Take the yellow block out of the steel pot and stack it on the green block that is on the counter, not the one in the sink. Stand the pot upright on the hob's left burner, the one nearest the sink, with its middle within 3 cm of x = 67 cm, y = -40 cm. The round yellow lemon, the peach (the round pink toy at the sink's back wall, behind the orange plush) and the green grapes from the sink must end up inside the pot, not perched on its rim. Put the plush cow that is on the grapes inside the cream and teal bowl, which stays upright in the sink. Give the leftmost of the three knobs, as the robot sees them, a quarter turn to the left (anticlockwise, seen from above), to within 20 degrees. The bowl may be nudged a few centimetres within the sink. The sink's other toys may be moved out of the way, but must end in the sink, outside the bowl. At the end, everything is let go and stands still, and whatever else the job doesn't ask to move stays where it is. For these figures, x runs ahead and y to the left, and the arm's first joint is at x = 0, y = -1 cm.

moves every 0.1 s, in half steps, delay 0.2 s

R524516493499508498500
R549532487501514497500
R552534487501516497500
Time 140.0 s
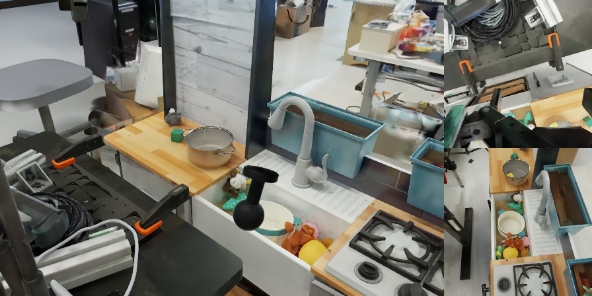C532 R441539398491599491448503586088e379435313

R566542480498518497495
R575548479497520495495
R585552477498524494500
R568542483498518494500
R570544482497520495500
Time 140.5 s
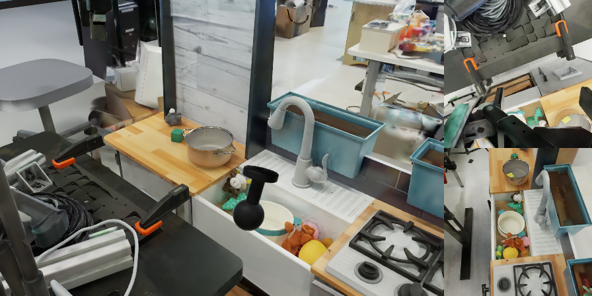C532 R451546395491599493458503591083e382433318

R574546482497520495500
R585550479498524494500
R570540482497520495500
R574542482497520495494
R581542484497520495494
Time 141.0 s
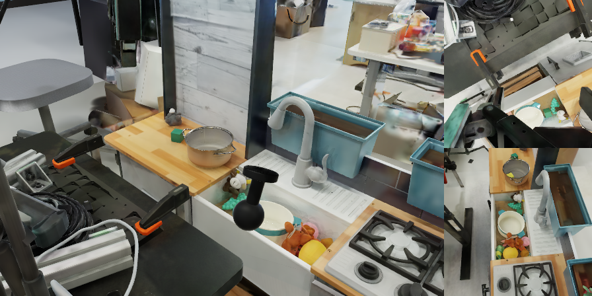C532 R462555391492600494470503595083e390431325

R590546483497524495495
R575538486497518495500
R578542484497520495500
R581544484497520495500
R591548482497524495500
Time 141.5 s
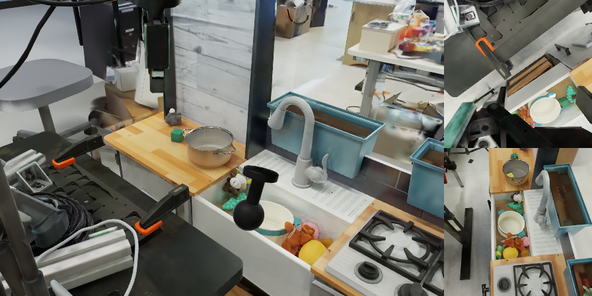C532 R474562388493600495482504598077e399430332

R577538485498518497500
R578542484498520497494
R583546483497520495494
R590550483497524495495
R575542486498518497500
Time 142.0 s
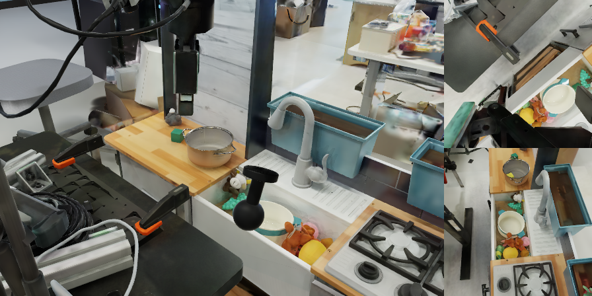C532 R485570385494600496495503600071e410432338

R578544484498518497500
R583546483498520497500
R591550482499524496500
R575542486498520497500
R576546488499522498494
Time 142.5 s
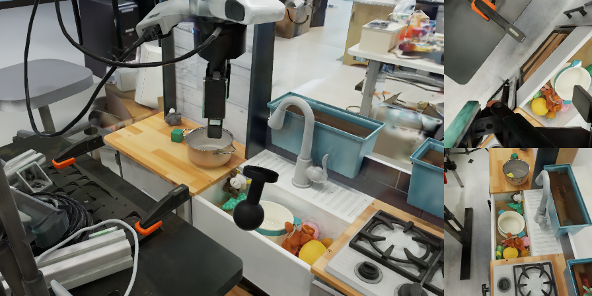C532 R498578381496600496507504600071e422435344

R580548490501524497494
R589552489502526496500
R574542492502520496500
R577546489501522497500
R580548490502524499500
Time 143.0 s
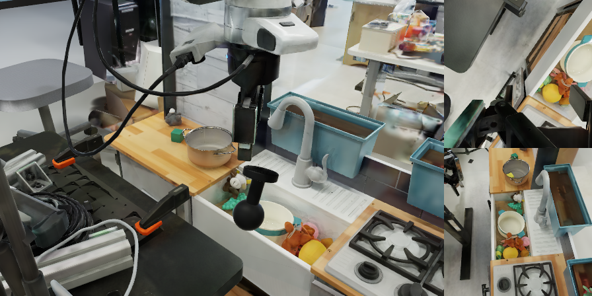C532 R510586377497600496520504598065e433440348

R589552489503526498500
R575542490503520498500
R579546488502522496495
R582548489502524496495
R589552489502526496495
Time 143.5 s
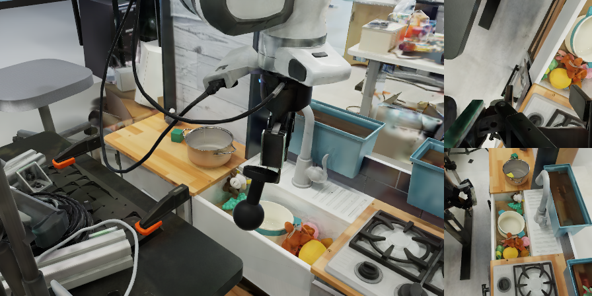C532 R521594374497600497531504595064e443447351

R574544492502520496500
R577548489503520498500
R582552489503522498500
R590556488503524498500
R575546490503520498500
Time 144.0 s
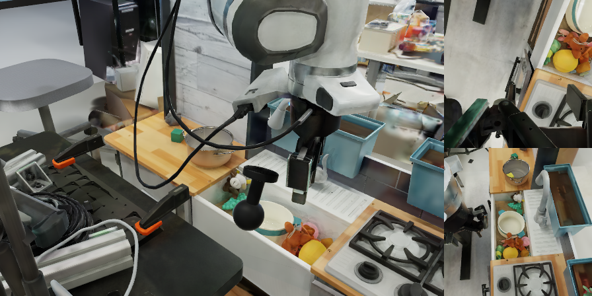C532 R533602371498600498543502590059e452456353

R575550490502518499500
R577554492502516499500
R584560492502516499500
R569548495502514499500
R570554494503512501495
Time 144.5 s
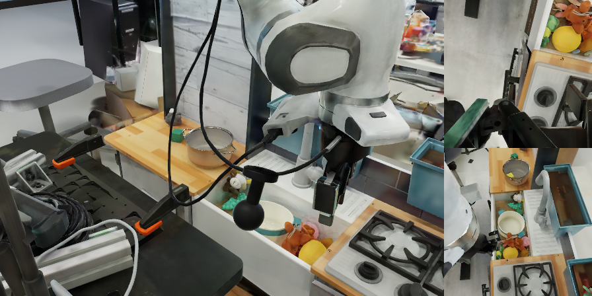C532 R545610368500600499552501586059e461466354

R569554495503510501495
R569552495503510501500
R563550497502508503500
R548538499502508503500
R542530501502506503500
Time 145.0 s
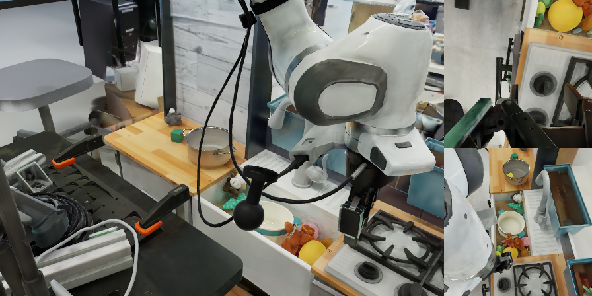C532 R555620366501600498555500583054e467476354

R536524503502504503500
R532522505502504503500
R528518503504504502500
R526518502504504502500
R523516502502504503500
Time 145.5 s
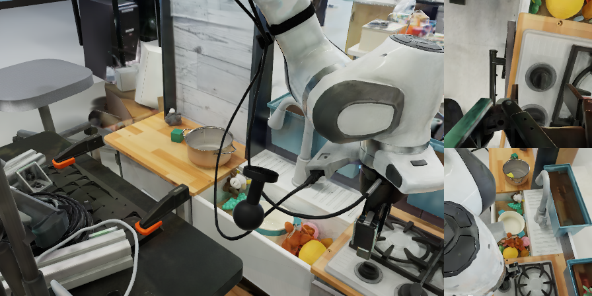C532 R560625365501600498556501583054e471484354

R521514503503504505500
R522514504503504505500
R518510505
R515506504
R509502506
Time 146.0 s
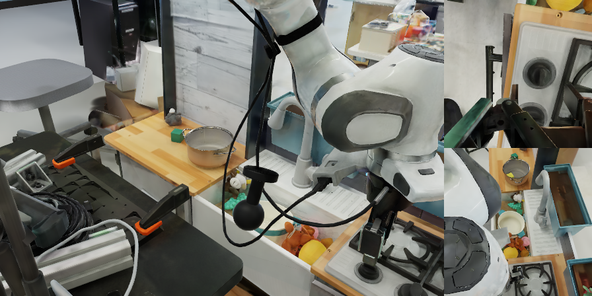C532 R563628365501600498557501582054e472488354

R507500507
R504498507
R504498507
R505498504
R504500502
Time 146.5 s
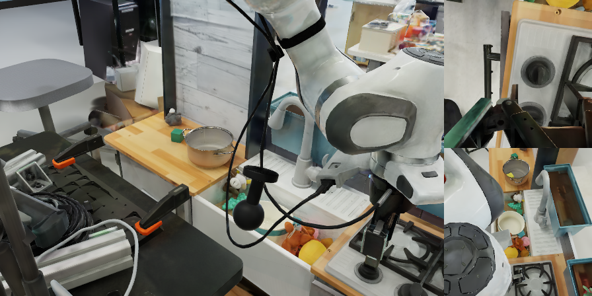C532 R564628365500600499557501582054e473490354

hold
hold
hold
hold
hold
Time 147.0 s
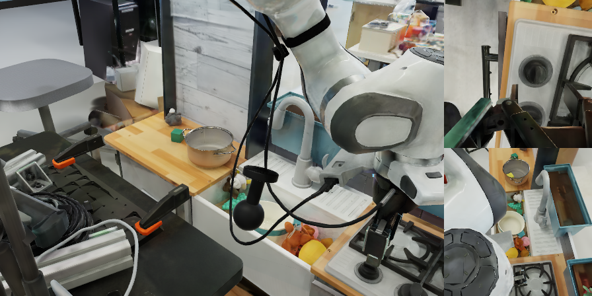C532 R565628365499600500558501581054e473491353

hold
R500512500
R503528501
R503540501
R506544501
R507536500
R510522501
R510510501
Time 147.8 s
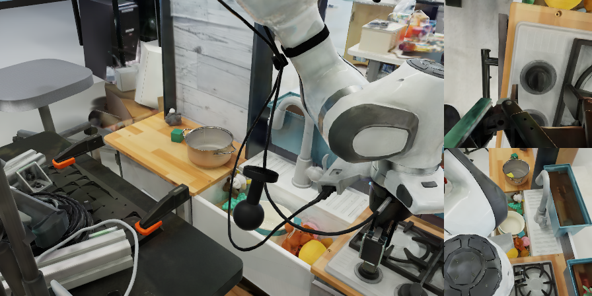C532 R564634366498600500558502582054e474494353

R510510501
R507514500
R504518499
R504522499
R506524498
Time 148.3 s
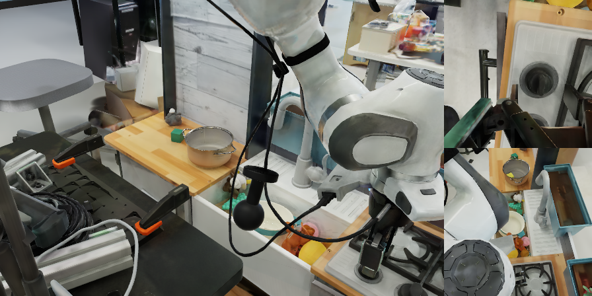C532 R564636365498600500558502581054e474497353

R507524500
R509518499
R510512501501500494500
R510506501501500494500
R510502501500500493460
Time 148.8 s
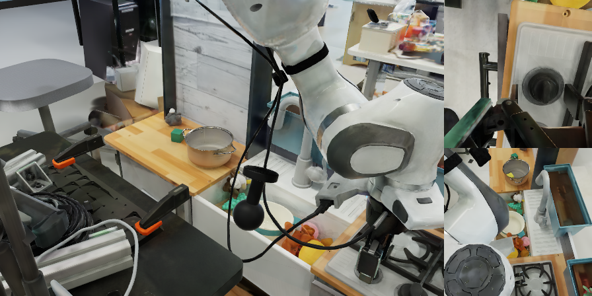C532 R563639365497600500558502581054e475499353

R510502501500498493460
R510502501501498494460
R504502499499498496460
R501502497499498498468
R501502497499498498468
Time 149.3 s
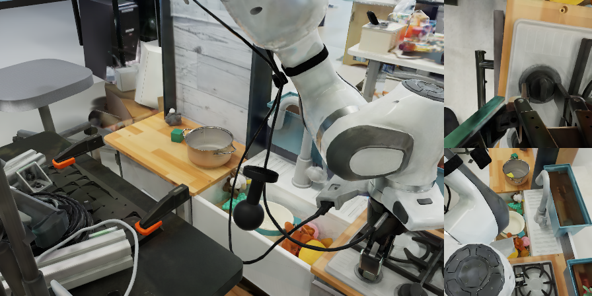C532 R565639366499600500558501581033e475500353

R501502497499498498468
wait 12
R501502497499466498490
R501502497501434497490
R502502499501398497490
R502502499501374497490
R502502499501360497490
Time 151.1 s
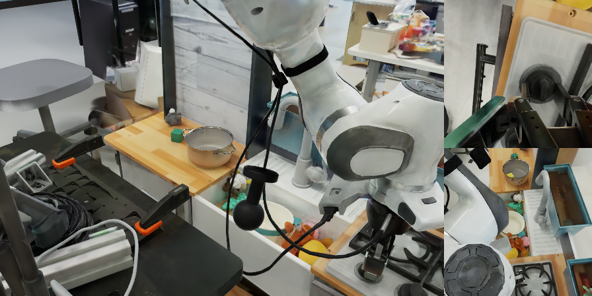C532 R565639366499600500536500593033e475500351

R502502499500354500490
R502502499500354500490
R502502499500358500490
R502502499498376501490
R502502499498392501490
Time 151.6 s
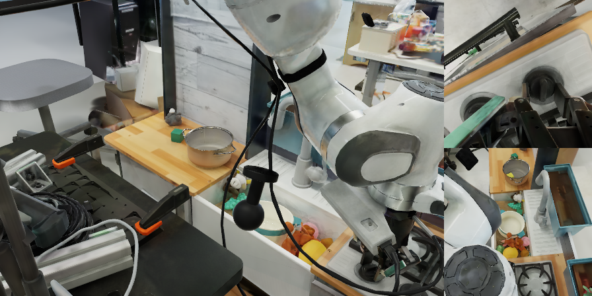C532 R565639365500600501450500587033e477500344

R500502500497428499490
R500502500496458501490
R500502500496478501520
R500502500496488501520
R500502500497492502520
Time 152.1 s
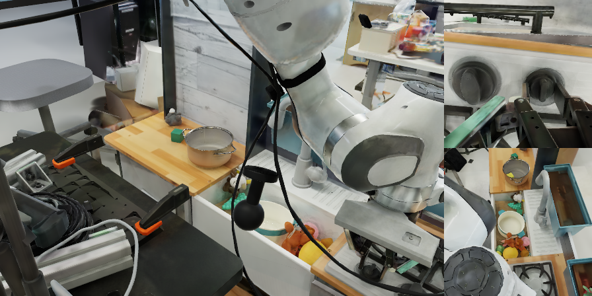C532 R564639365501600502419500558033e477500340

R502502499497492502513
R502500496497494502500
R502498492
R500498493
R498498494
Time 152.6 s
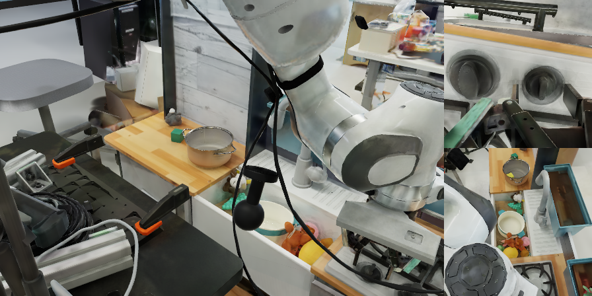C532 R565640366501600501416501555053e478501340

hold
hold
hold
hold
hold
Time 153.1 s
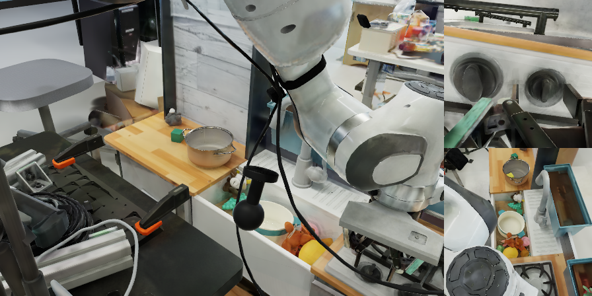C532 R565640365500600500416500554053e477500340

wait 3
R500472500
R500444500
R491414508
R481392515
R455400533
R433416547497498502500
R416434558
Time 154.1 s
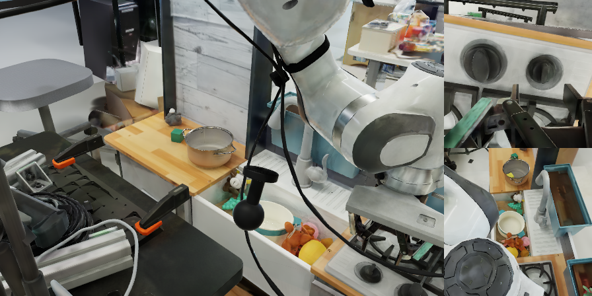C532 R567629368501600501415501553053e476494341

R425454546
R425462546496500501500
R426464545
R422464550498500497500
R436468541
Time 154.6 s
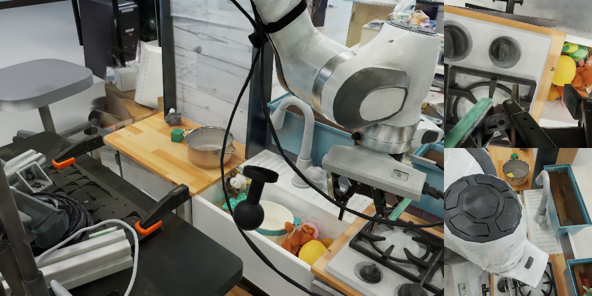C532 R556622379498600500414499551053e473484345

R432470543
R428472543498500497500
R421474551
R433476540
R431478541498502494500
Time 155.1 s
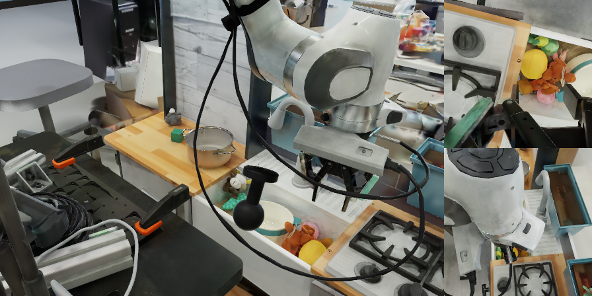C532 R545619390498600500413498549053e469477349

R430480542498500494500
R423480547498500494500
R435482536
R432480538
R430480540498502494500
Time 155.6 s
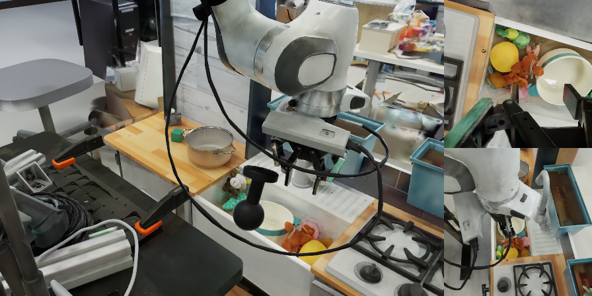C532 R534619400498600499411498546053e466473354

R425480546
R438482534
R437480535498502494500
R436480538498500494500
R430480542
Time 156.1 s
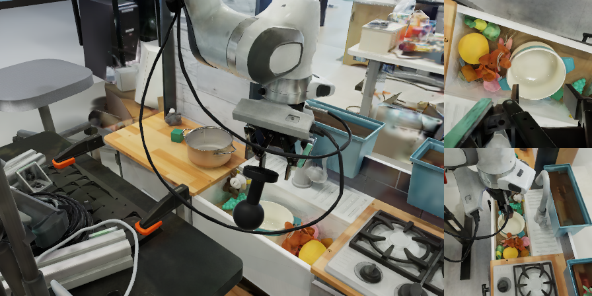C532 R522618411498600499410498545053e462470360

R443482533
R441482537498502494500
R439482538
R435482546498500494500
R446484534
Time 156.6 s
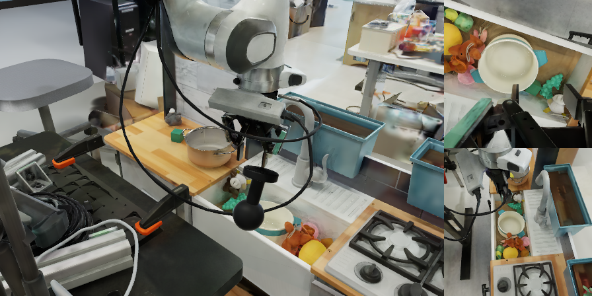C532 R512617421498600498409499542053e458468365

R446482538
R446482541501502494500
R440482547
R451484538
R451486545499502496500
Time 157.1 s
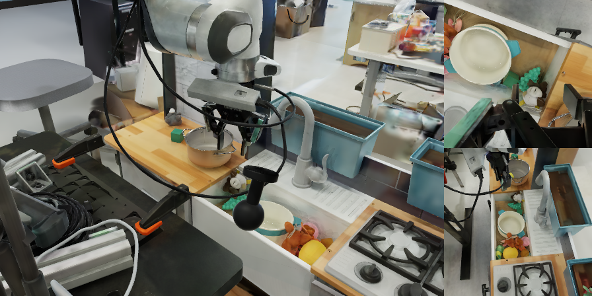C532 R501617432498600498408499540053e454467370

R450490551
R449490561499500496500
R461492550
R468504557
R476518557496502498500
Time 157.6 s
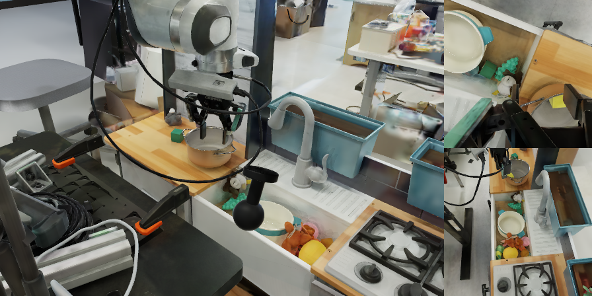C532 R491616443499600498407499537053e450468376

R481526558
R485530556494502499500
R492526539
R500524532
R505522526496504498500
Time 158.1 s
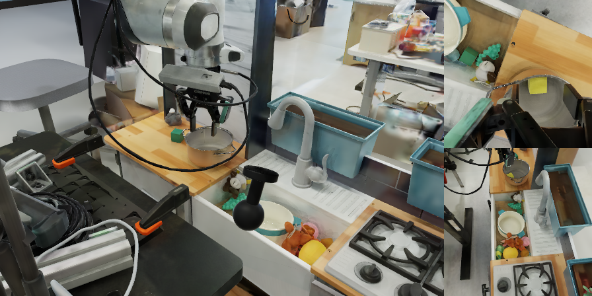C532 R486618453498600497407499536053e448471381

R506522523
R504520521496502498500
R503518519
R502516518
R501514516
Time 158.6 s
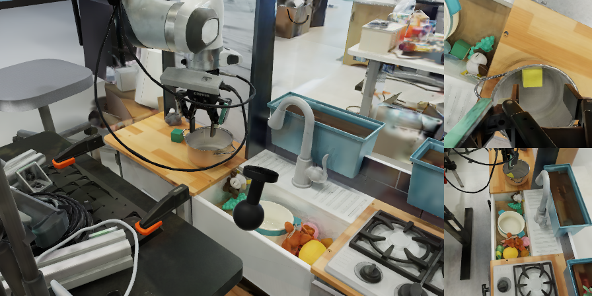C532 R485622458498600497406499535053e449476385

R503514515
R502512511
R503508505
R504504502
hold
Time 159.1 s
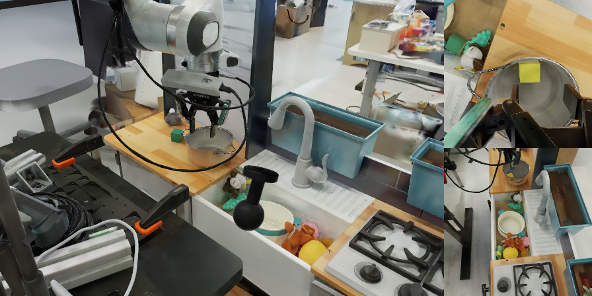C532 R485624461498600497406499534052e449479386

hold
hold
hold
hold
hold
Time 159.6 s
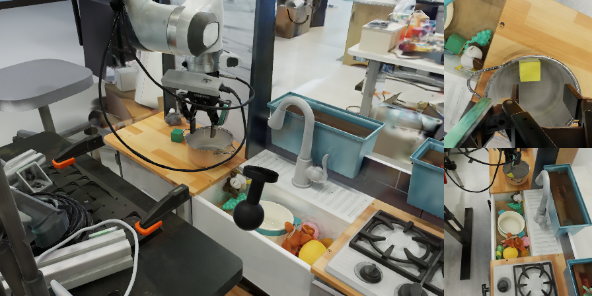C532 R486624461498600496407500536052e449480387

hold
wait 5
R503520501499494503500
R506540501499490503500
R506542501499490503500
R507550503501492502500
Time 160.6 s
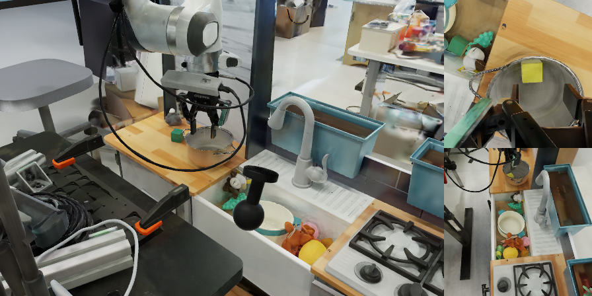C532 R486625460499600494407501536052e448481388

R508550504501492502500
R510546508503494501500
R508536509503494501500
R507524510504494499500
R505514511504494499500
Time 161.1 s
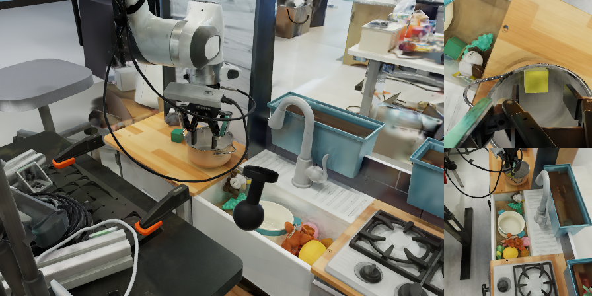C532 R486633459498600493406501534052e450486389

R505506511504496499500
R505504511504496499500
R503512508504496499493
R502518506504496499493
R499524506504498499495
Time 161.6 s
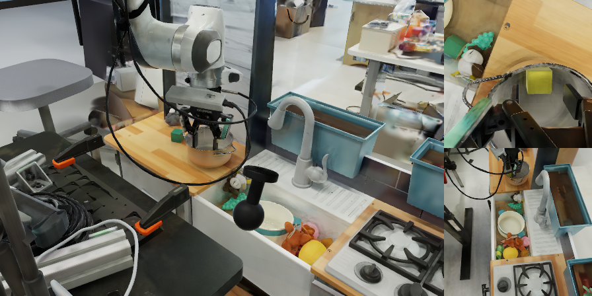C532 R487634460499600493405501532050e450488390

R499526503
R499526503
R502524503
R502518503
R503512505
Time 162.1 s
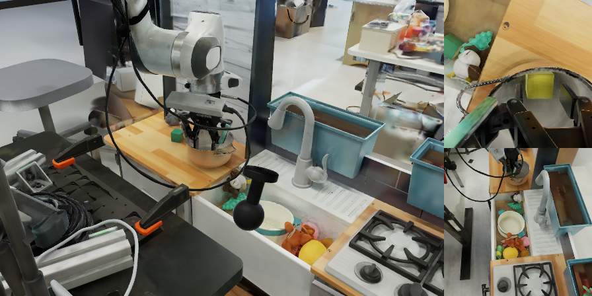C532 R486638460498600494405500532045e450490390

R502506506
R502502506
R502502506
R502502503503498501460
R502502503503498501460
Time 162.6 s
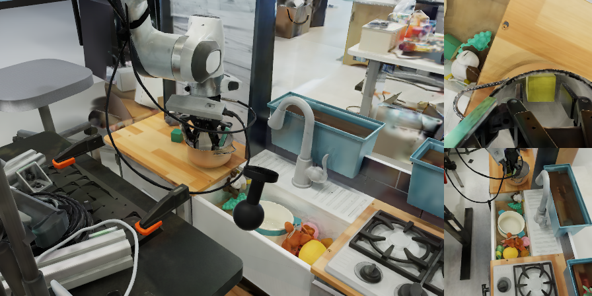C532 R487639460499600494405501532045e451491391

R501502502501500502460
R500502500500500500468
R500502500500502500472
R500502500500502500472
R500502500500500500472
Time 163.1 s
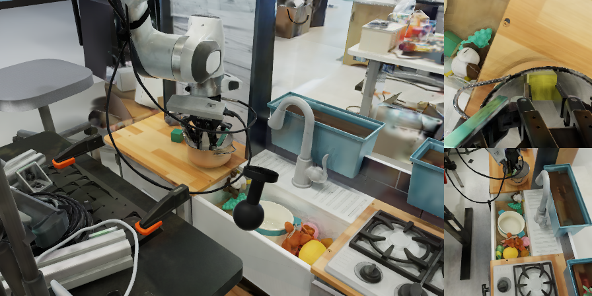C532 R487639460499600495405501531028e450491390

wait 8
R498472501
R498444501
R497402502502502499490
R493362500
R465364509503504501490
R436378516501506502490
R416404518499508503490
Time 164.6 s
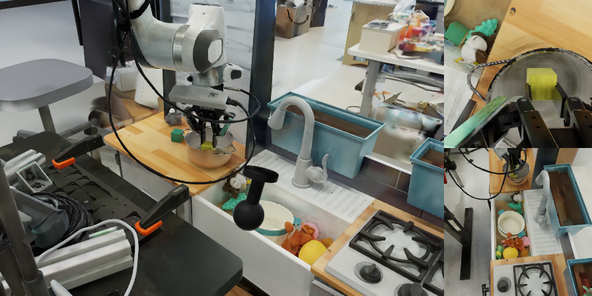C532 R490628465502600498405502531028e449486390

R408438528498510504490
R408462535498510504490
R412476545498512504490
R437480528498510504490
R451490538498510504490
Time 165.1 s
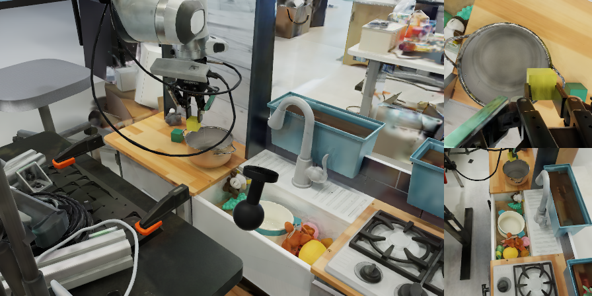C532 R477619474502600501406502533028e443478391

R464496543498510504490
R468502550497512502490
R470506549497510502490
R475506538497510502490
R480504531497508502490
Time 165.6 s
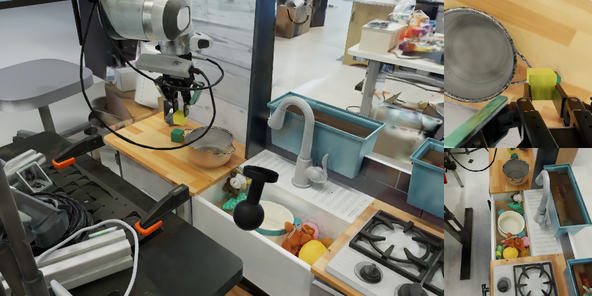C532 R469620483502600502407501536028e439481395

R487502523497508502490
R489500519495508503490
R491498518495508503490
R489496517495508503490
R489496517495506503490
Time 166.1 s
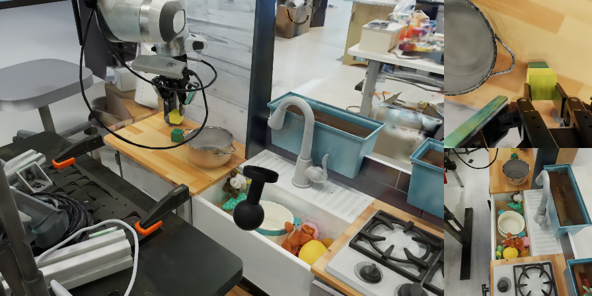C532 R467622488502600503408500538028e438485398

R488496515495506503490
R489494512497506502490
R490492507497506502490
R491490501494506502490
R494490499494506502490
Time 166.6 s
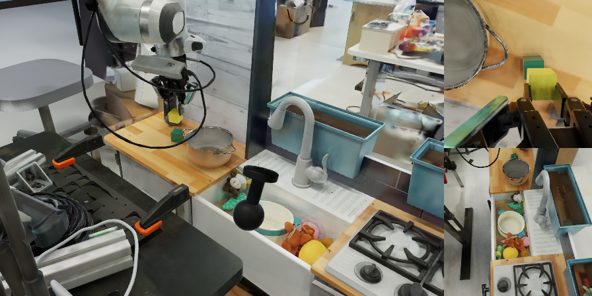C532 R466623491502600504408500539028e437488399

R495488496494506502490
R495488496495506503490
R496488493495506503490
R495488496497504502490
R495490496
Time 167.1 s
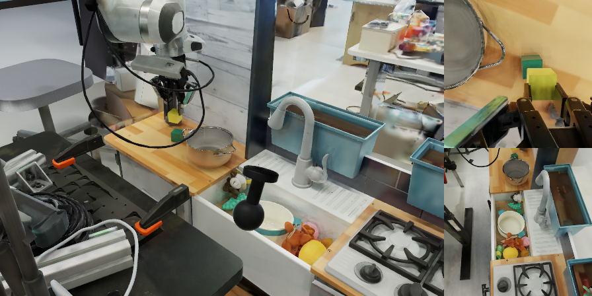C532 R465623492501600503408500540028e437488400

R495492496
R495492496
R498492497
R498494497
R498496497
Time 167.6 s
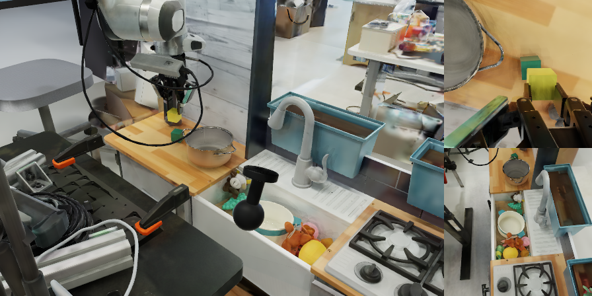C532 R465623492501600502409500541028e437488400

R497498495
R497500495
R497500495
R498500497
hold
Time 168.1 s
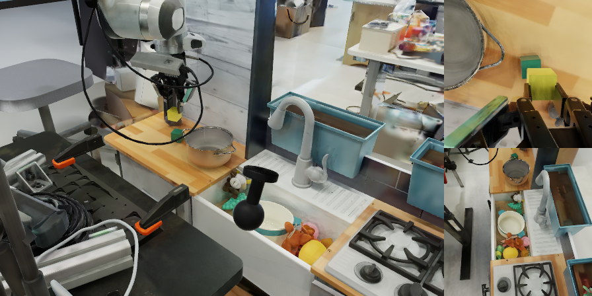C532 R465622491501600501409500541028e437488400

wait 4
R506516506502498499490
R510528508504496499490
R510530508504494499490
R513538513506492498490
R514542517508492497490
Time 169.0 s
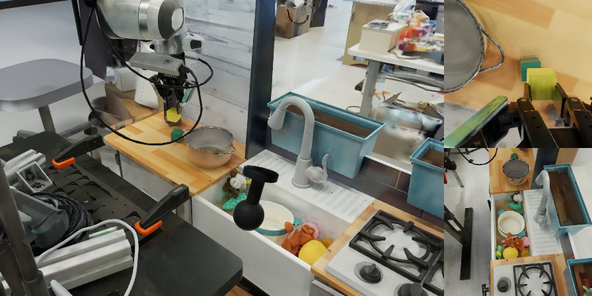C532 R465623491501600501409500541028e437488400

R515542519508492497490
R515536519507492496490
R515528519505492497490
R516520520505494497490
R516516520504494495490
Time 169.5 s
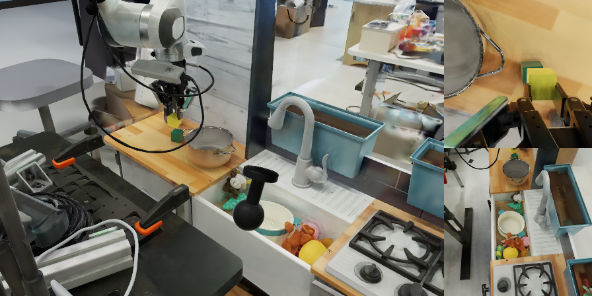C532 R465627490500600503408499539028e437490400

R516516520504494495490
R515522519504494495490
R513528516504496495490
R509526511
R509526506
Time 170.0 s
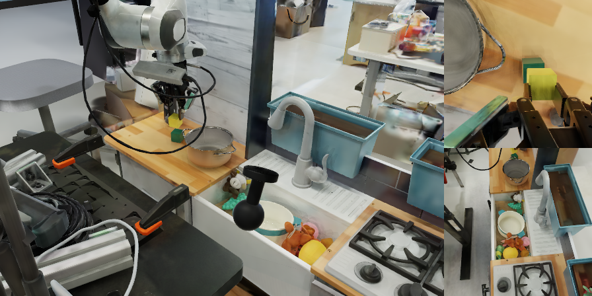C532 R466628492501600504408499538028e438492400

R509524506
R509518506
R509514506
R509508506
R509506506
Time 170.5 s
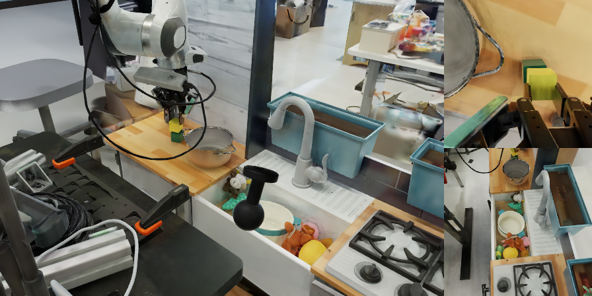C532 R466631492500600505408499538028e438494401

R509504506
R508504504499496496518
R507506503501498497518
R504504502499498498518
R503504501499500498511
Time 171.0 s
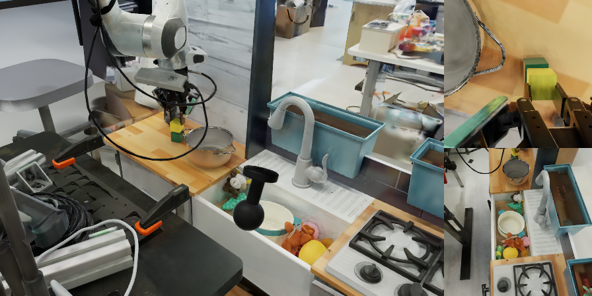C532 R466632492502600505407500537035e438495401

hold
hold
hold
hold
hold
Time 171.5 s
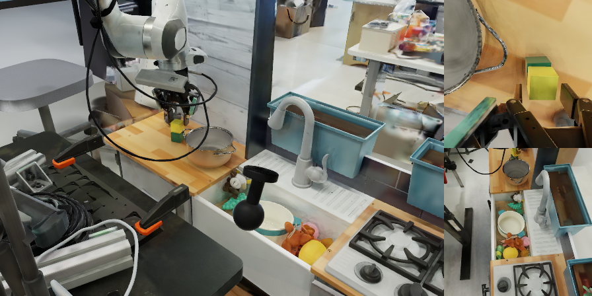C532 R467632493503600505407501537046e438495401

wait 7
R498478497
R498458497
R499438491500502500500
R499422484499504503500
R505434461499518503500
R510452440499532506500
R516472424501544509500
R521484416504550509500
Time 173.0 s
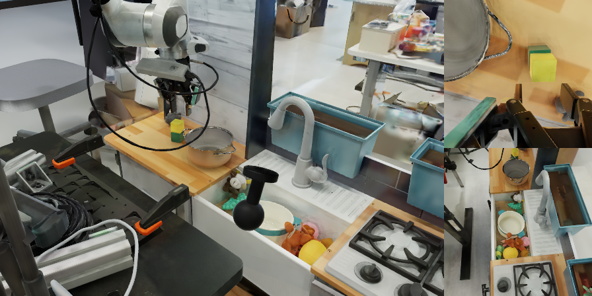C532 R470624492504600505410501543046e438490400

R523488420506552508500
R523490420507554507500
R521488423507554507500
R519486425507554507500
R519486425507554507495
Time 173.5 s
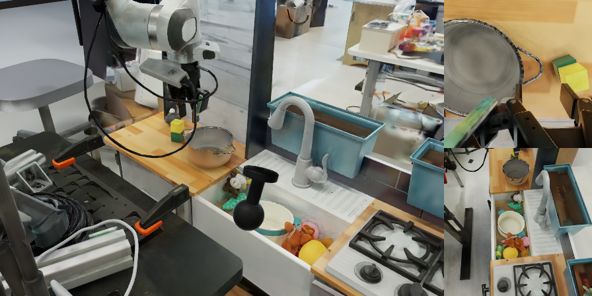C532 R477624480503600505428498569046e440483395

R520484426507554507495
R522486425507554507500
R522486425506556508500
R522486425506556508500
R519486432506552506500
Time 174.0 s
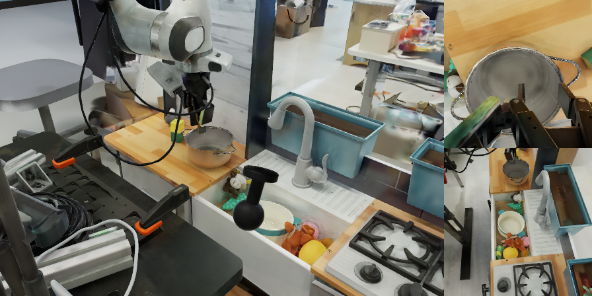C532 R483625468501600507455495589041e442479392

R512486446506540506500
R508486454505534504500
R505486461505530504500
R504486463505526504500
R504486466505524504500
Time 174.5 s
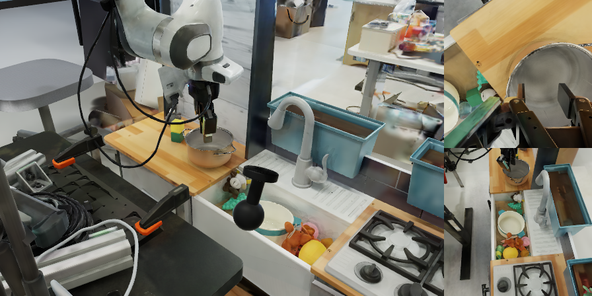C532 R488625459500600507479493597041e444476389

R502488470505520504500
R503488472504518502500
R501488473506518501500
R502488474506518501500
R499486477506516501500
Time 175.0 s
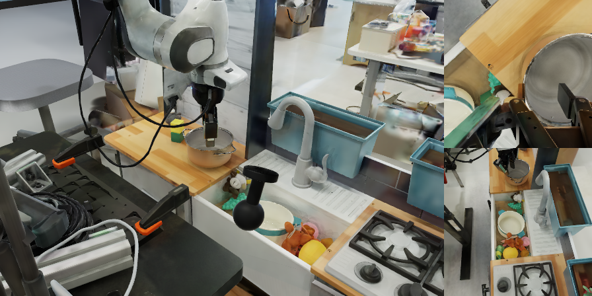C532 R490625455500600508490492599041e445476388

R497486481504512502500
R496486486504508502500
R493486490503504501500
R492486491
R492486491
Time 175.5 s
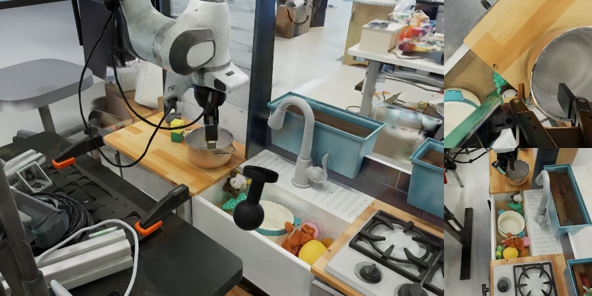C532 R491625453500600509495491600041e445475387

R492488491
R494490494
R495494496
hold
hold
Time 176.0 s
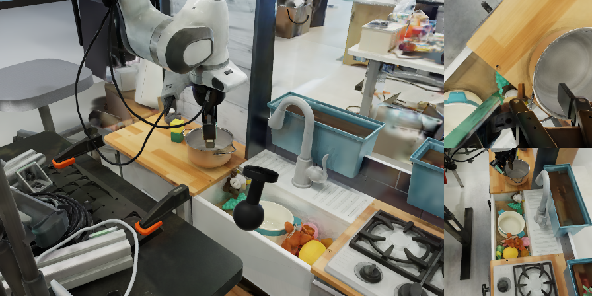C532 R490623452500600509498491600041e445473386

R499502503
R501504504
R501504504
R502504503
R502504503
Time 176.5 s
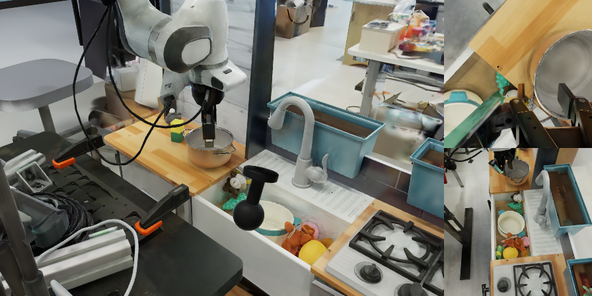C532 R490623452500600510496490599041e445473386

R502504503
R502504503
R502504503
R502504503
R502504503
R502504503
R502504503
R504502502
R504502502
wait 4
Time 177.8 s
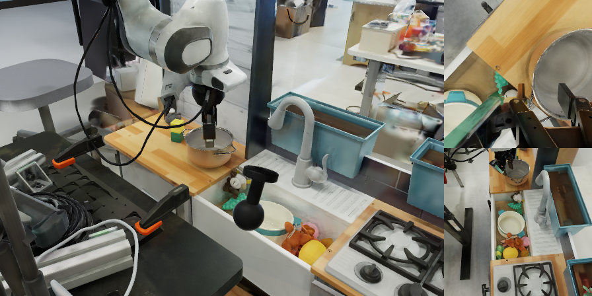C532 R490624452500600510496490599041e445474386

hold
R500518500
R500534500
R500534500
R504540502
R505538504
R506534506
R505526504
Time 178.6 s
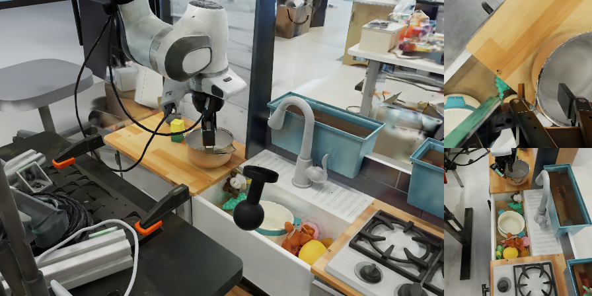C532 R490629452500600509497491600041e446477388

R505522504
R505520504
R505520504
R505520504
R504522502
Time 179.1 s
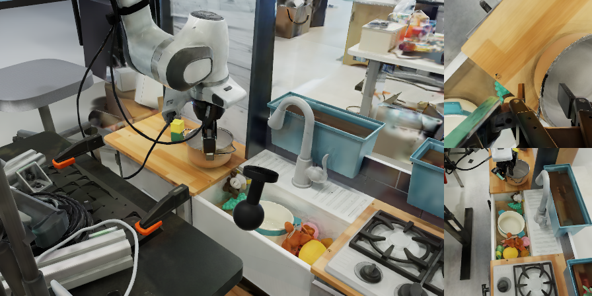C532 R490633452500600509497491600041e447481389

R504518502
R504512502
R504506502
R504500502
hold
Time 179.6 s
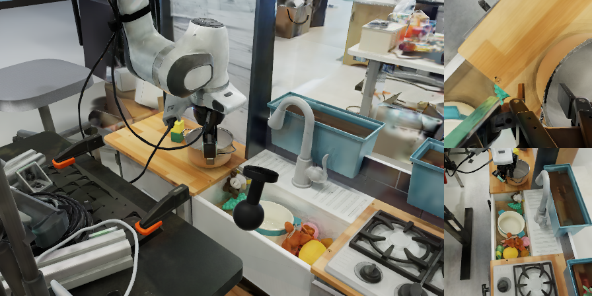C532 R490636453500600509497491600041e448483390

R503500501502502499460
R500500500500502500460
R499500498500500500462
R497500499500500500472
R497500499500500500481
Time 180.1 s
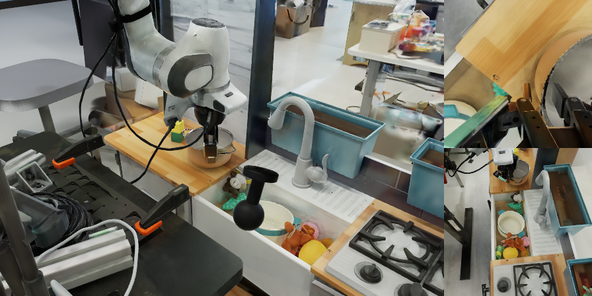C532 R491636453500600510497490599019e448484390

R497500499500500500491
R497500499500500500494
R497500499500500500494
R497500499500500500494
hold
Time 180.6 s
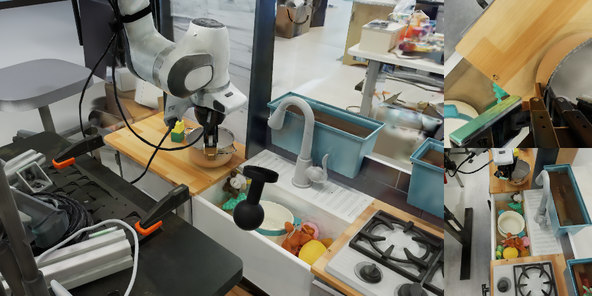C532 R491636453500599510497490599006e448482389

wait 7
R496470491
R495442482
R506416455500504500494
R520396433
R536406413500508500494
R544424401501510502494
R543444399499510503494
R529462425499506503494
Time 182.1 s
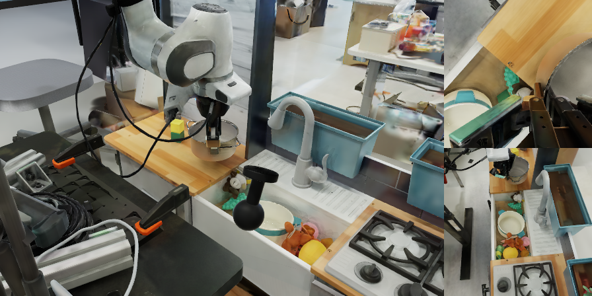C532 R495626444501599510500490599006e448474384

R529468432501506502494
R531470436501508502494
R541468429500510500494
R536470442502508499494
R541470439502510499494
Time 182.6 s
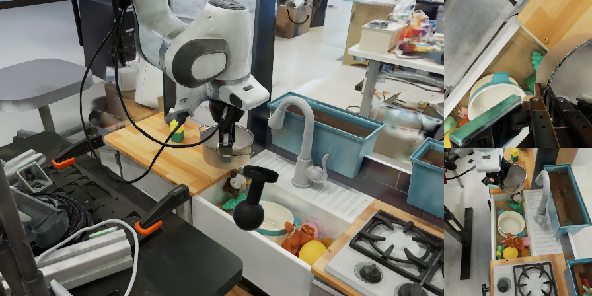C532 R502623429500600509506491599006e451469376

R546470436502514499494
R552470427502516499494
R541472443502512499494
R546472440502514499494
R551474439500516500494
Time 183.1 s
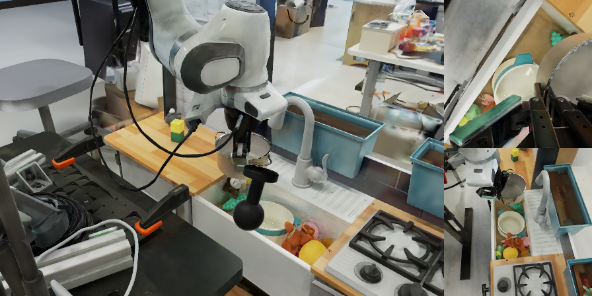C532 R510622417501600510515490598006e454468370

R558474432500520500494
R547476444500516500494
R553476443500518500494
R560478443500520500494
R569478437500524500494
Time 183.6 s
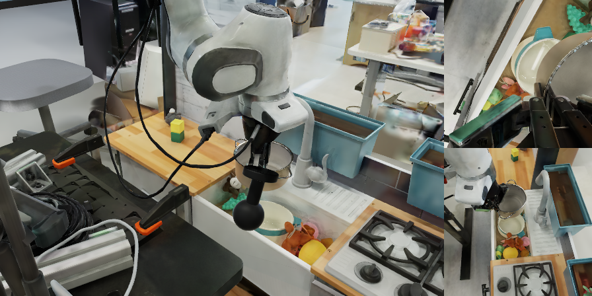C532 R518621406503600510525490596006e457467365

R559478451501518502494
R563482451499518503494
R568484450499518503494
R577488446499520503494
R564490459499516503494
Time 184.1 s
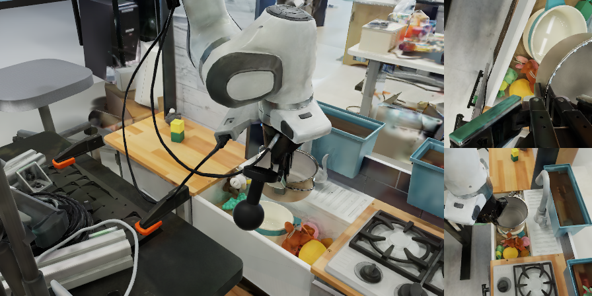C532 R528619396505599509536489593006e459467360

R570496460501516504494
R576498459501516504494
R588498455501516504494
R572498464499514503494
R578500465499512503494
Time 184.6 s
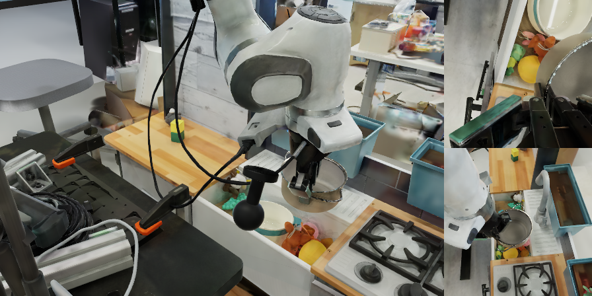C532 R539618387506599509545489589006e462469357

R583500466501510504494
R594500464501510504494
R579498471501508504494
R584500468499508503494
R587500468499506503494
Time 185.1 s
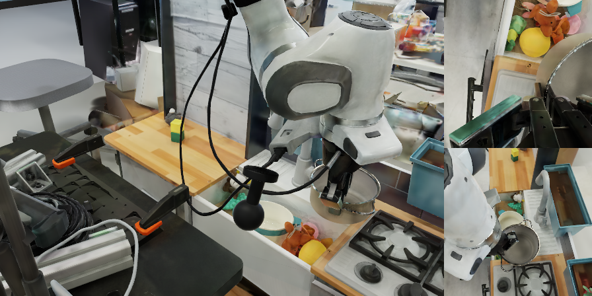C532 R552618380506599509550489586006e466475354

R598500463499506503494
R582500472
R583506469499504503494
R578512469499504503494
R576514470
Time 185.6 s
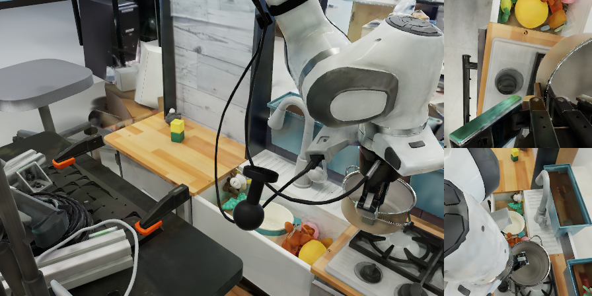C532 R564619375507599509553489584006e470482352

R567512474
R553518482
R537522487
R528524491
R522522493
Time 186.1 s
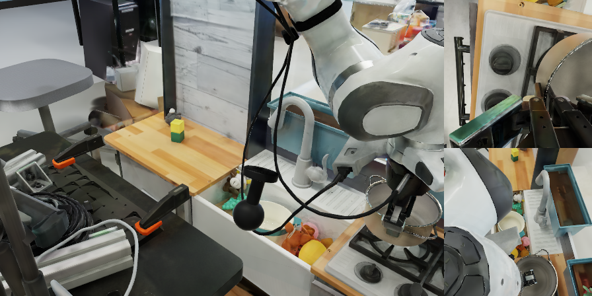C532 R573622371507599509555489583006e474490350

R521516491
R519512492
R519510492
R516510492
R516508492
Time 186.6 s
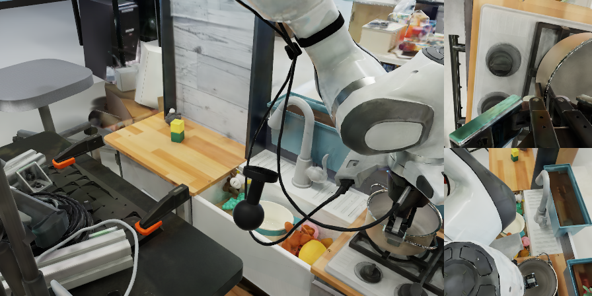C532 R574627371506599509555489583006e475494350

R513504491
R513504491
R512504489498500501530
R511504491498500501530
R511504491498500501529
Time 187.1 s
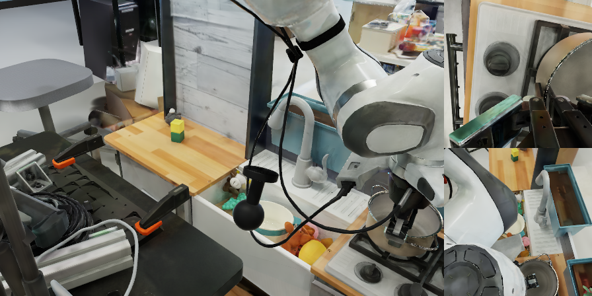C532 R574628371507599509555489583007e475496350

R509502492499500503519
R506498494499500503510
R505496497
R502496499
hold
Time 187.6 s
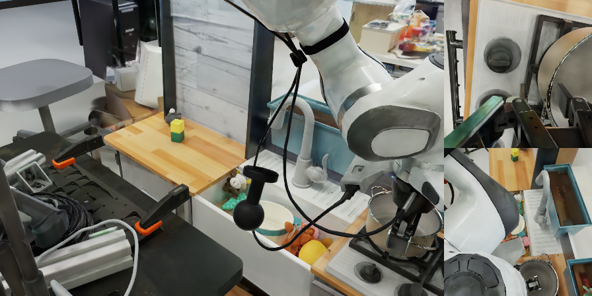C532 R576629370506599509555489583036e476498350

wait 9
R496474498
R495450496
R491426497
R482406495
R457424515495500503505
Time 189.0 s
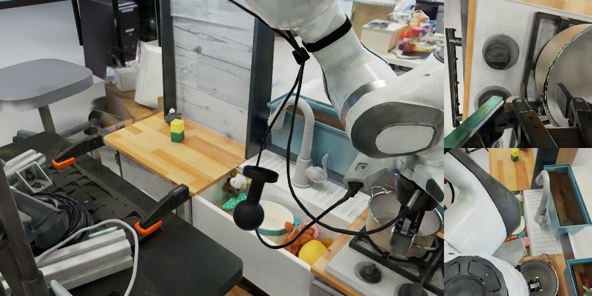C532 R577626370506599509555489583036e475496350

R434450535489500505505
R420476546487502506500
R412492556484504506505
R414498555483506504505
R421496551484506501500
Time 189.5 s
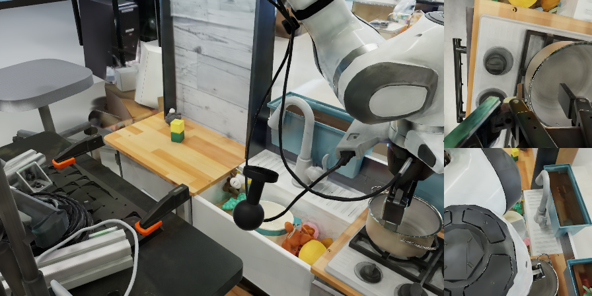C532 R569618378503600506554493584042e471487355

R426502547486506500507
R427506546484506498507
R434510542484506498506
R443530538483506499509
R452546532483506499509
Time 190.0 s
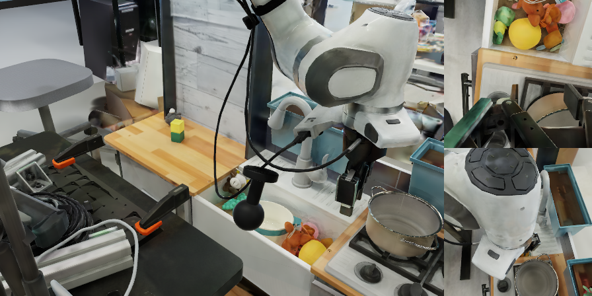C532 R555621389499600497555503584054e466484365

R462558526483506499509
R477574513483506499511
R493578504484506498509
R507574500486506497507
R514564500489504498500
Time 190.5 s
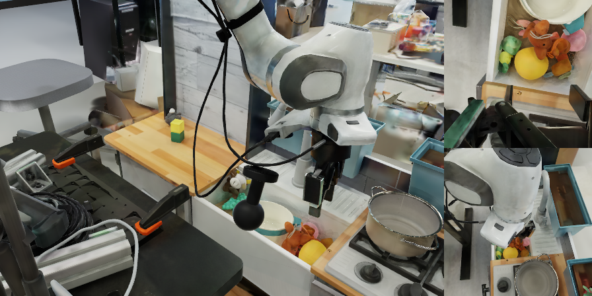C532 R545631395497599488556512582072e464488373

R517548501491504497500
R518538502493504497500
R517530503493504497500
R514526503493504497500
R513524501493504497500
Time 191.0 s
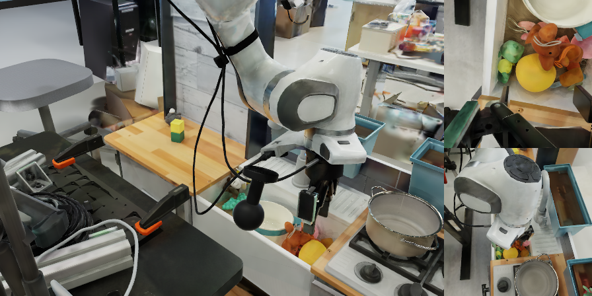C532 R545641395497599484557515581072e465497375

R513522501494502499500
R511522502494502499500
R512522499494502499500
R512516499494504499500
R510512501496504498500
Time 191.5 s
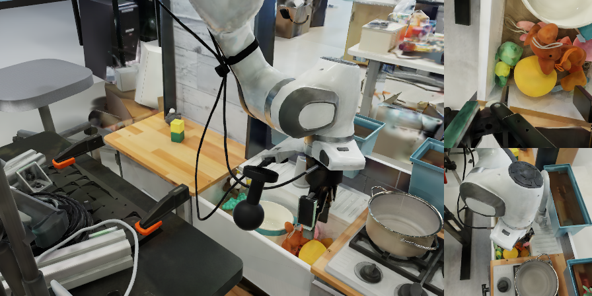C532 R546645395496598483557516581072e465501376

R510506501496504498500
R510502501
R510500501
R510500501
R507502500
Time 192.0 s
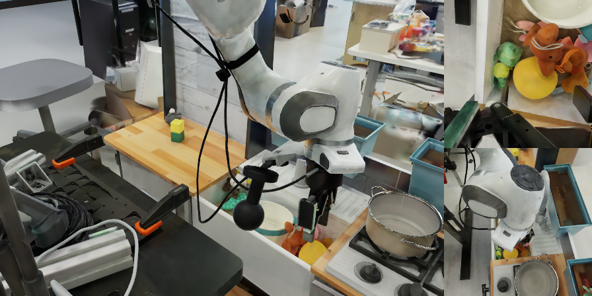C532 R546646395496598482557517580072e465503376

R504504499
R503504501
hold
hold
hold
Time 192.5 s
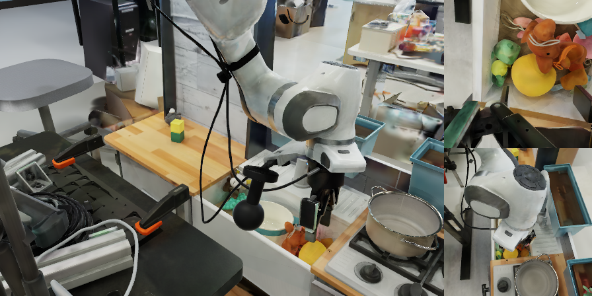C532 R547646395497598481558518579072e465504376

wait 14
R498522494
R499542488
R501550487
R507556488
R512554492
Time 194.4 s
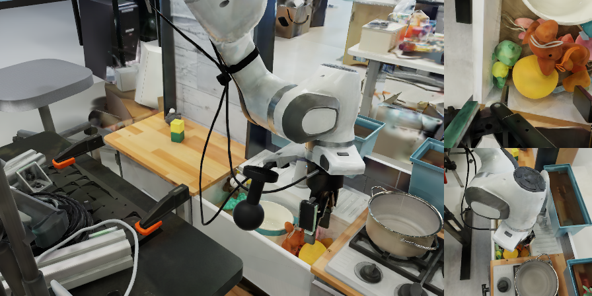C532 R546649394496598480558519579072e466506376

R516548494
R518542498
R517536501504500495500
R516532502504500495500
R516530502504500495500
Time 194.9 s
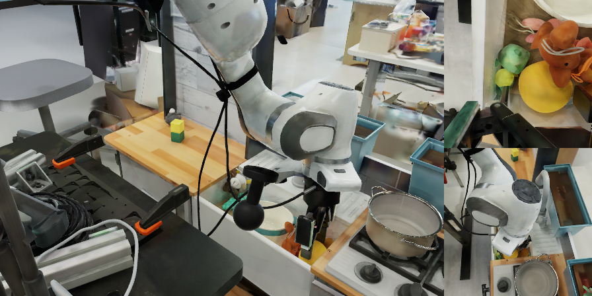C532 R545656391495598479558521579072e466512376

R516530502504500495500
R516532502506500494500
R516526502506500494500
R516522502506500494500
R514516503505500497500
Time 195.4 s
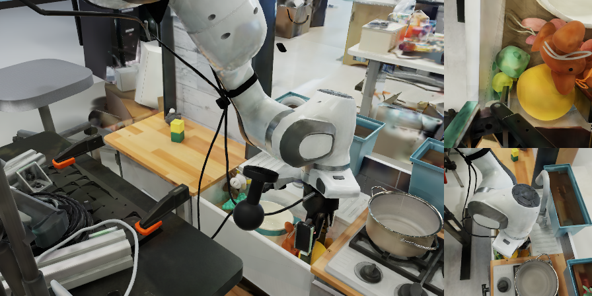C532 R545659391495597478558521579072e466515375

R515514504505500497500
R515512504505500497500
R512512504505500497460
R509512503505500497460
R506510506505500497460
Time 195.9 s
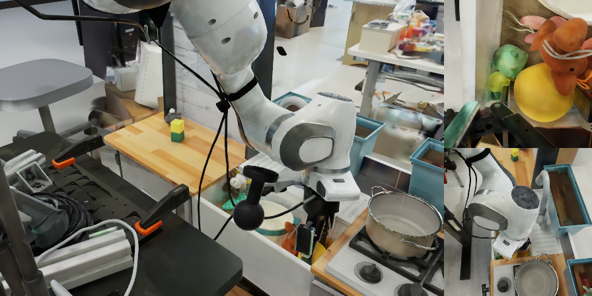C532 R546660391496598479558520579069e467516375

R503506505503500498460
R501504504502500499460
R499504503503500501460
R499502503501500502460
hold
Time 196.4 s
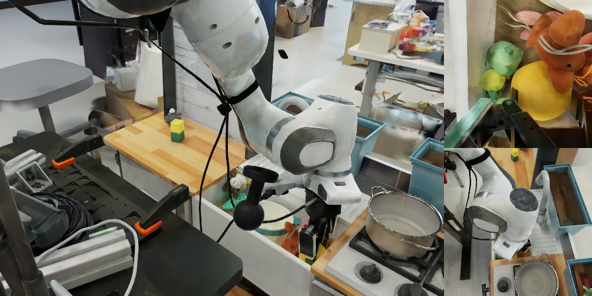C532 R547661391497598480558518579054e467517374

hold
hold
hold
hold
R494500499
R494500499
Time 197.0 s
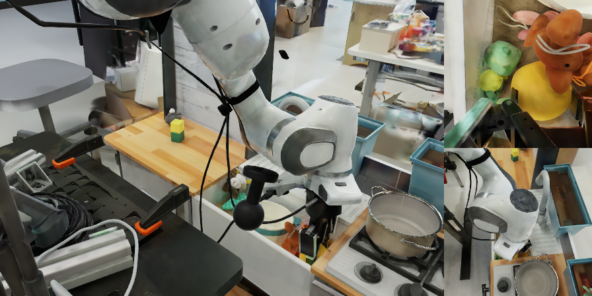C532 R548661391497598481558517579054e467517374

R494500499
R494500499
R494500499
R494500499
R494500499
R494500499
R496500498
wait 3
R499480498
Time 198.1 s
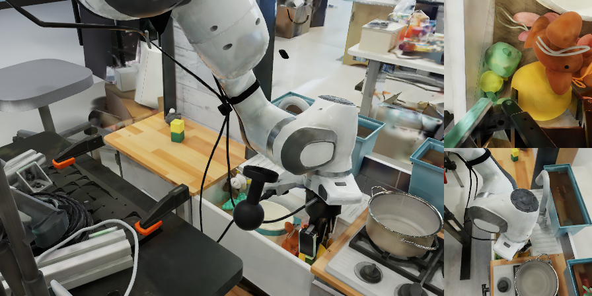C532 R547661391497598481558518579054e467515374

R497460499
R498430501
R499404503
R501364504501500497490
R499334503
R499314496500500493490
R493352490
R492352484499502491490
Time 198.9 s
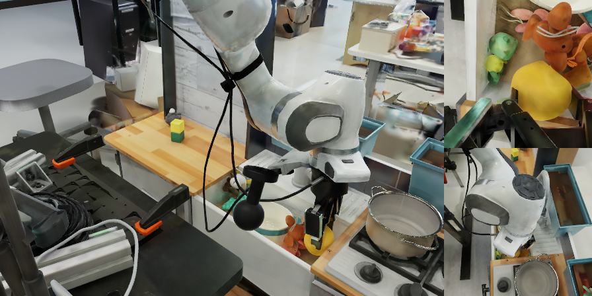C532 R550644394498598482558516580054e466504375

R502354477499502488490
R517344472499502484490
R541364468501500483490
R559390465501500483490
R570418460501500483490
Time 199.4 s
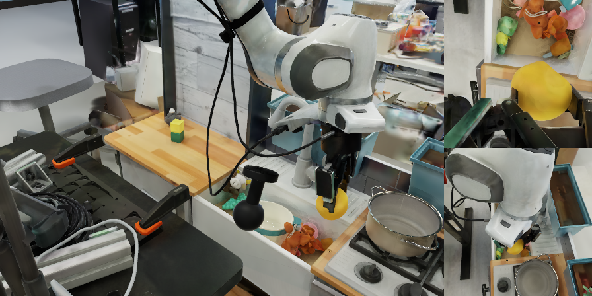C532 R554620393504598483560512579054e462487374

R554448466498500487490
R567468467498500487490
R584478470500498486490
R603482470502498484490
R591488475500498486490
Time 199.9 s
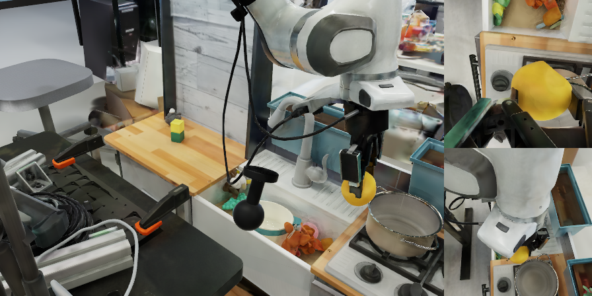C532 R563611387509598484562507578054e463482371

R596498474500498486490
R598506478500498486490
R605510480500498486490
R591532485499498488490
R571550491501498490490
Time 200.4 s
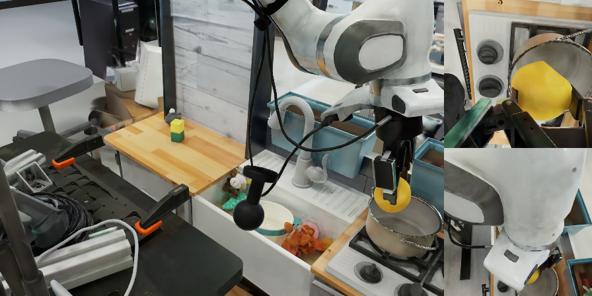C532 R578611381515598484562503578054e467490368

R551550497500498493490
R538548503501498494490
R533538507501498494490
R531528506501500494490
R529520504501500494490
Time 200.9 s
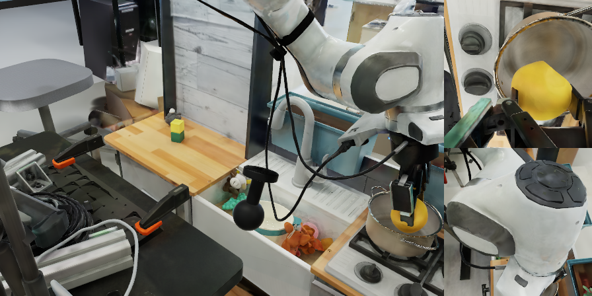C532 R583622379516597484562502578053e471501366

R527510504501500494490
R526504502501502494490
R526502502501502494490
R524504501501502494490
R524506501
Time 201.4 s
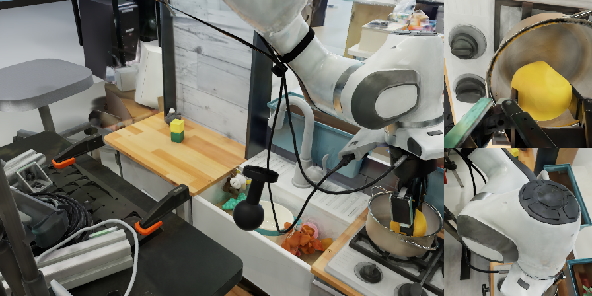C532 R585627379517597484561502579053e472508365

R522508500
R523502502
R521496503
R519492504
R518490502502502496514
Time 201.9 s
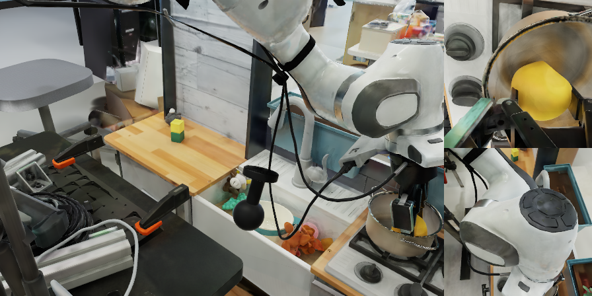C532 R586629379517597484561502579053e472511364

R517490503502502496514
R517490503502502496514
R514492503502502496508
R510494501
R506496501
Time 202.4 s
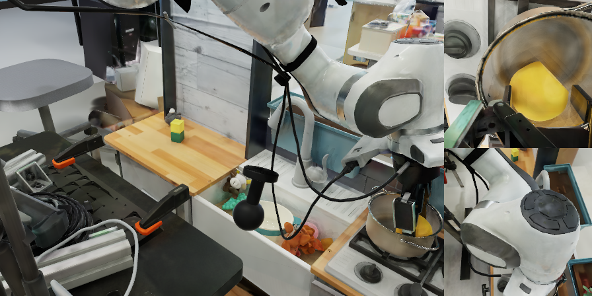C532 R587629379518597485561501579068e473512364

hold
hold
hold
hold
hold
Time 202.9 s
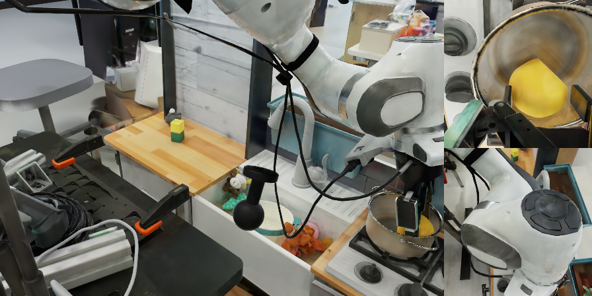C532 R588628379518597485562500578067e472511363

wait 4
R495460503
R490422507
R470412520497482502500
R448414530494468506500
R425442536495454511491
R412468537494446513491
R409486532494442513489
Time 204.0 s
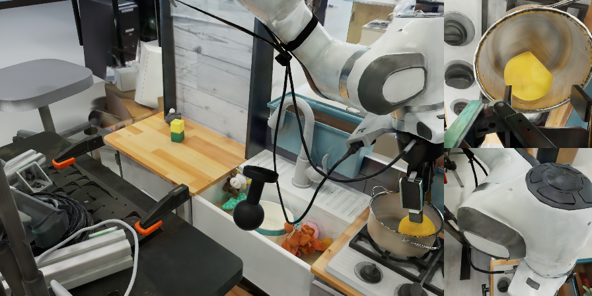C532 R587618384520597486554501584065e471503365

R409492530495440511500
R414492529495440511491
R415490531495440511495
R416486532497440509492
R417486531496440508495
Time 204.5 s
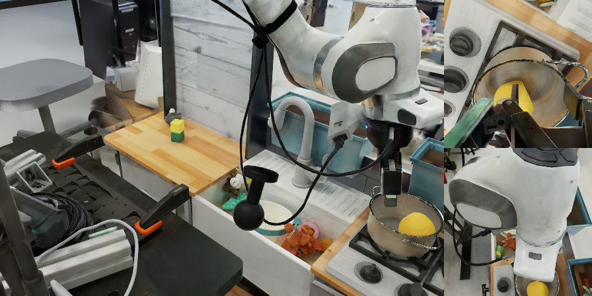C532 R575619393517598490522506597049e469493367

R417488531497440507492
R418490528497440507495
R422496528498440508493
R426502526499438506500
R432514524499438506493
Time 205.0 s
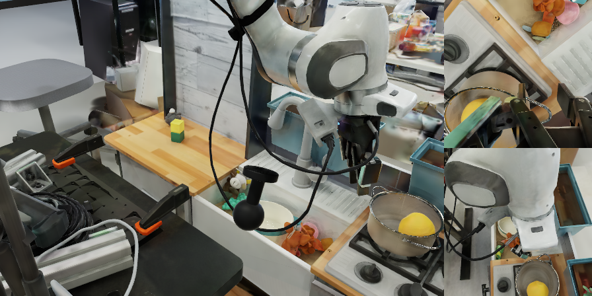C532 R563620401516599495487507599039e467487367

R435524525501438504500
R445544522503442505494
R454562521505444504500
R470558513504456502500
R484572508504464499500
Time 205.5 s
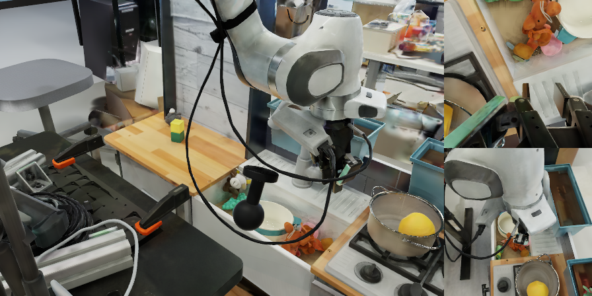C532 R553626408513599501453505588029e468487365

R496576508504468499500
R504576509504472499500
R509570511506476498500
R513554508505480497500
R513546508505484497500
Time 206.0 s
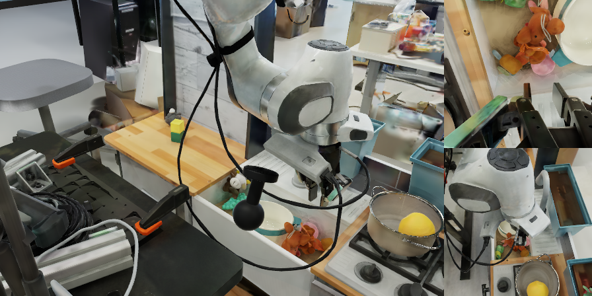C532 R549639409510599505439502579029e471495363

R513536508503486498500
R510532508503486498500
R509528506503488498500
R506526506502488499500
R508524504502488499500
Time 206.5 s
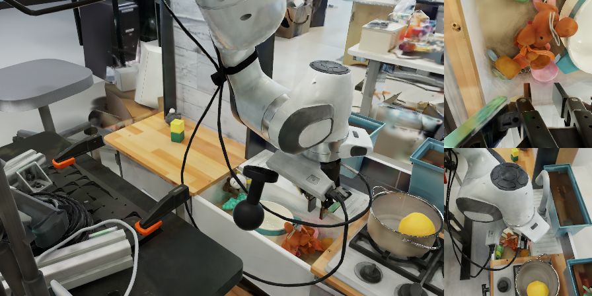C532 R550646410510599508434501575029e473503362

R506524506502488499500
R505522504502490499500
R504516502501492497500
R503510501501492497500
R503506501501492497500
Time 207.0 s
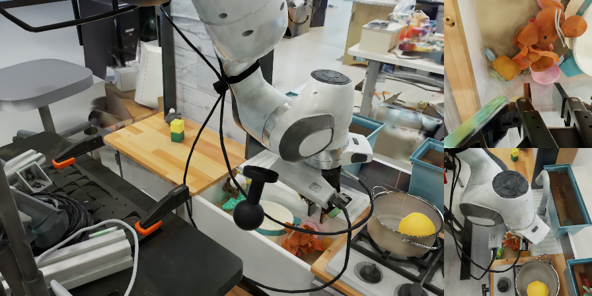C532 R551649411509599509432500573029e473506361

R503504501501494497500
R503502501501494497500
hold
hold
hold
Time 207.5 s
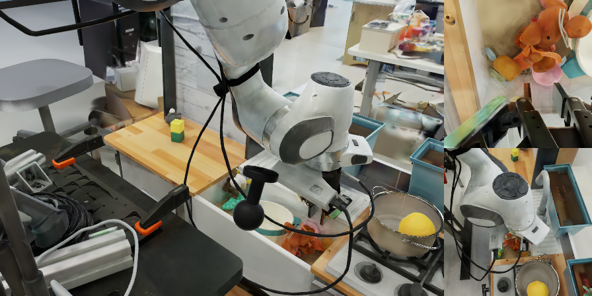C532 R551650411510599509430500572029e473507361

hold
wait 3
R499514503
R499530506
R500544507
R501552509
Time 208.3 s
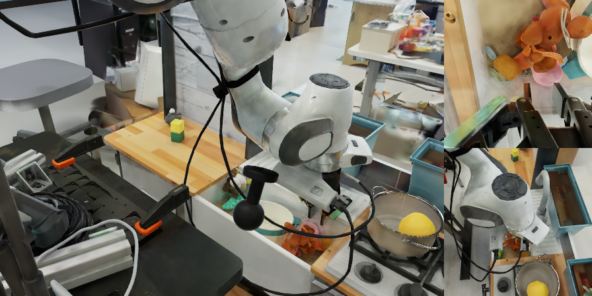C532 R551651411510599510430500571029e473509361

R503540508
R506524508
R507510507
R504504507
R497508509502498503512
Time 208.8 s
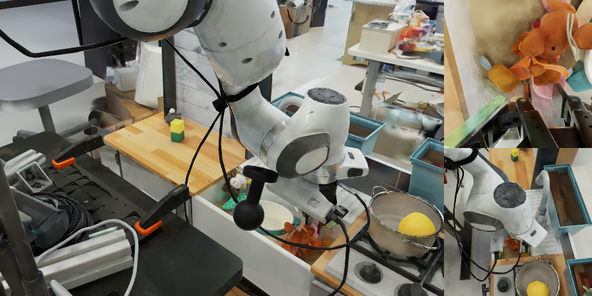C532 R551657411510599510430500571029e474514361

R491512511506498508512
R487516513511498512519
R485518510510498515510
R488522503509498513511
R489524502505500511500
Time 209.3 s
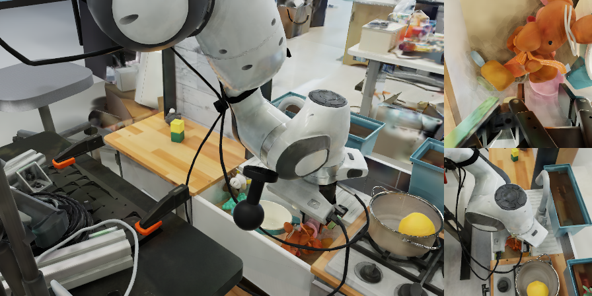C532 R550658413508599514429496570050e474517360

R491524504504500509500
R490524507501500509500
R491524504500500507500
R492524503500502507500
R492520503500502507500
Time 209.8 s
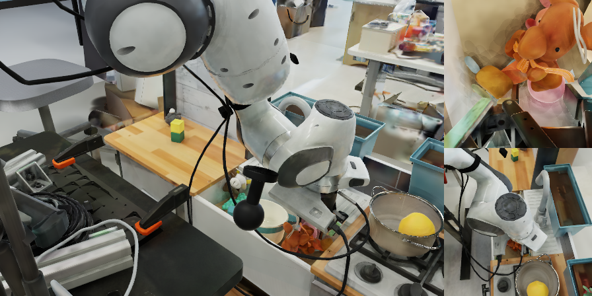C532 R550662414505598517428492569053e474521357

R492512503500500507500
R493506504
R492502503
R494502502
R492502503501502504460
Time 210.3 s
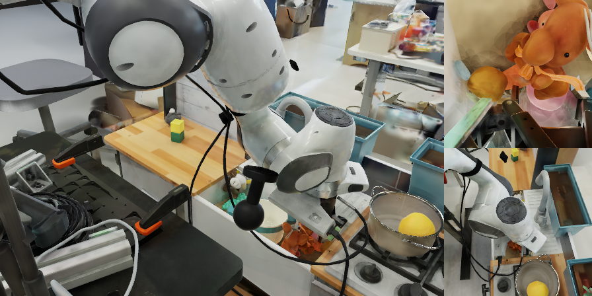C532 R550664414505598517428492569053e474524357

R494500502501502504460
R494500502499502503460
R496500501499500503460
R497500502500500500462
R498500501500500500462
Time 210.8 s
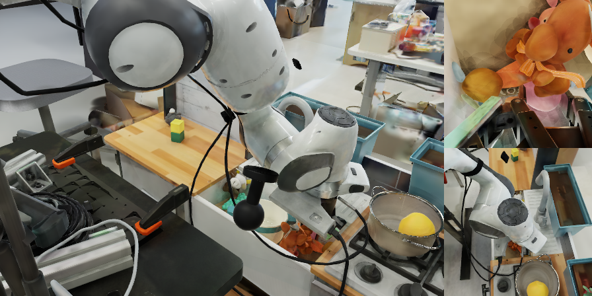C532 R549664414503598517429490570038e474524357

R500500500500500500462
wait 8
R497482495
R493462490
R489440488
R484420484
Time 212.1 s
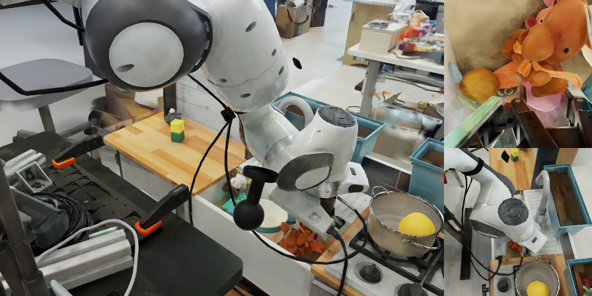C532 R549664414502598517429489570038e474522357

R481402482
R477392480
R475368481498504501490
R473350482498508501490
R475334481495518503490
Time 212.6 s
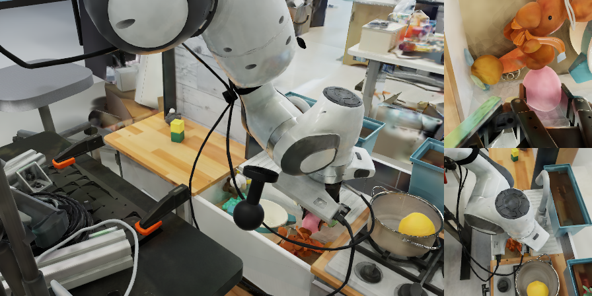C532 R550651412503599517428490569038e475510356

R479322480493528504490
R488326465489540509490
R498336451486546512490
R514376435485546510490
R529414428484544508490
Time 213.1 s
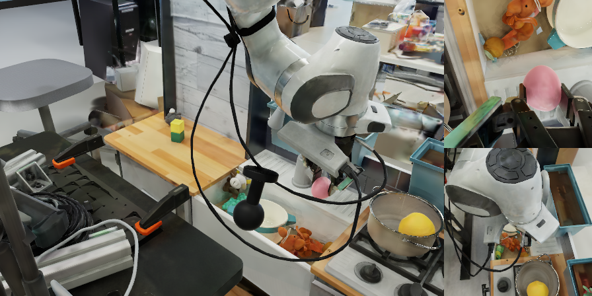C532 R553623410503599514441490580038e472490355

R536446428486540507490
R546474428487538506490
R556488433489536505490
R566496437491534504490
R553502457494526502490
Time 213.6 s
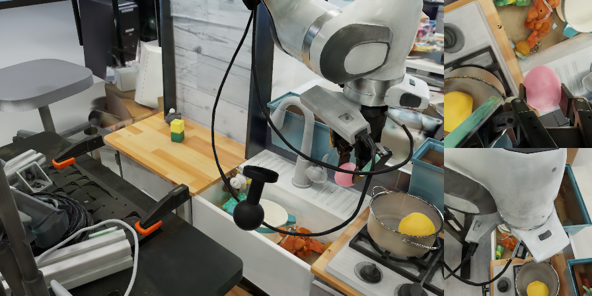C532 R561611397501600506461495592038e470482353

R557512459494526502490
R562518456494526502490
R569520449492530503490
R560544457494524502490
R548560471496520501490
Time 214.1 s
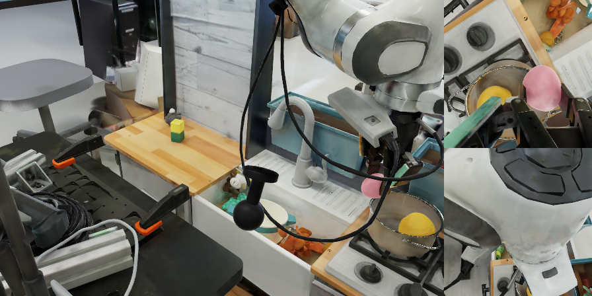C532 R571611387500600502475498597038e472488353

R532564483497514499490
R519564492497510499490
R514554496497508499490
R511544498499508498490
R511536498499506498490
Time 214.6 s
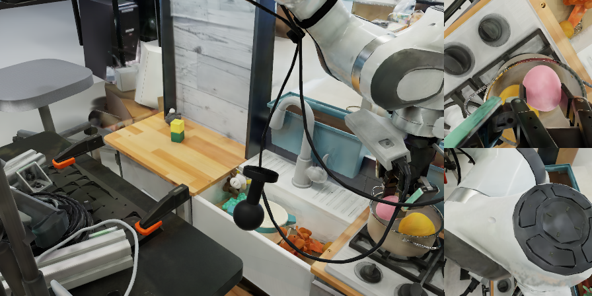C532 R576621383499600500481500598038e475499353

R511524498499506498490
R508520497499506498490
R506518498499506498490
R503518498499506498490
R502520496499506498490
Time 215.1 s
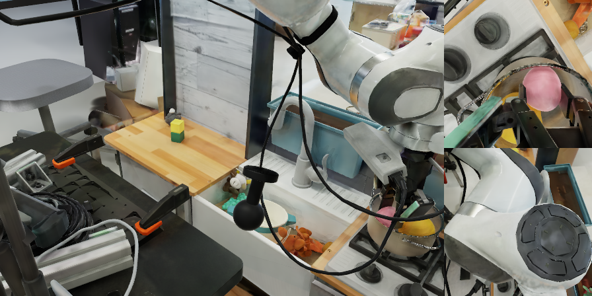C532 R576626383499600500482500598038e476504353

R502522496498506497490
R503518498498506497490
R506514498499506496490
R508510497499506496490
R509506496499506496514
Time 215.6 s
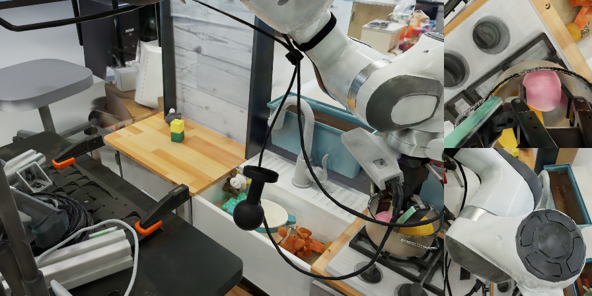C532 R575628383498600500482500598038e476506353

R511506498499506496511
R511504498499506496511
R508504497499504496505
R506504498
R503502498
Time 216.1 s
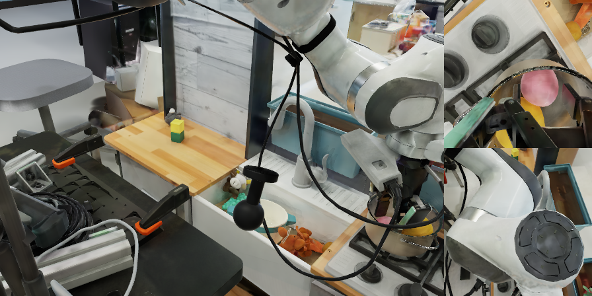C532 R575629383499600500483500599049e476506353

hold
hold
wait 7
R499460498
R499422498
R473414513502508499500
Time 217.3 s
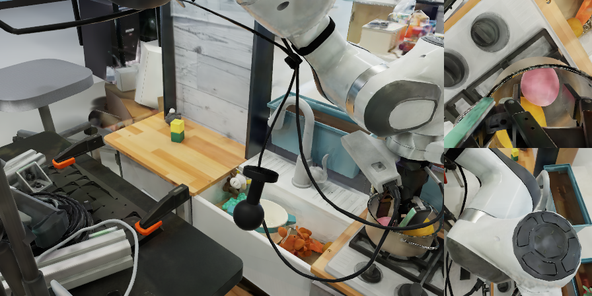C532 R576629383500600500484500599049e476504353

R441420527506518498500
R415442535506522498500
R394468542509526499500
R383486545513530498500
R377496543516532499500
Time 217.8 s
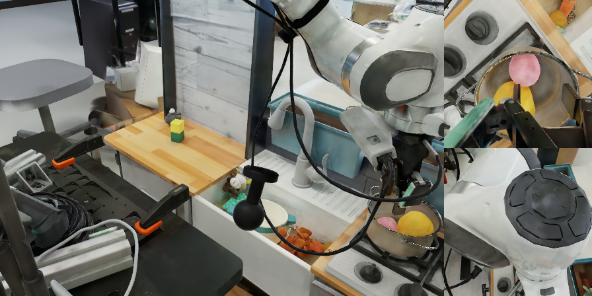C532 R574618389506600502492498600049e473494354

R398494527513526501500
R399498529513526501500
R402498534514528500500
R397504545516532499500
R414502536513524501500
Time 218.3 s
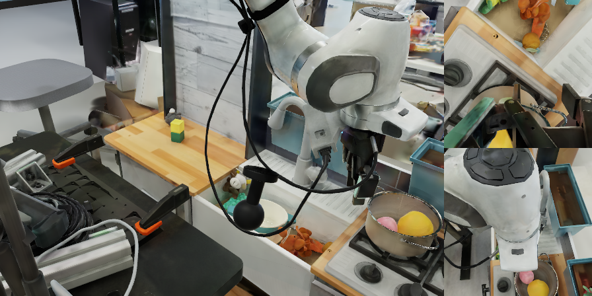C532 R560620397510599508508491599049e469484358

R413508539514526500505
R416512540514528500505
R410518546516532499505
R425512536513524501500
R425518538514524500500
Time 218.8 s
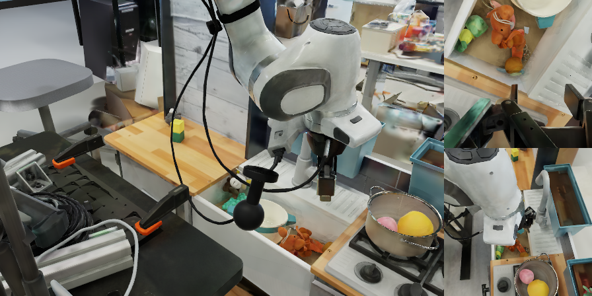C532 R548625406515598514524483596055e467481362

R429522541514528500500
R425532546517532501500
R437530535513524501500
R435536539514524500500
R436538541514528500500
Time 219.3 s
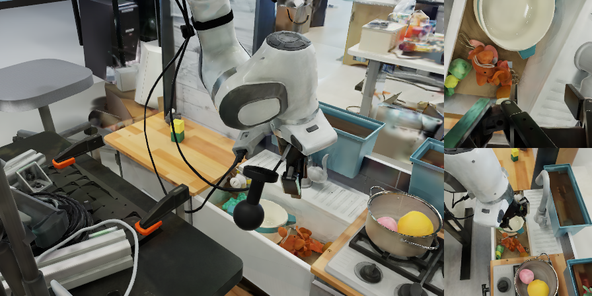C532 R537630414519596520537474589055e466483365

R431544548517532501500
R443536538513524501500
R440536540513524501500
R440534543516524502500
R432536550516526502500
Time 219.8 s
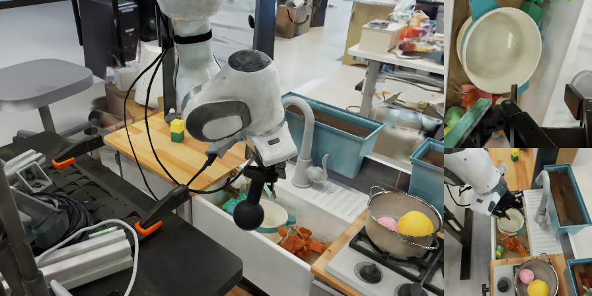C532 R527637423523594525548467581055e466488369

R442528539513522501500
R440522540509518503506
R441514542507514503506
R442510543507512503500
R445506544506512501500
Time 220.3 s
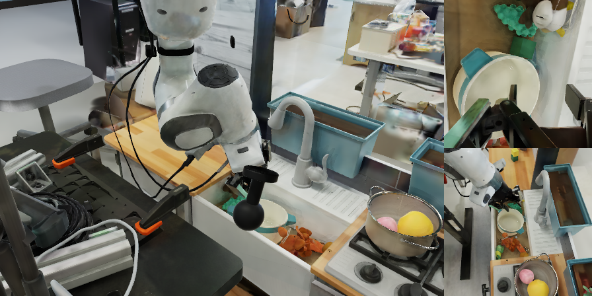C532 R517642432526592529556461573062e466494373

R457506529504510502500
R464504522501508502500
R471502517501506502500
R476500514
R477498513
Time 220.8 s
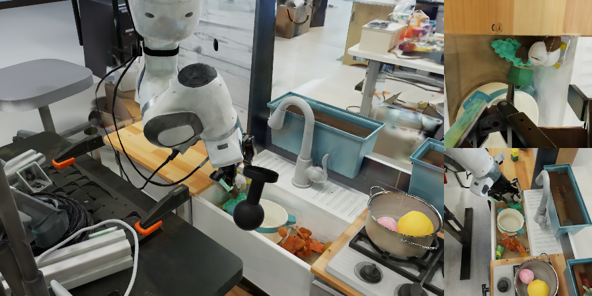C532 R510643439527591531558459570062e463496377

R478500510
R478500510
R478500510
R478500510
R483500507
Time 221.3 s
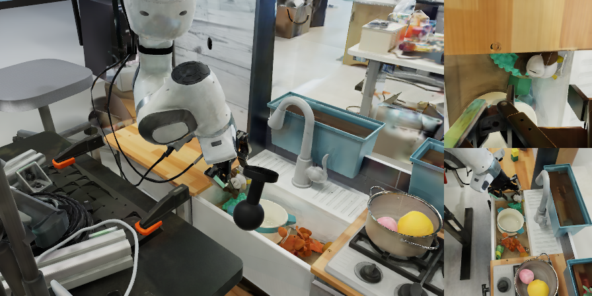C532 R507643442527591531559459570062e462496380

R487500502
R492500498
R494500494
R494500494
R494500494
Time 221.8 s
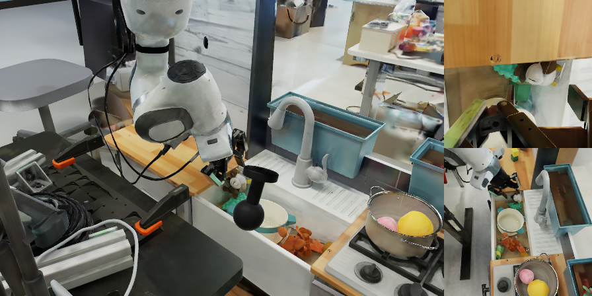C532 R506643443527591531559459570062e461496381

R493500497
R493500500
R496500501
hold
hold
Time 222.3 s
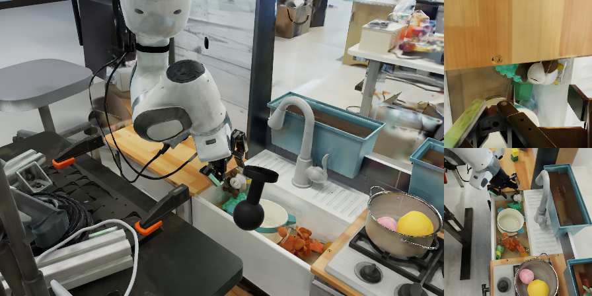C532 R505643443527591531561459568062e461496381

hold
hold
R506520506502500496500
R512534511506500494500
R512538514507500496500
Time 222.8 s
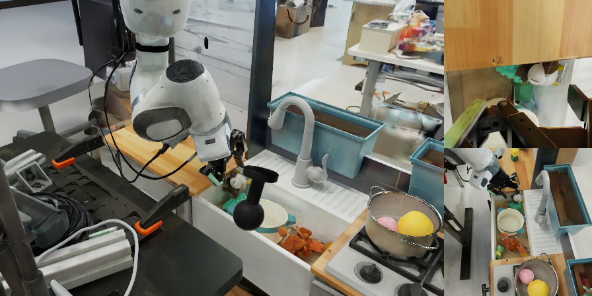C532 R505643443527591530560459568062e461498381

R517544518508500494500
R522542522508498494500
R524538522508498494500
R522532522507498496500
R519528521508498497500
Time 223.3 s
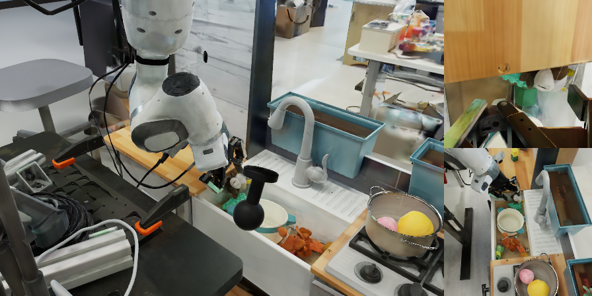C532 R506649444530590532560456567062e462504381

R519524521506498498500
R518522519506496498500e500530500
R517522518
R514522514
R511518512
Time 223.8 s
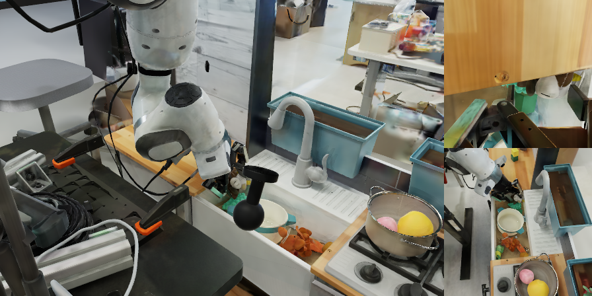C532 R508653446531589534558454567062e462509381

R508512512
R506508513501500502460
R505506511501500502460
R505506511501500502460
R503506508501500502460
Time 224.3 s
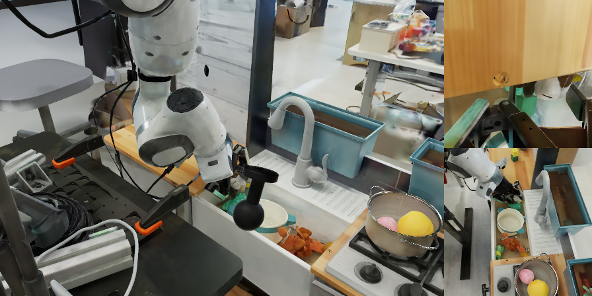C532 R509654446532588534558453567049e462511381

R501506504501500502461
R499506503499500503470
R498504501499500503470
R497504499499500503470
R496502498
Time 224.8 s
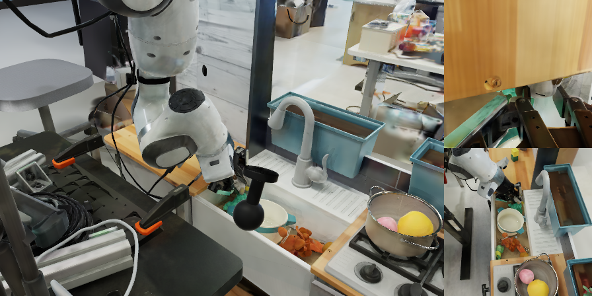C532 R509655447532588535558453566030e462512382

R498502497
R497502495
R497502495
R497502495
R497502495
R497502495
R497502495
R497502495
R497502495
R497502495
R498502497
R491484489
R485464481
R483428468489502509490
R481392457482502517490
R505376439473504525490
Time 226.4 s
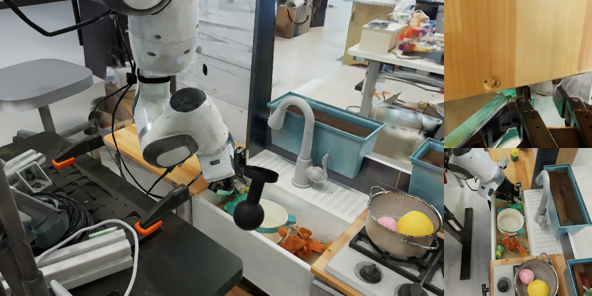C532 R508654446530589534559455567030e461507383

R528366426467504527490
R546392418468504524490
R551424418475506519490
R550458423480506516490
R545500431483506514490
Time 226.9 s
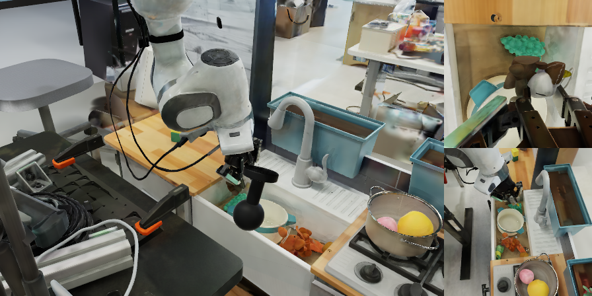C532 R514640433514598516565479573030e456490385

R548526442486504512490
R540528471490502507490
R531546496
R523558513
R517552522
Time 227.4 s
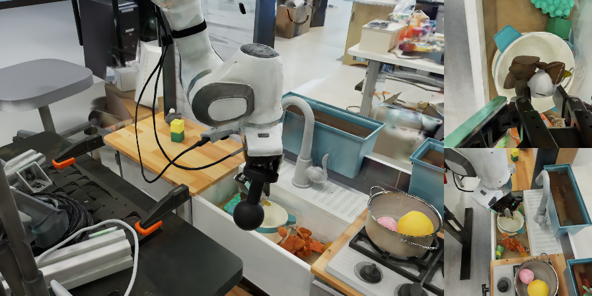C532 R520642418505600505569493572030e455489385

R517550522
R519542525504498495490
R522534526506498494490
R522528526506498494490
R522518526506500494490
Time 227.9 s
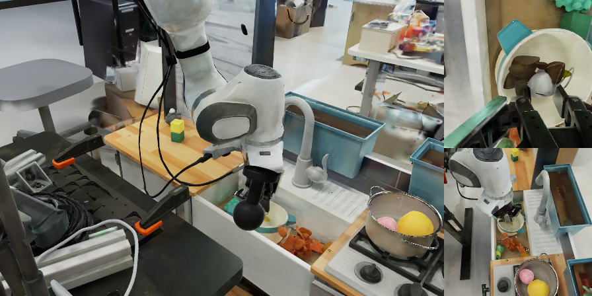C532 R520652418504600503569495572030e457497386

R521514527507500496490
R519512525508500494490
R519512525508500494490
R518512524507500493490
R519514525507498493490
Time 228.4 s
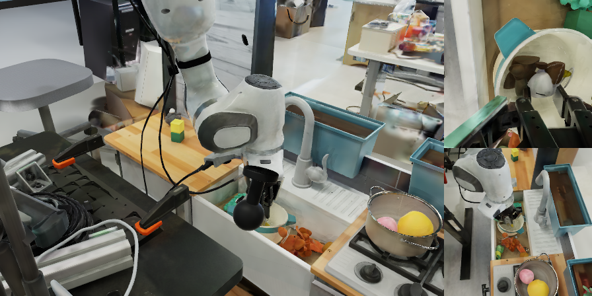C532 R520657417503600503569496572030e457501386

R518508527507498493523
R519504528507498493523
R518500527507498493523
R517498525507498493516
R517496525507498493507
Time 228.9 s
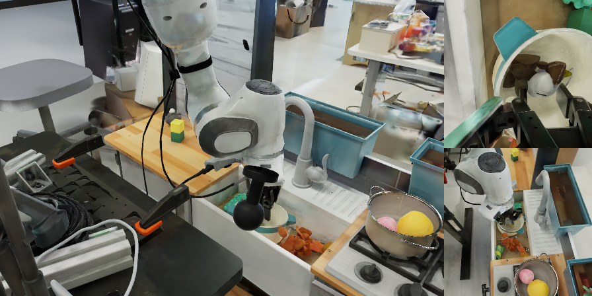C532 R520659418503600503569496572046e458503386

R518494524507498493500
R516496520506498494500
R511498512
R506500506
hold
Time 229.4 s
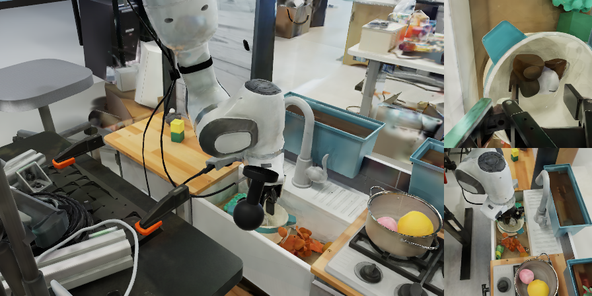C532 R522658420506600506569492572053e458503386

hold
hold
hold
hold
hold
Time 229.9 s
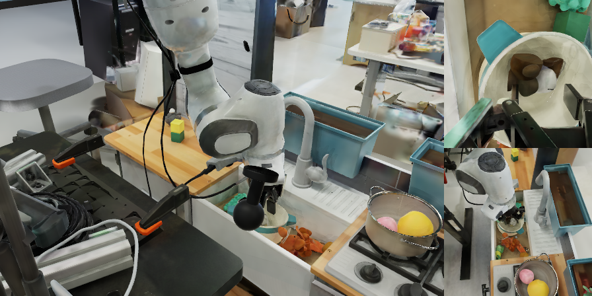C532 R523658421506600506568491573053e459504385

hold
R515498480494498506500
R532496462488494511500
R542498448488494511500
R549498443491496508500
R545500448494498506500
R540504449496498505500
R538504453496498505500
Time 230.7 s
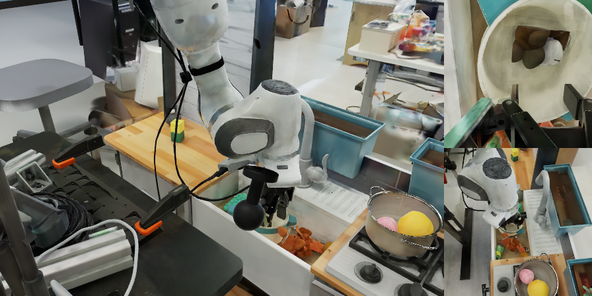C532 R530658413503600503567496574053e461505383

R537504454496498505500
R524504467496498505500
R513502479
R503502491
R500502493
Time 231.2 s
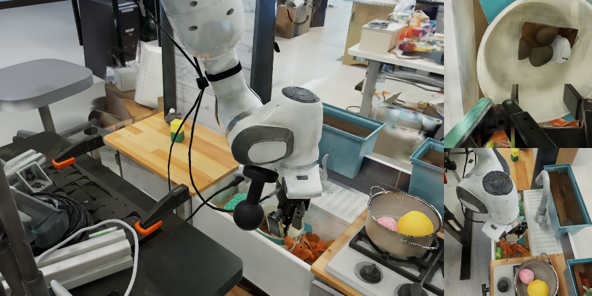C532 R536658406503600502566496575053e464506379

R492468498
R486432504498498504500
R473422518501482504500
R457416526502468506500
R444434528503458508500
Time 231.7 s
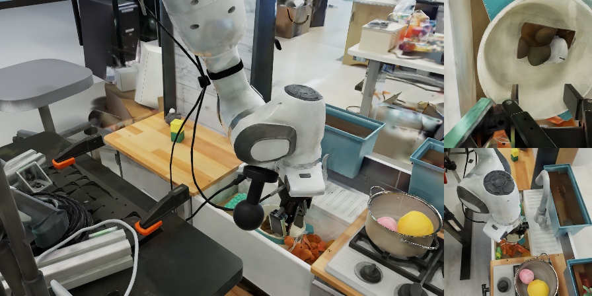C532 R537655408503600503564496576053e464504378

R436454531504452507500
R435470529506450506500
R438478527508450504500
R446480527508450502500
R450480529510450501500
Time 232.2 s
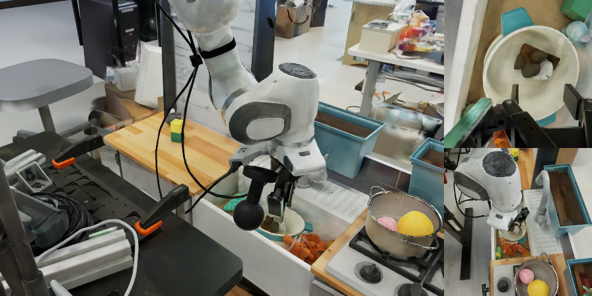C532 R530648415500600506539494592053e464497377

R451480531512450499500
R451478531511450498500
R451478531511450498500
R451478531509450496500
R452480532511450495500
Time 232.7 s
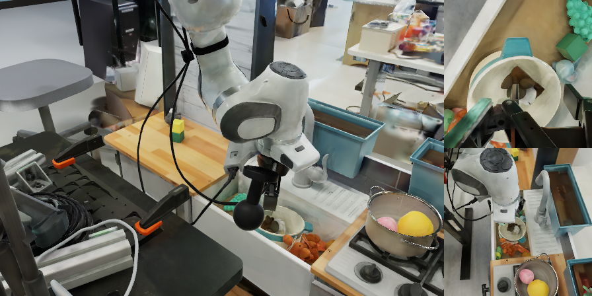C532 R523648422497599512508488599053e466495374

R450484533511450495500
R448490534514450496500
R450496536514452496500
R453506538516456494500
R458516538516462494500
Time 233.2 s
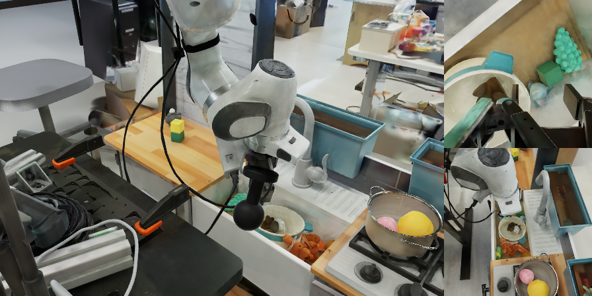C532 R516647430494598519476480595053e467495371

R463522534513468494500
R471520524509478496500
R478520522508484497500
R485518520508488497500
R490516521508490497500
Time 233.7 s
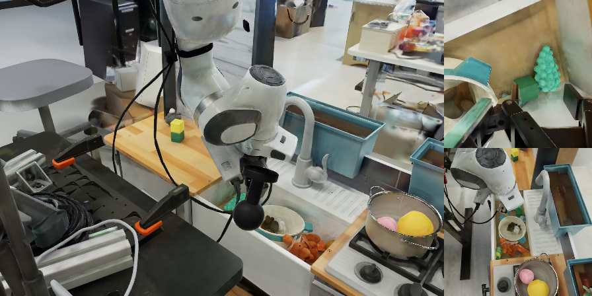C532 R510650435492597524458475587053e469498368

R490516521506492498500
R491516518506492498500
R489516519506494498500
R489516519506494498500
R493514514503496498500
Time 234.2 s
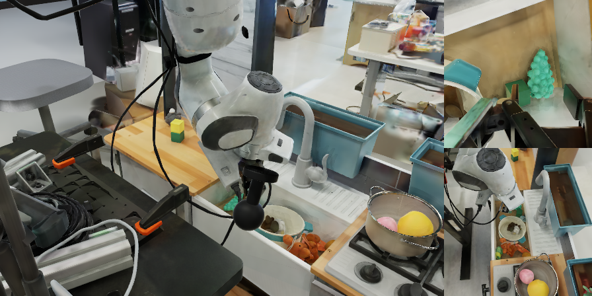C532 R508652438491596527453472584053e470501367

R496510512
R497506509
R497502509
R496502508
R496502508
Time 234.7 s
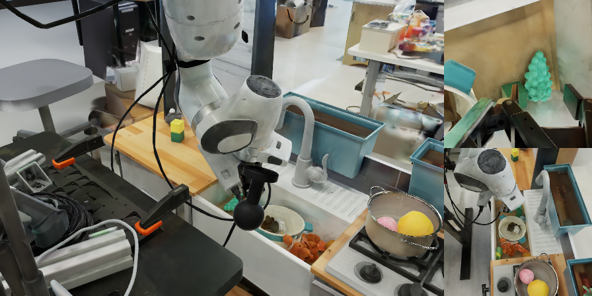C532 R508654439491596528452471583053e471503367

R494502506
R495502503
hold
hold
hold
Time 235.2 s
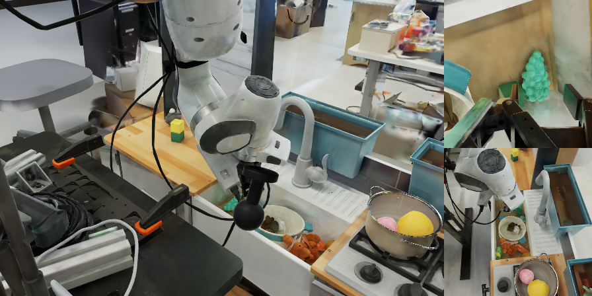C532 R508654440491595528451471582053e471504367

hold
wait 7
R502502499502512503500
R501506502504526507500
R502510503508538512500
R501514504511548517500
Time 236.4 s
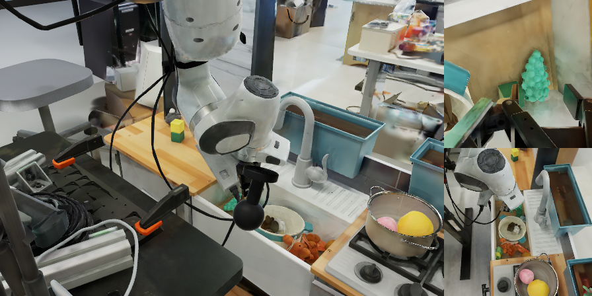C532 R508654440492595529454471584053e471505367

R499518510513552520500
R500520514514556522500
R502526521513550520500
R505530526512542518500
R505526526511530512500
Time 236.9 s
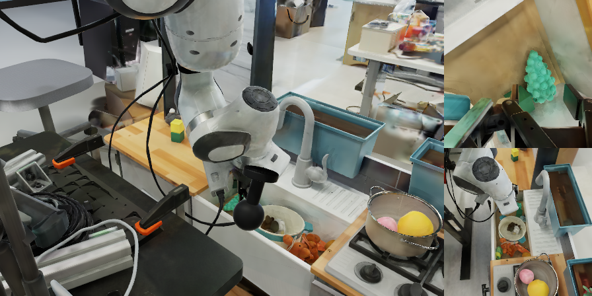C532 R508657439493593535482464592053e472508365

R508518523508520509500
R508510519506514506500
R508512519506510506500
R506516520505508504500
R503520522505508504500
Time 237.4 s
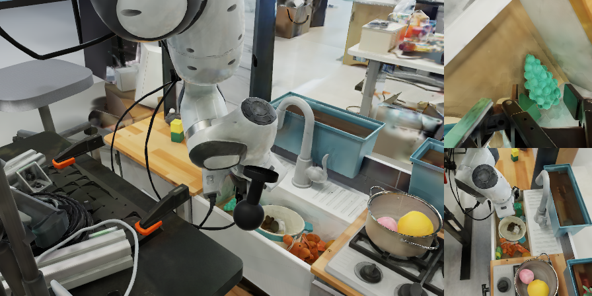C532 R508661441493592537493462592053e472512364

R501518519505506504500
R502518521505506504500
R502518521505506504500
R503520522504506502500
R502520521504506502500
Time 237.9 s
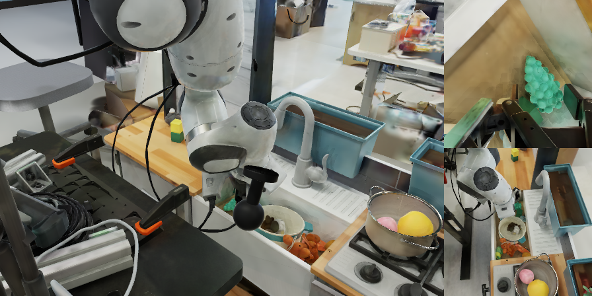C532 R508663442493592538494461592053e472515364

R503516519504504502500
R504512517504504502500
R506508513504506502500
R505506511504504502500
R505504511504504502460
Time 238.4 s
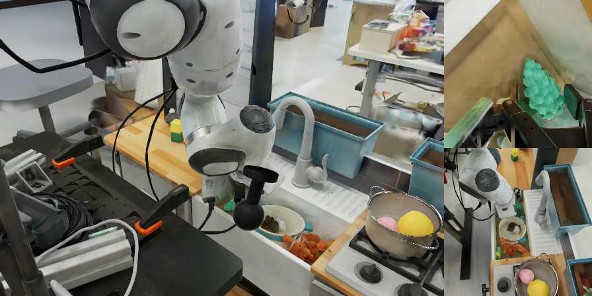C532 R507665443493592538494461592053e472517365

R504504509504504502460
R500502507502502503460
R499502503501500502460
R498502501501498502460
R497502499500498500460
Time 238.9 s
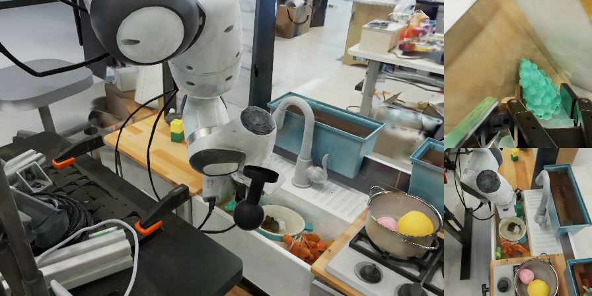C532 R508665445493591540497460592045e472518365

R496502498
R496502498
R496502498
R496502498
R496502498
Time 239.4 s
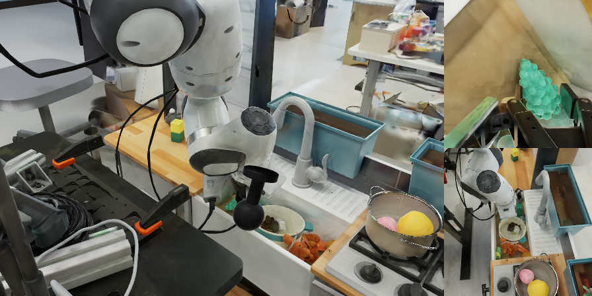C532 R509665445493591540496460591045e472517365

R496502498
R496502498
R496502498
R496502498
R496502498
R496502498
R496502498
R496502498
R496502498
R497480488
R500458478
R504428466496500501490
R509400456493500500490
R527364446479500497490
R537338437467500493490
R529364447469502494490
R544364444471508493490
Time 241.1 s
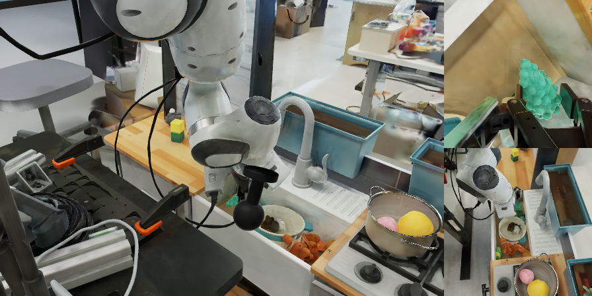C532 R511655439492593535494465593045e471507365

R556372433474512493490
R569392423478514496490
R576404423483516497490
R573416429489516498490
R554436447493514497490
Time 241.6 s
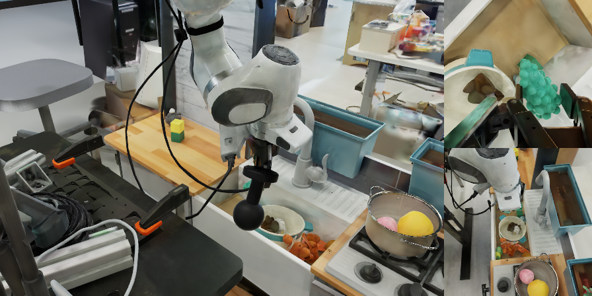C532 R522637430496598521497479598045e466489369

R554442454496514498490
R559442456496514498490
R569438452496516498490
R561442462497514499490
R565440461497514499490
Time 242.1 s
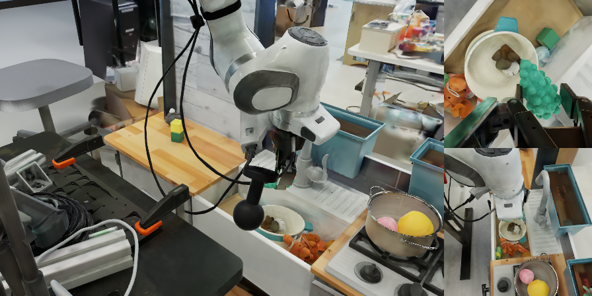C532 R532630420498598518503482598045e466483366

R570440460496514498490
R578436455498516497490
R565444464498514497490
R567444460498514497490
R572446457496514498490
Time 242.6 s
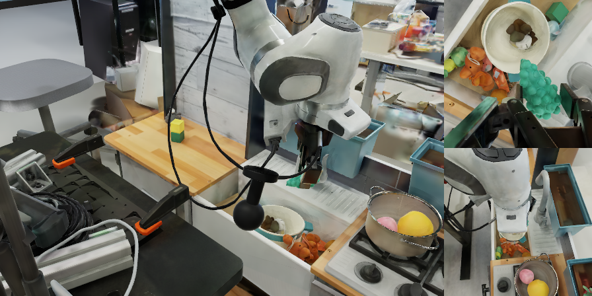C532 R543623412499599516510484598045e467482362

R581442453496516498490
R568448462498514497490
R573454458498514497490
R576462456498514497490
R586464449495516496490
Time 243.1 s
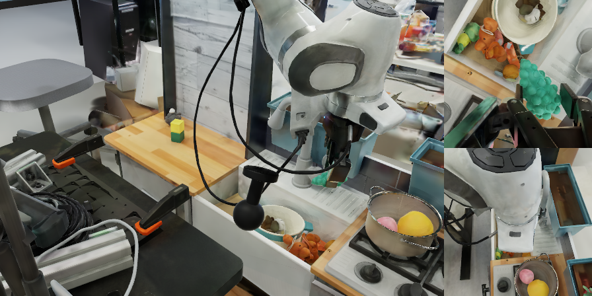C532 R554617405500599515516485598045e468482359

R576472459495514496490
R582480457495514496490
R585488455497514495490
R596492450497514495490
R584494456497512495490
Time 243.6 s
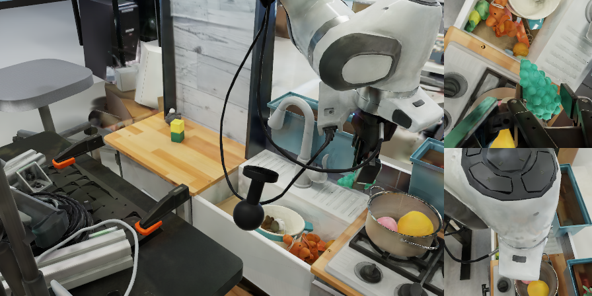C532 R565613397500599514522486597045e470485357

R585506455495514496490
R583514459495514496490
R581520460494512494490
R566528473496510493490
R549532484496508493490
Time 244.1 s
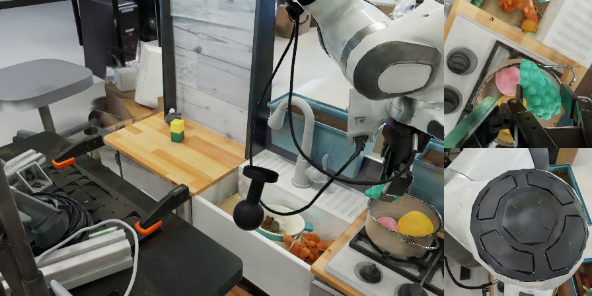C532 R576615389501599513527487595045e473493354

R536532493497506495490
R529524497497506495490
R529510497497506495490
R526502499497506495490
R524500501497504495490
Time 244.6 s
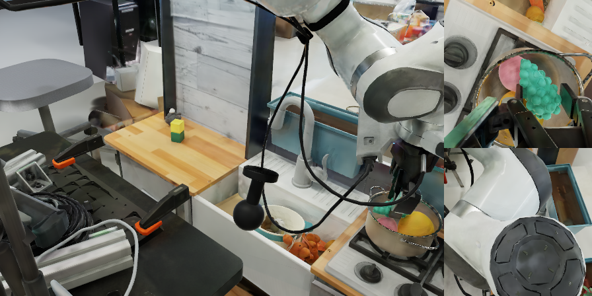C532 R579623388501599513528487595045e475502354

R522504500495504496490
R520508501495504496490
R517512501495504496490
R521506498495504496490
R518502495495506496490
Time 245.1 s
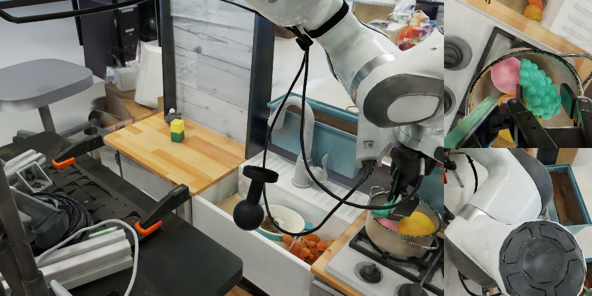C532 R579625389501599513528487595045e475505354

R516500492495506496490
R516500492495506496514
R515500490495504496506
R515500490495504496506
R513500491495504496500
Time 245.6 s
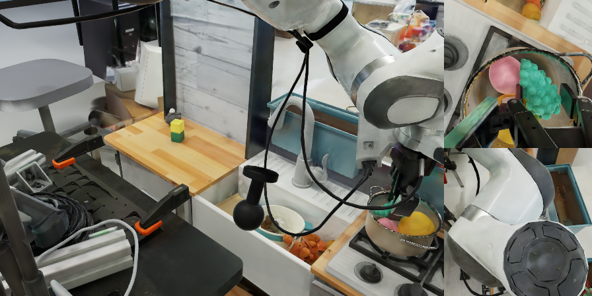C532 R580625390502599513529487595050e476507354

R511498495
R509496496
R506496498
R504496499
R504496499
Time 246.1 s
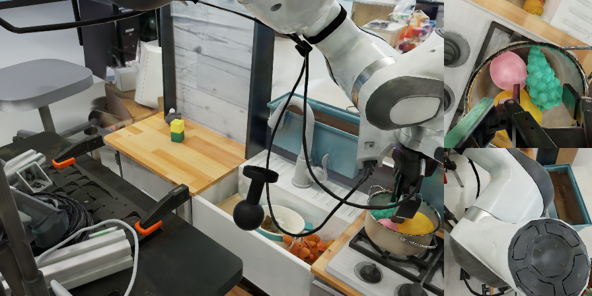C532 R581625389503599511531489595050e476508354

R504496499
R504496499
R503496501
hold
hold
hold
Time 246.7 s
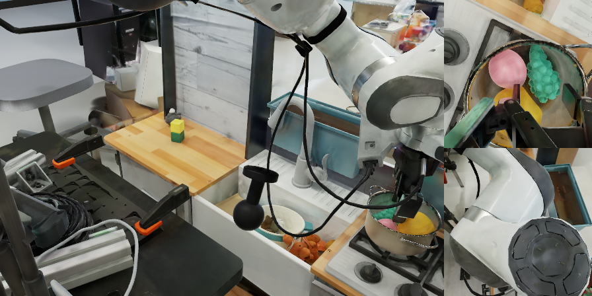C532 R582625389504599511530488595050e476508354

hold
R492464496
R486428490
R458422485501500497500
R433428480499500498500
R411448478497498499500
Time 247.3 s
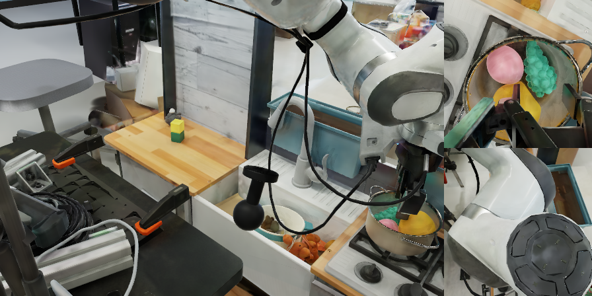C532 R583620389506599511531487594050e475503354

R403464481497498499500
R412474487
R420478489
R430480489
R440480490498496501500
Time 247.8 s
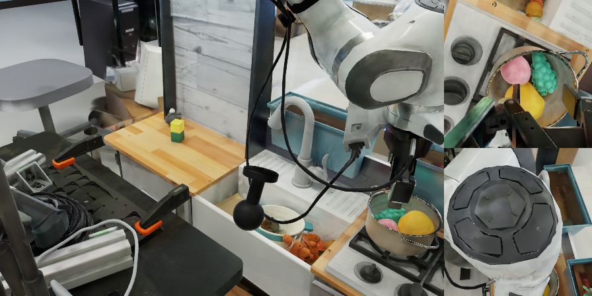C532 R574614386509599510531487594050e472488354

R448482491
R452484493
R455484494500496500500
R457486493
R461486495
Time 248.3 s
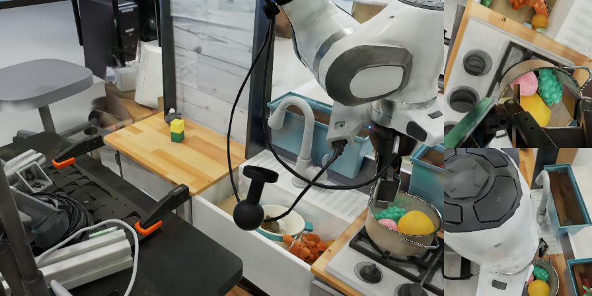C532 R569613385510599509531488594050e470482354

R466488496
R473488499
R477488501
R479490502
R482490502
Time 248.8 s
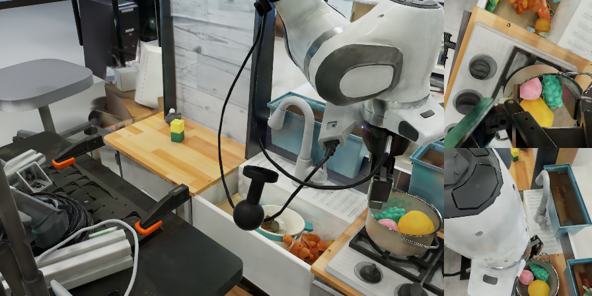C532 R566612384510599509530488595050e469479354

R487494502
R493496500
hold
hold
R504502502
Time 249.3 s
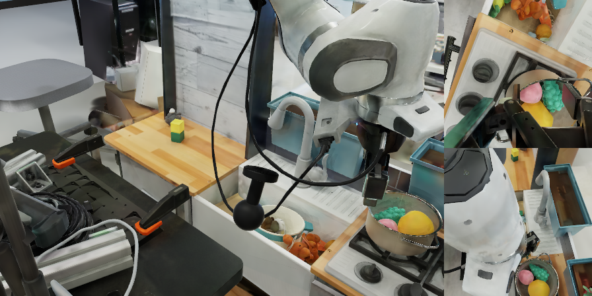C532 R563611384509599509529488595050e468477354

R504502502
R504502502
R504502502
R504502502
R504502502
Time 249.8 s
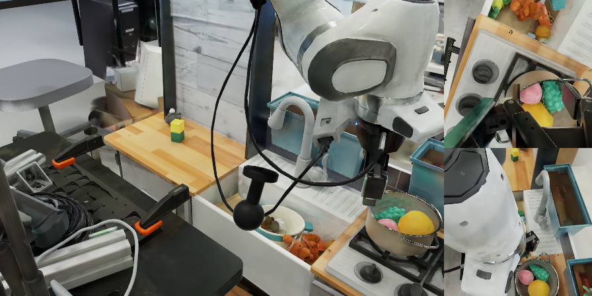C532 R564611384509599510529488595050e467476354

R504502502
R503502501
R504502499
R504502499
R504502499
R504502499
R503504501
R503504501
R503504501
R503504501
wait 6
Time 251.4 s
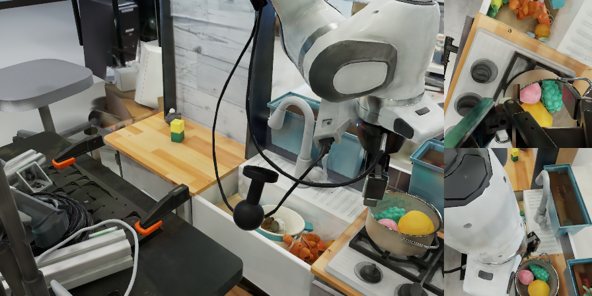C532 R564611384509599510529488595050e468477354

hold
hold
hold
hold
hold
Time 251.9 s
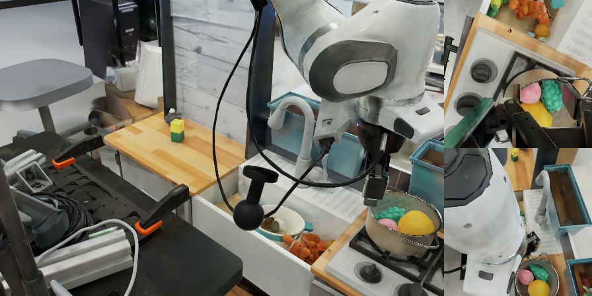C532 R564611384509599510529488595050e468477354

hold
hold
hold
hold
hold
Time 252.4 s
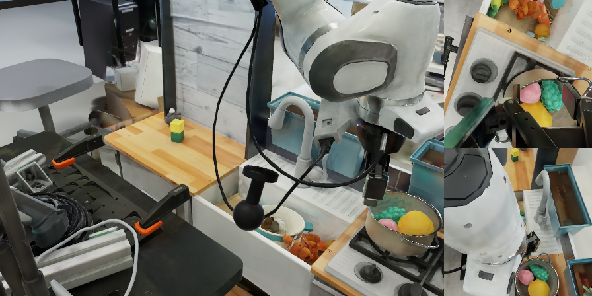C532 R564611384509599510529488595050e468477354

done
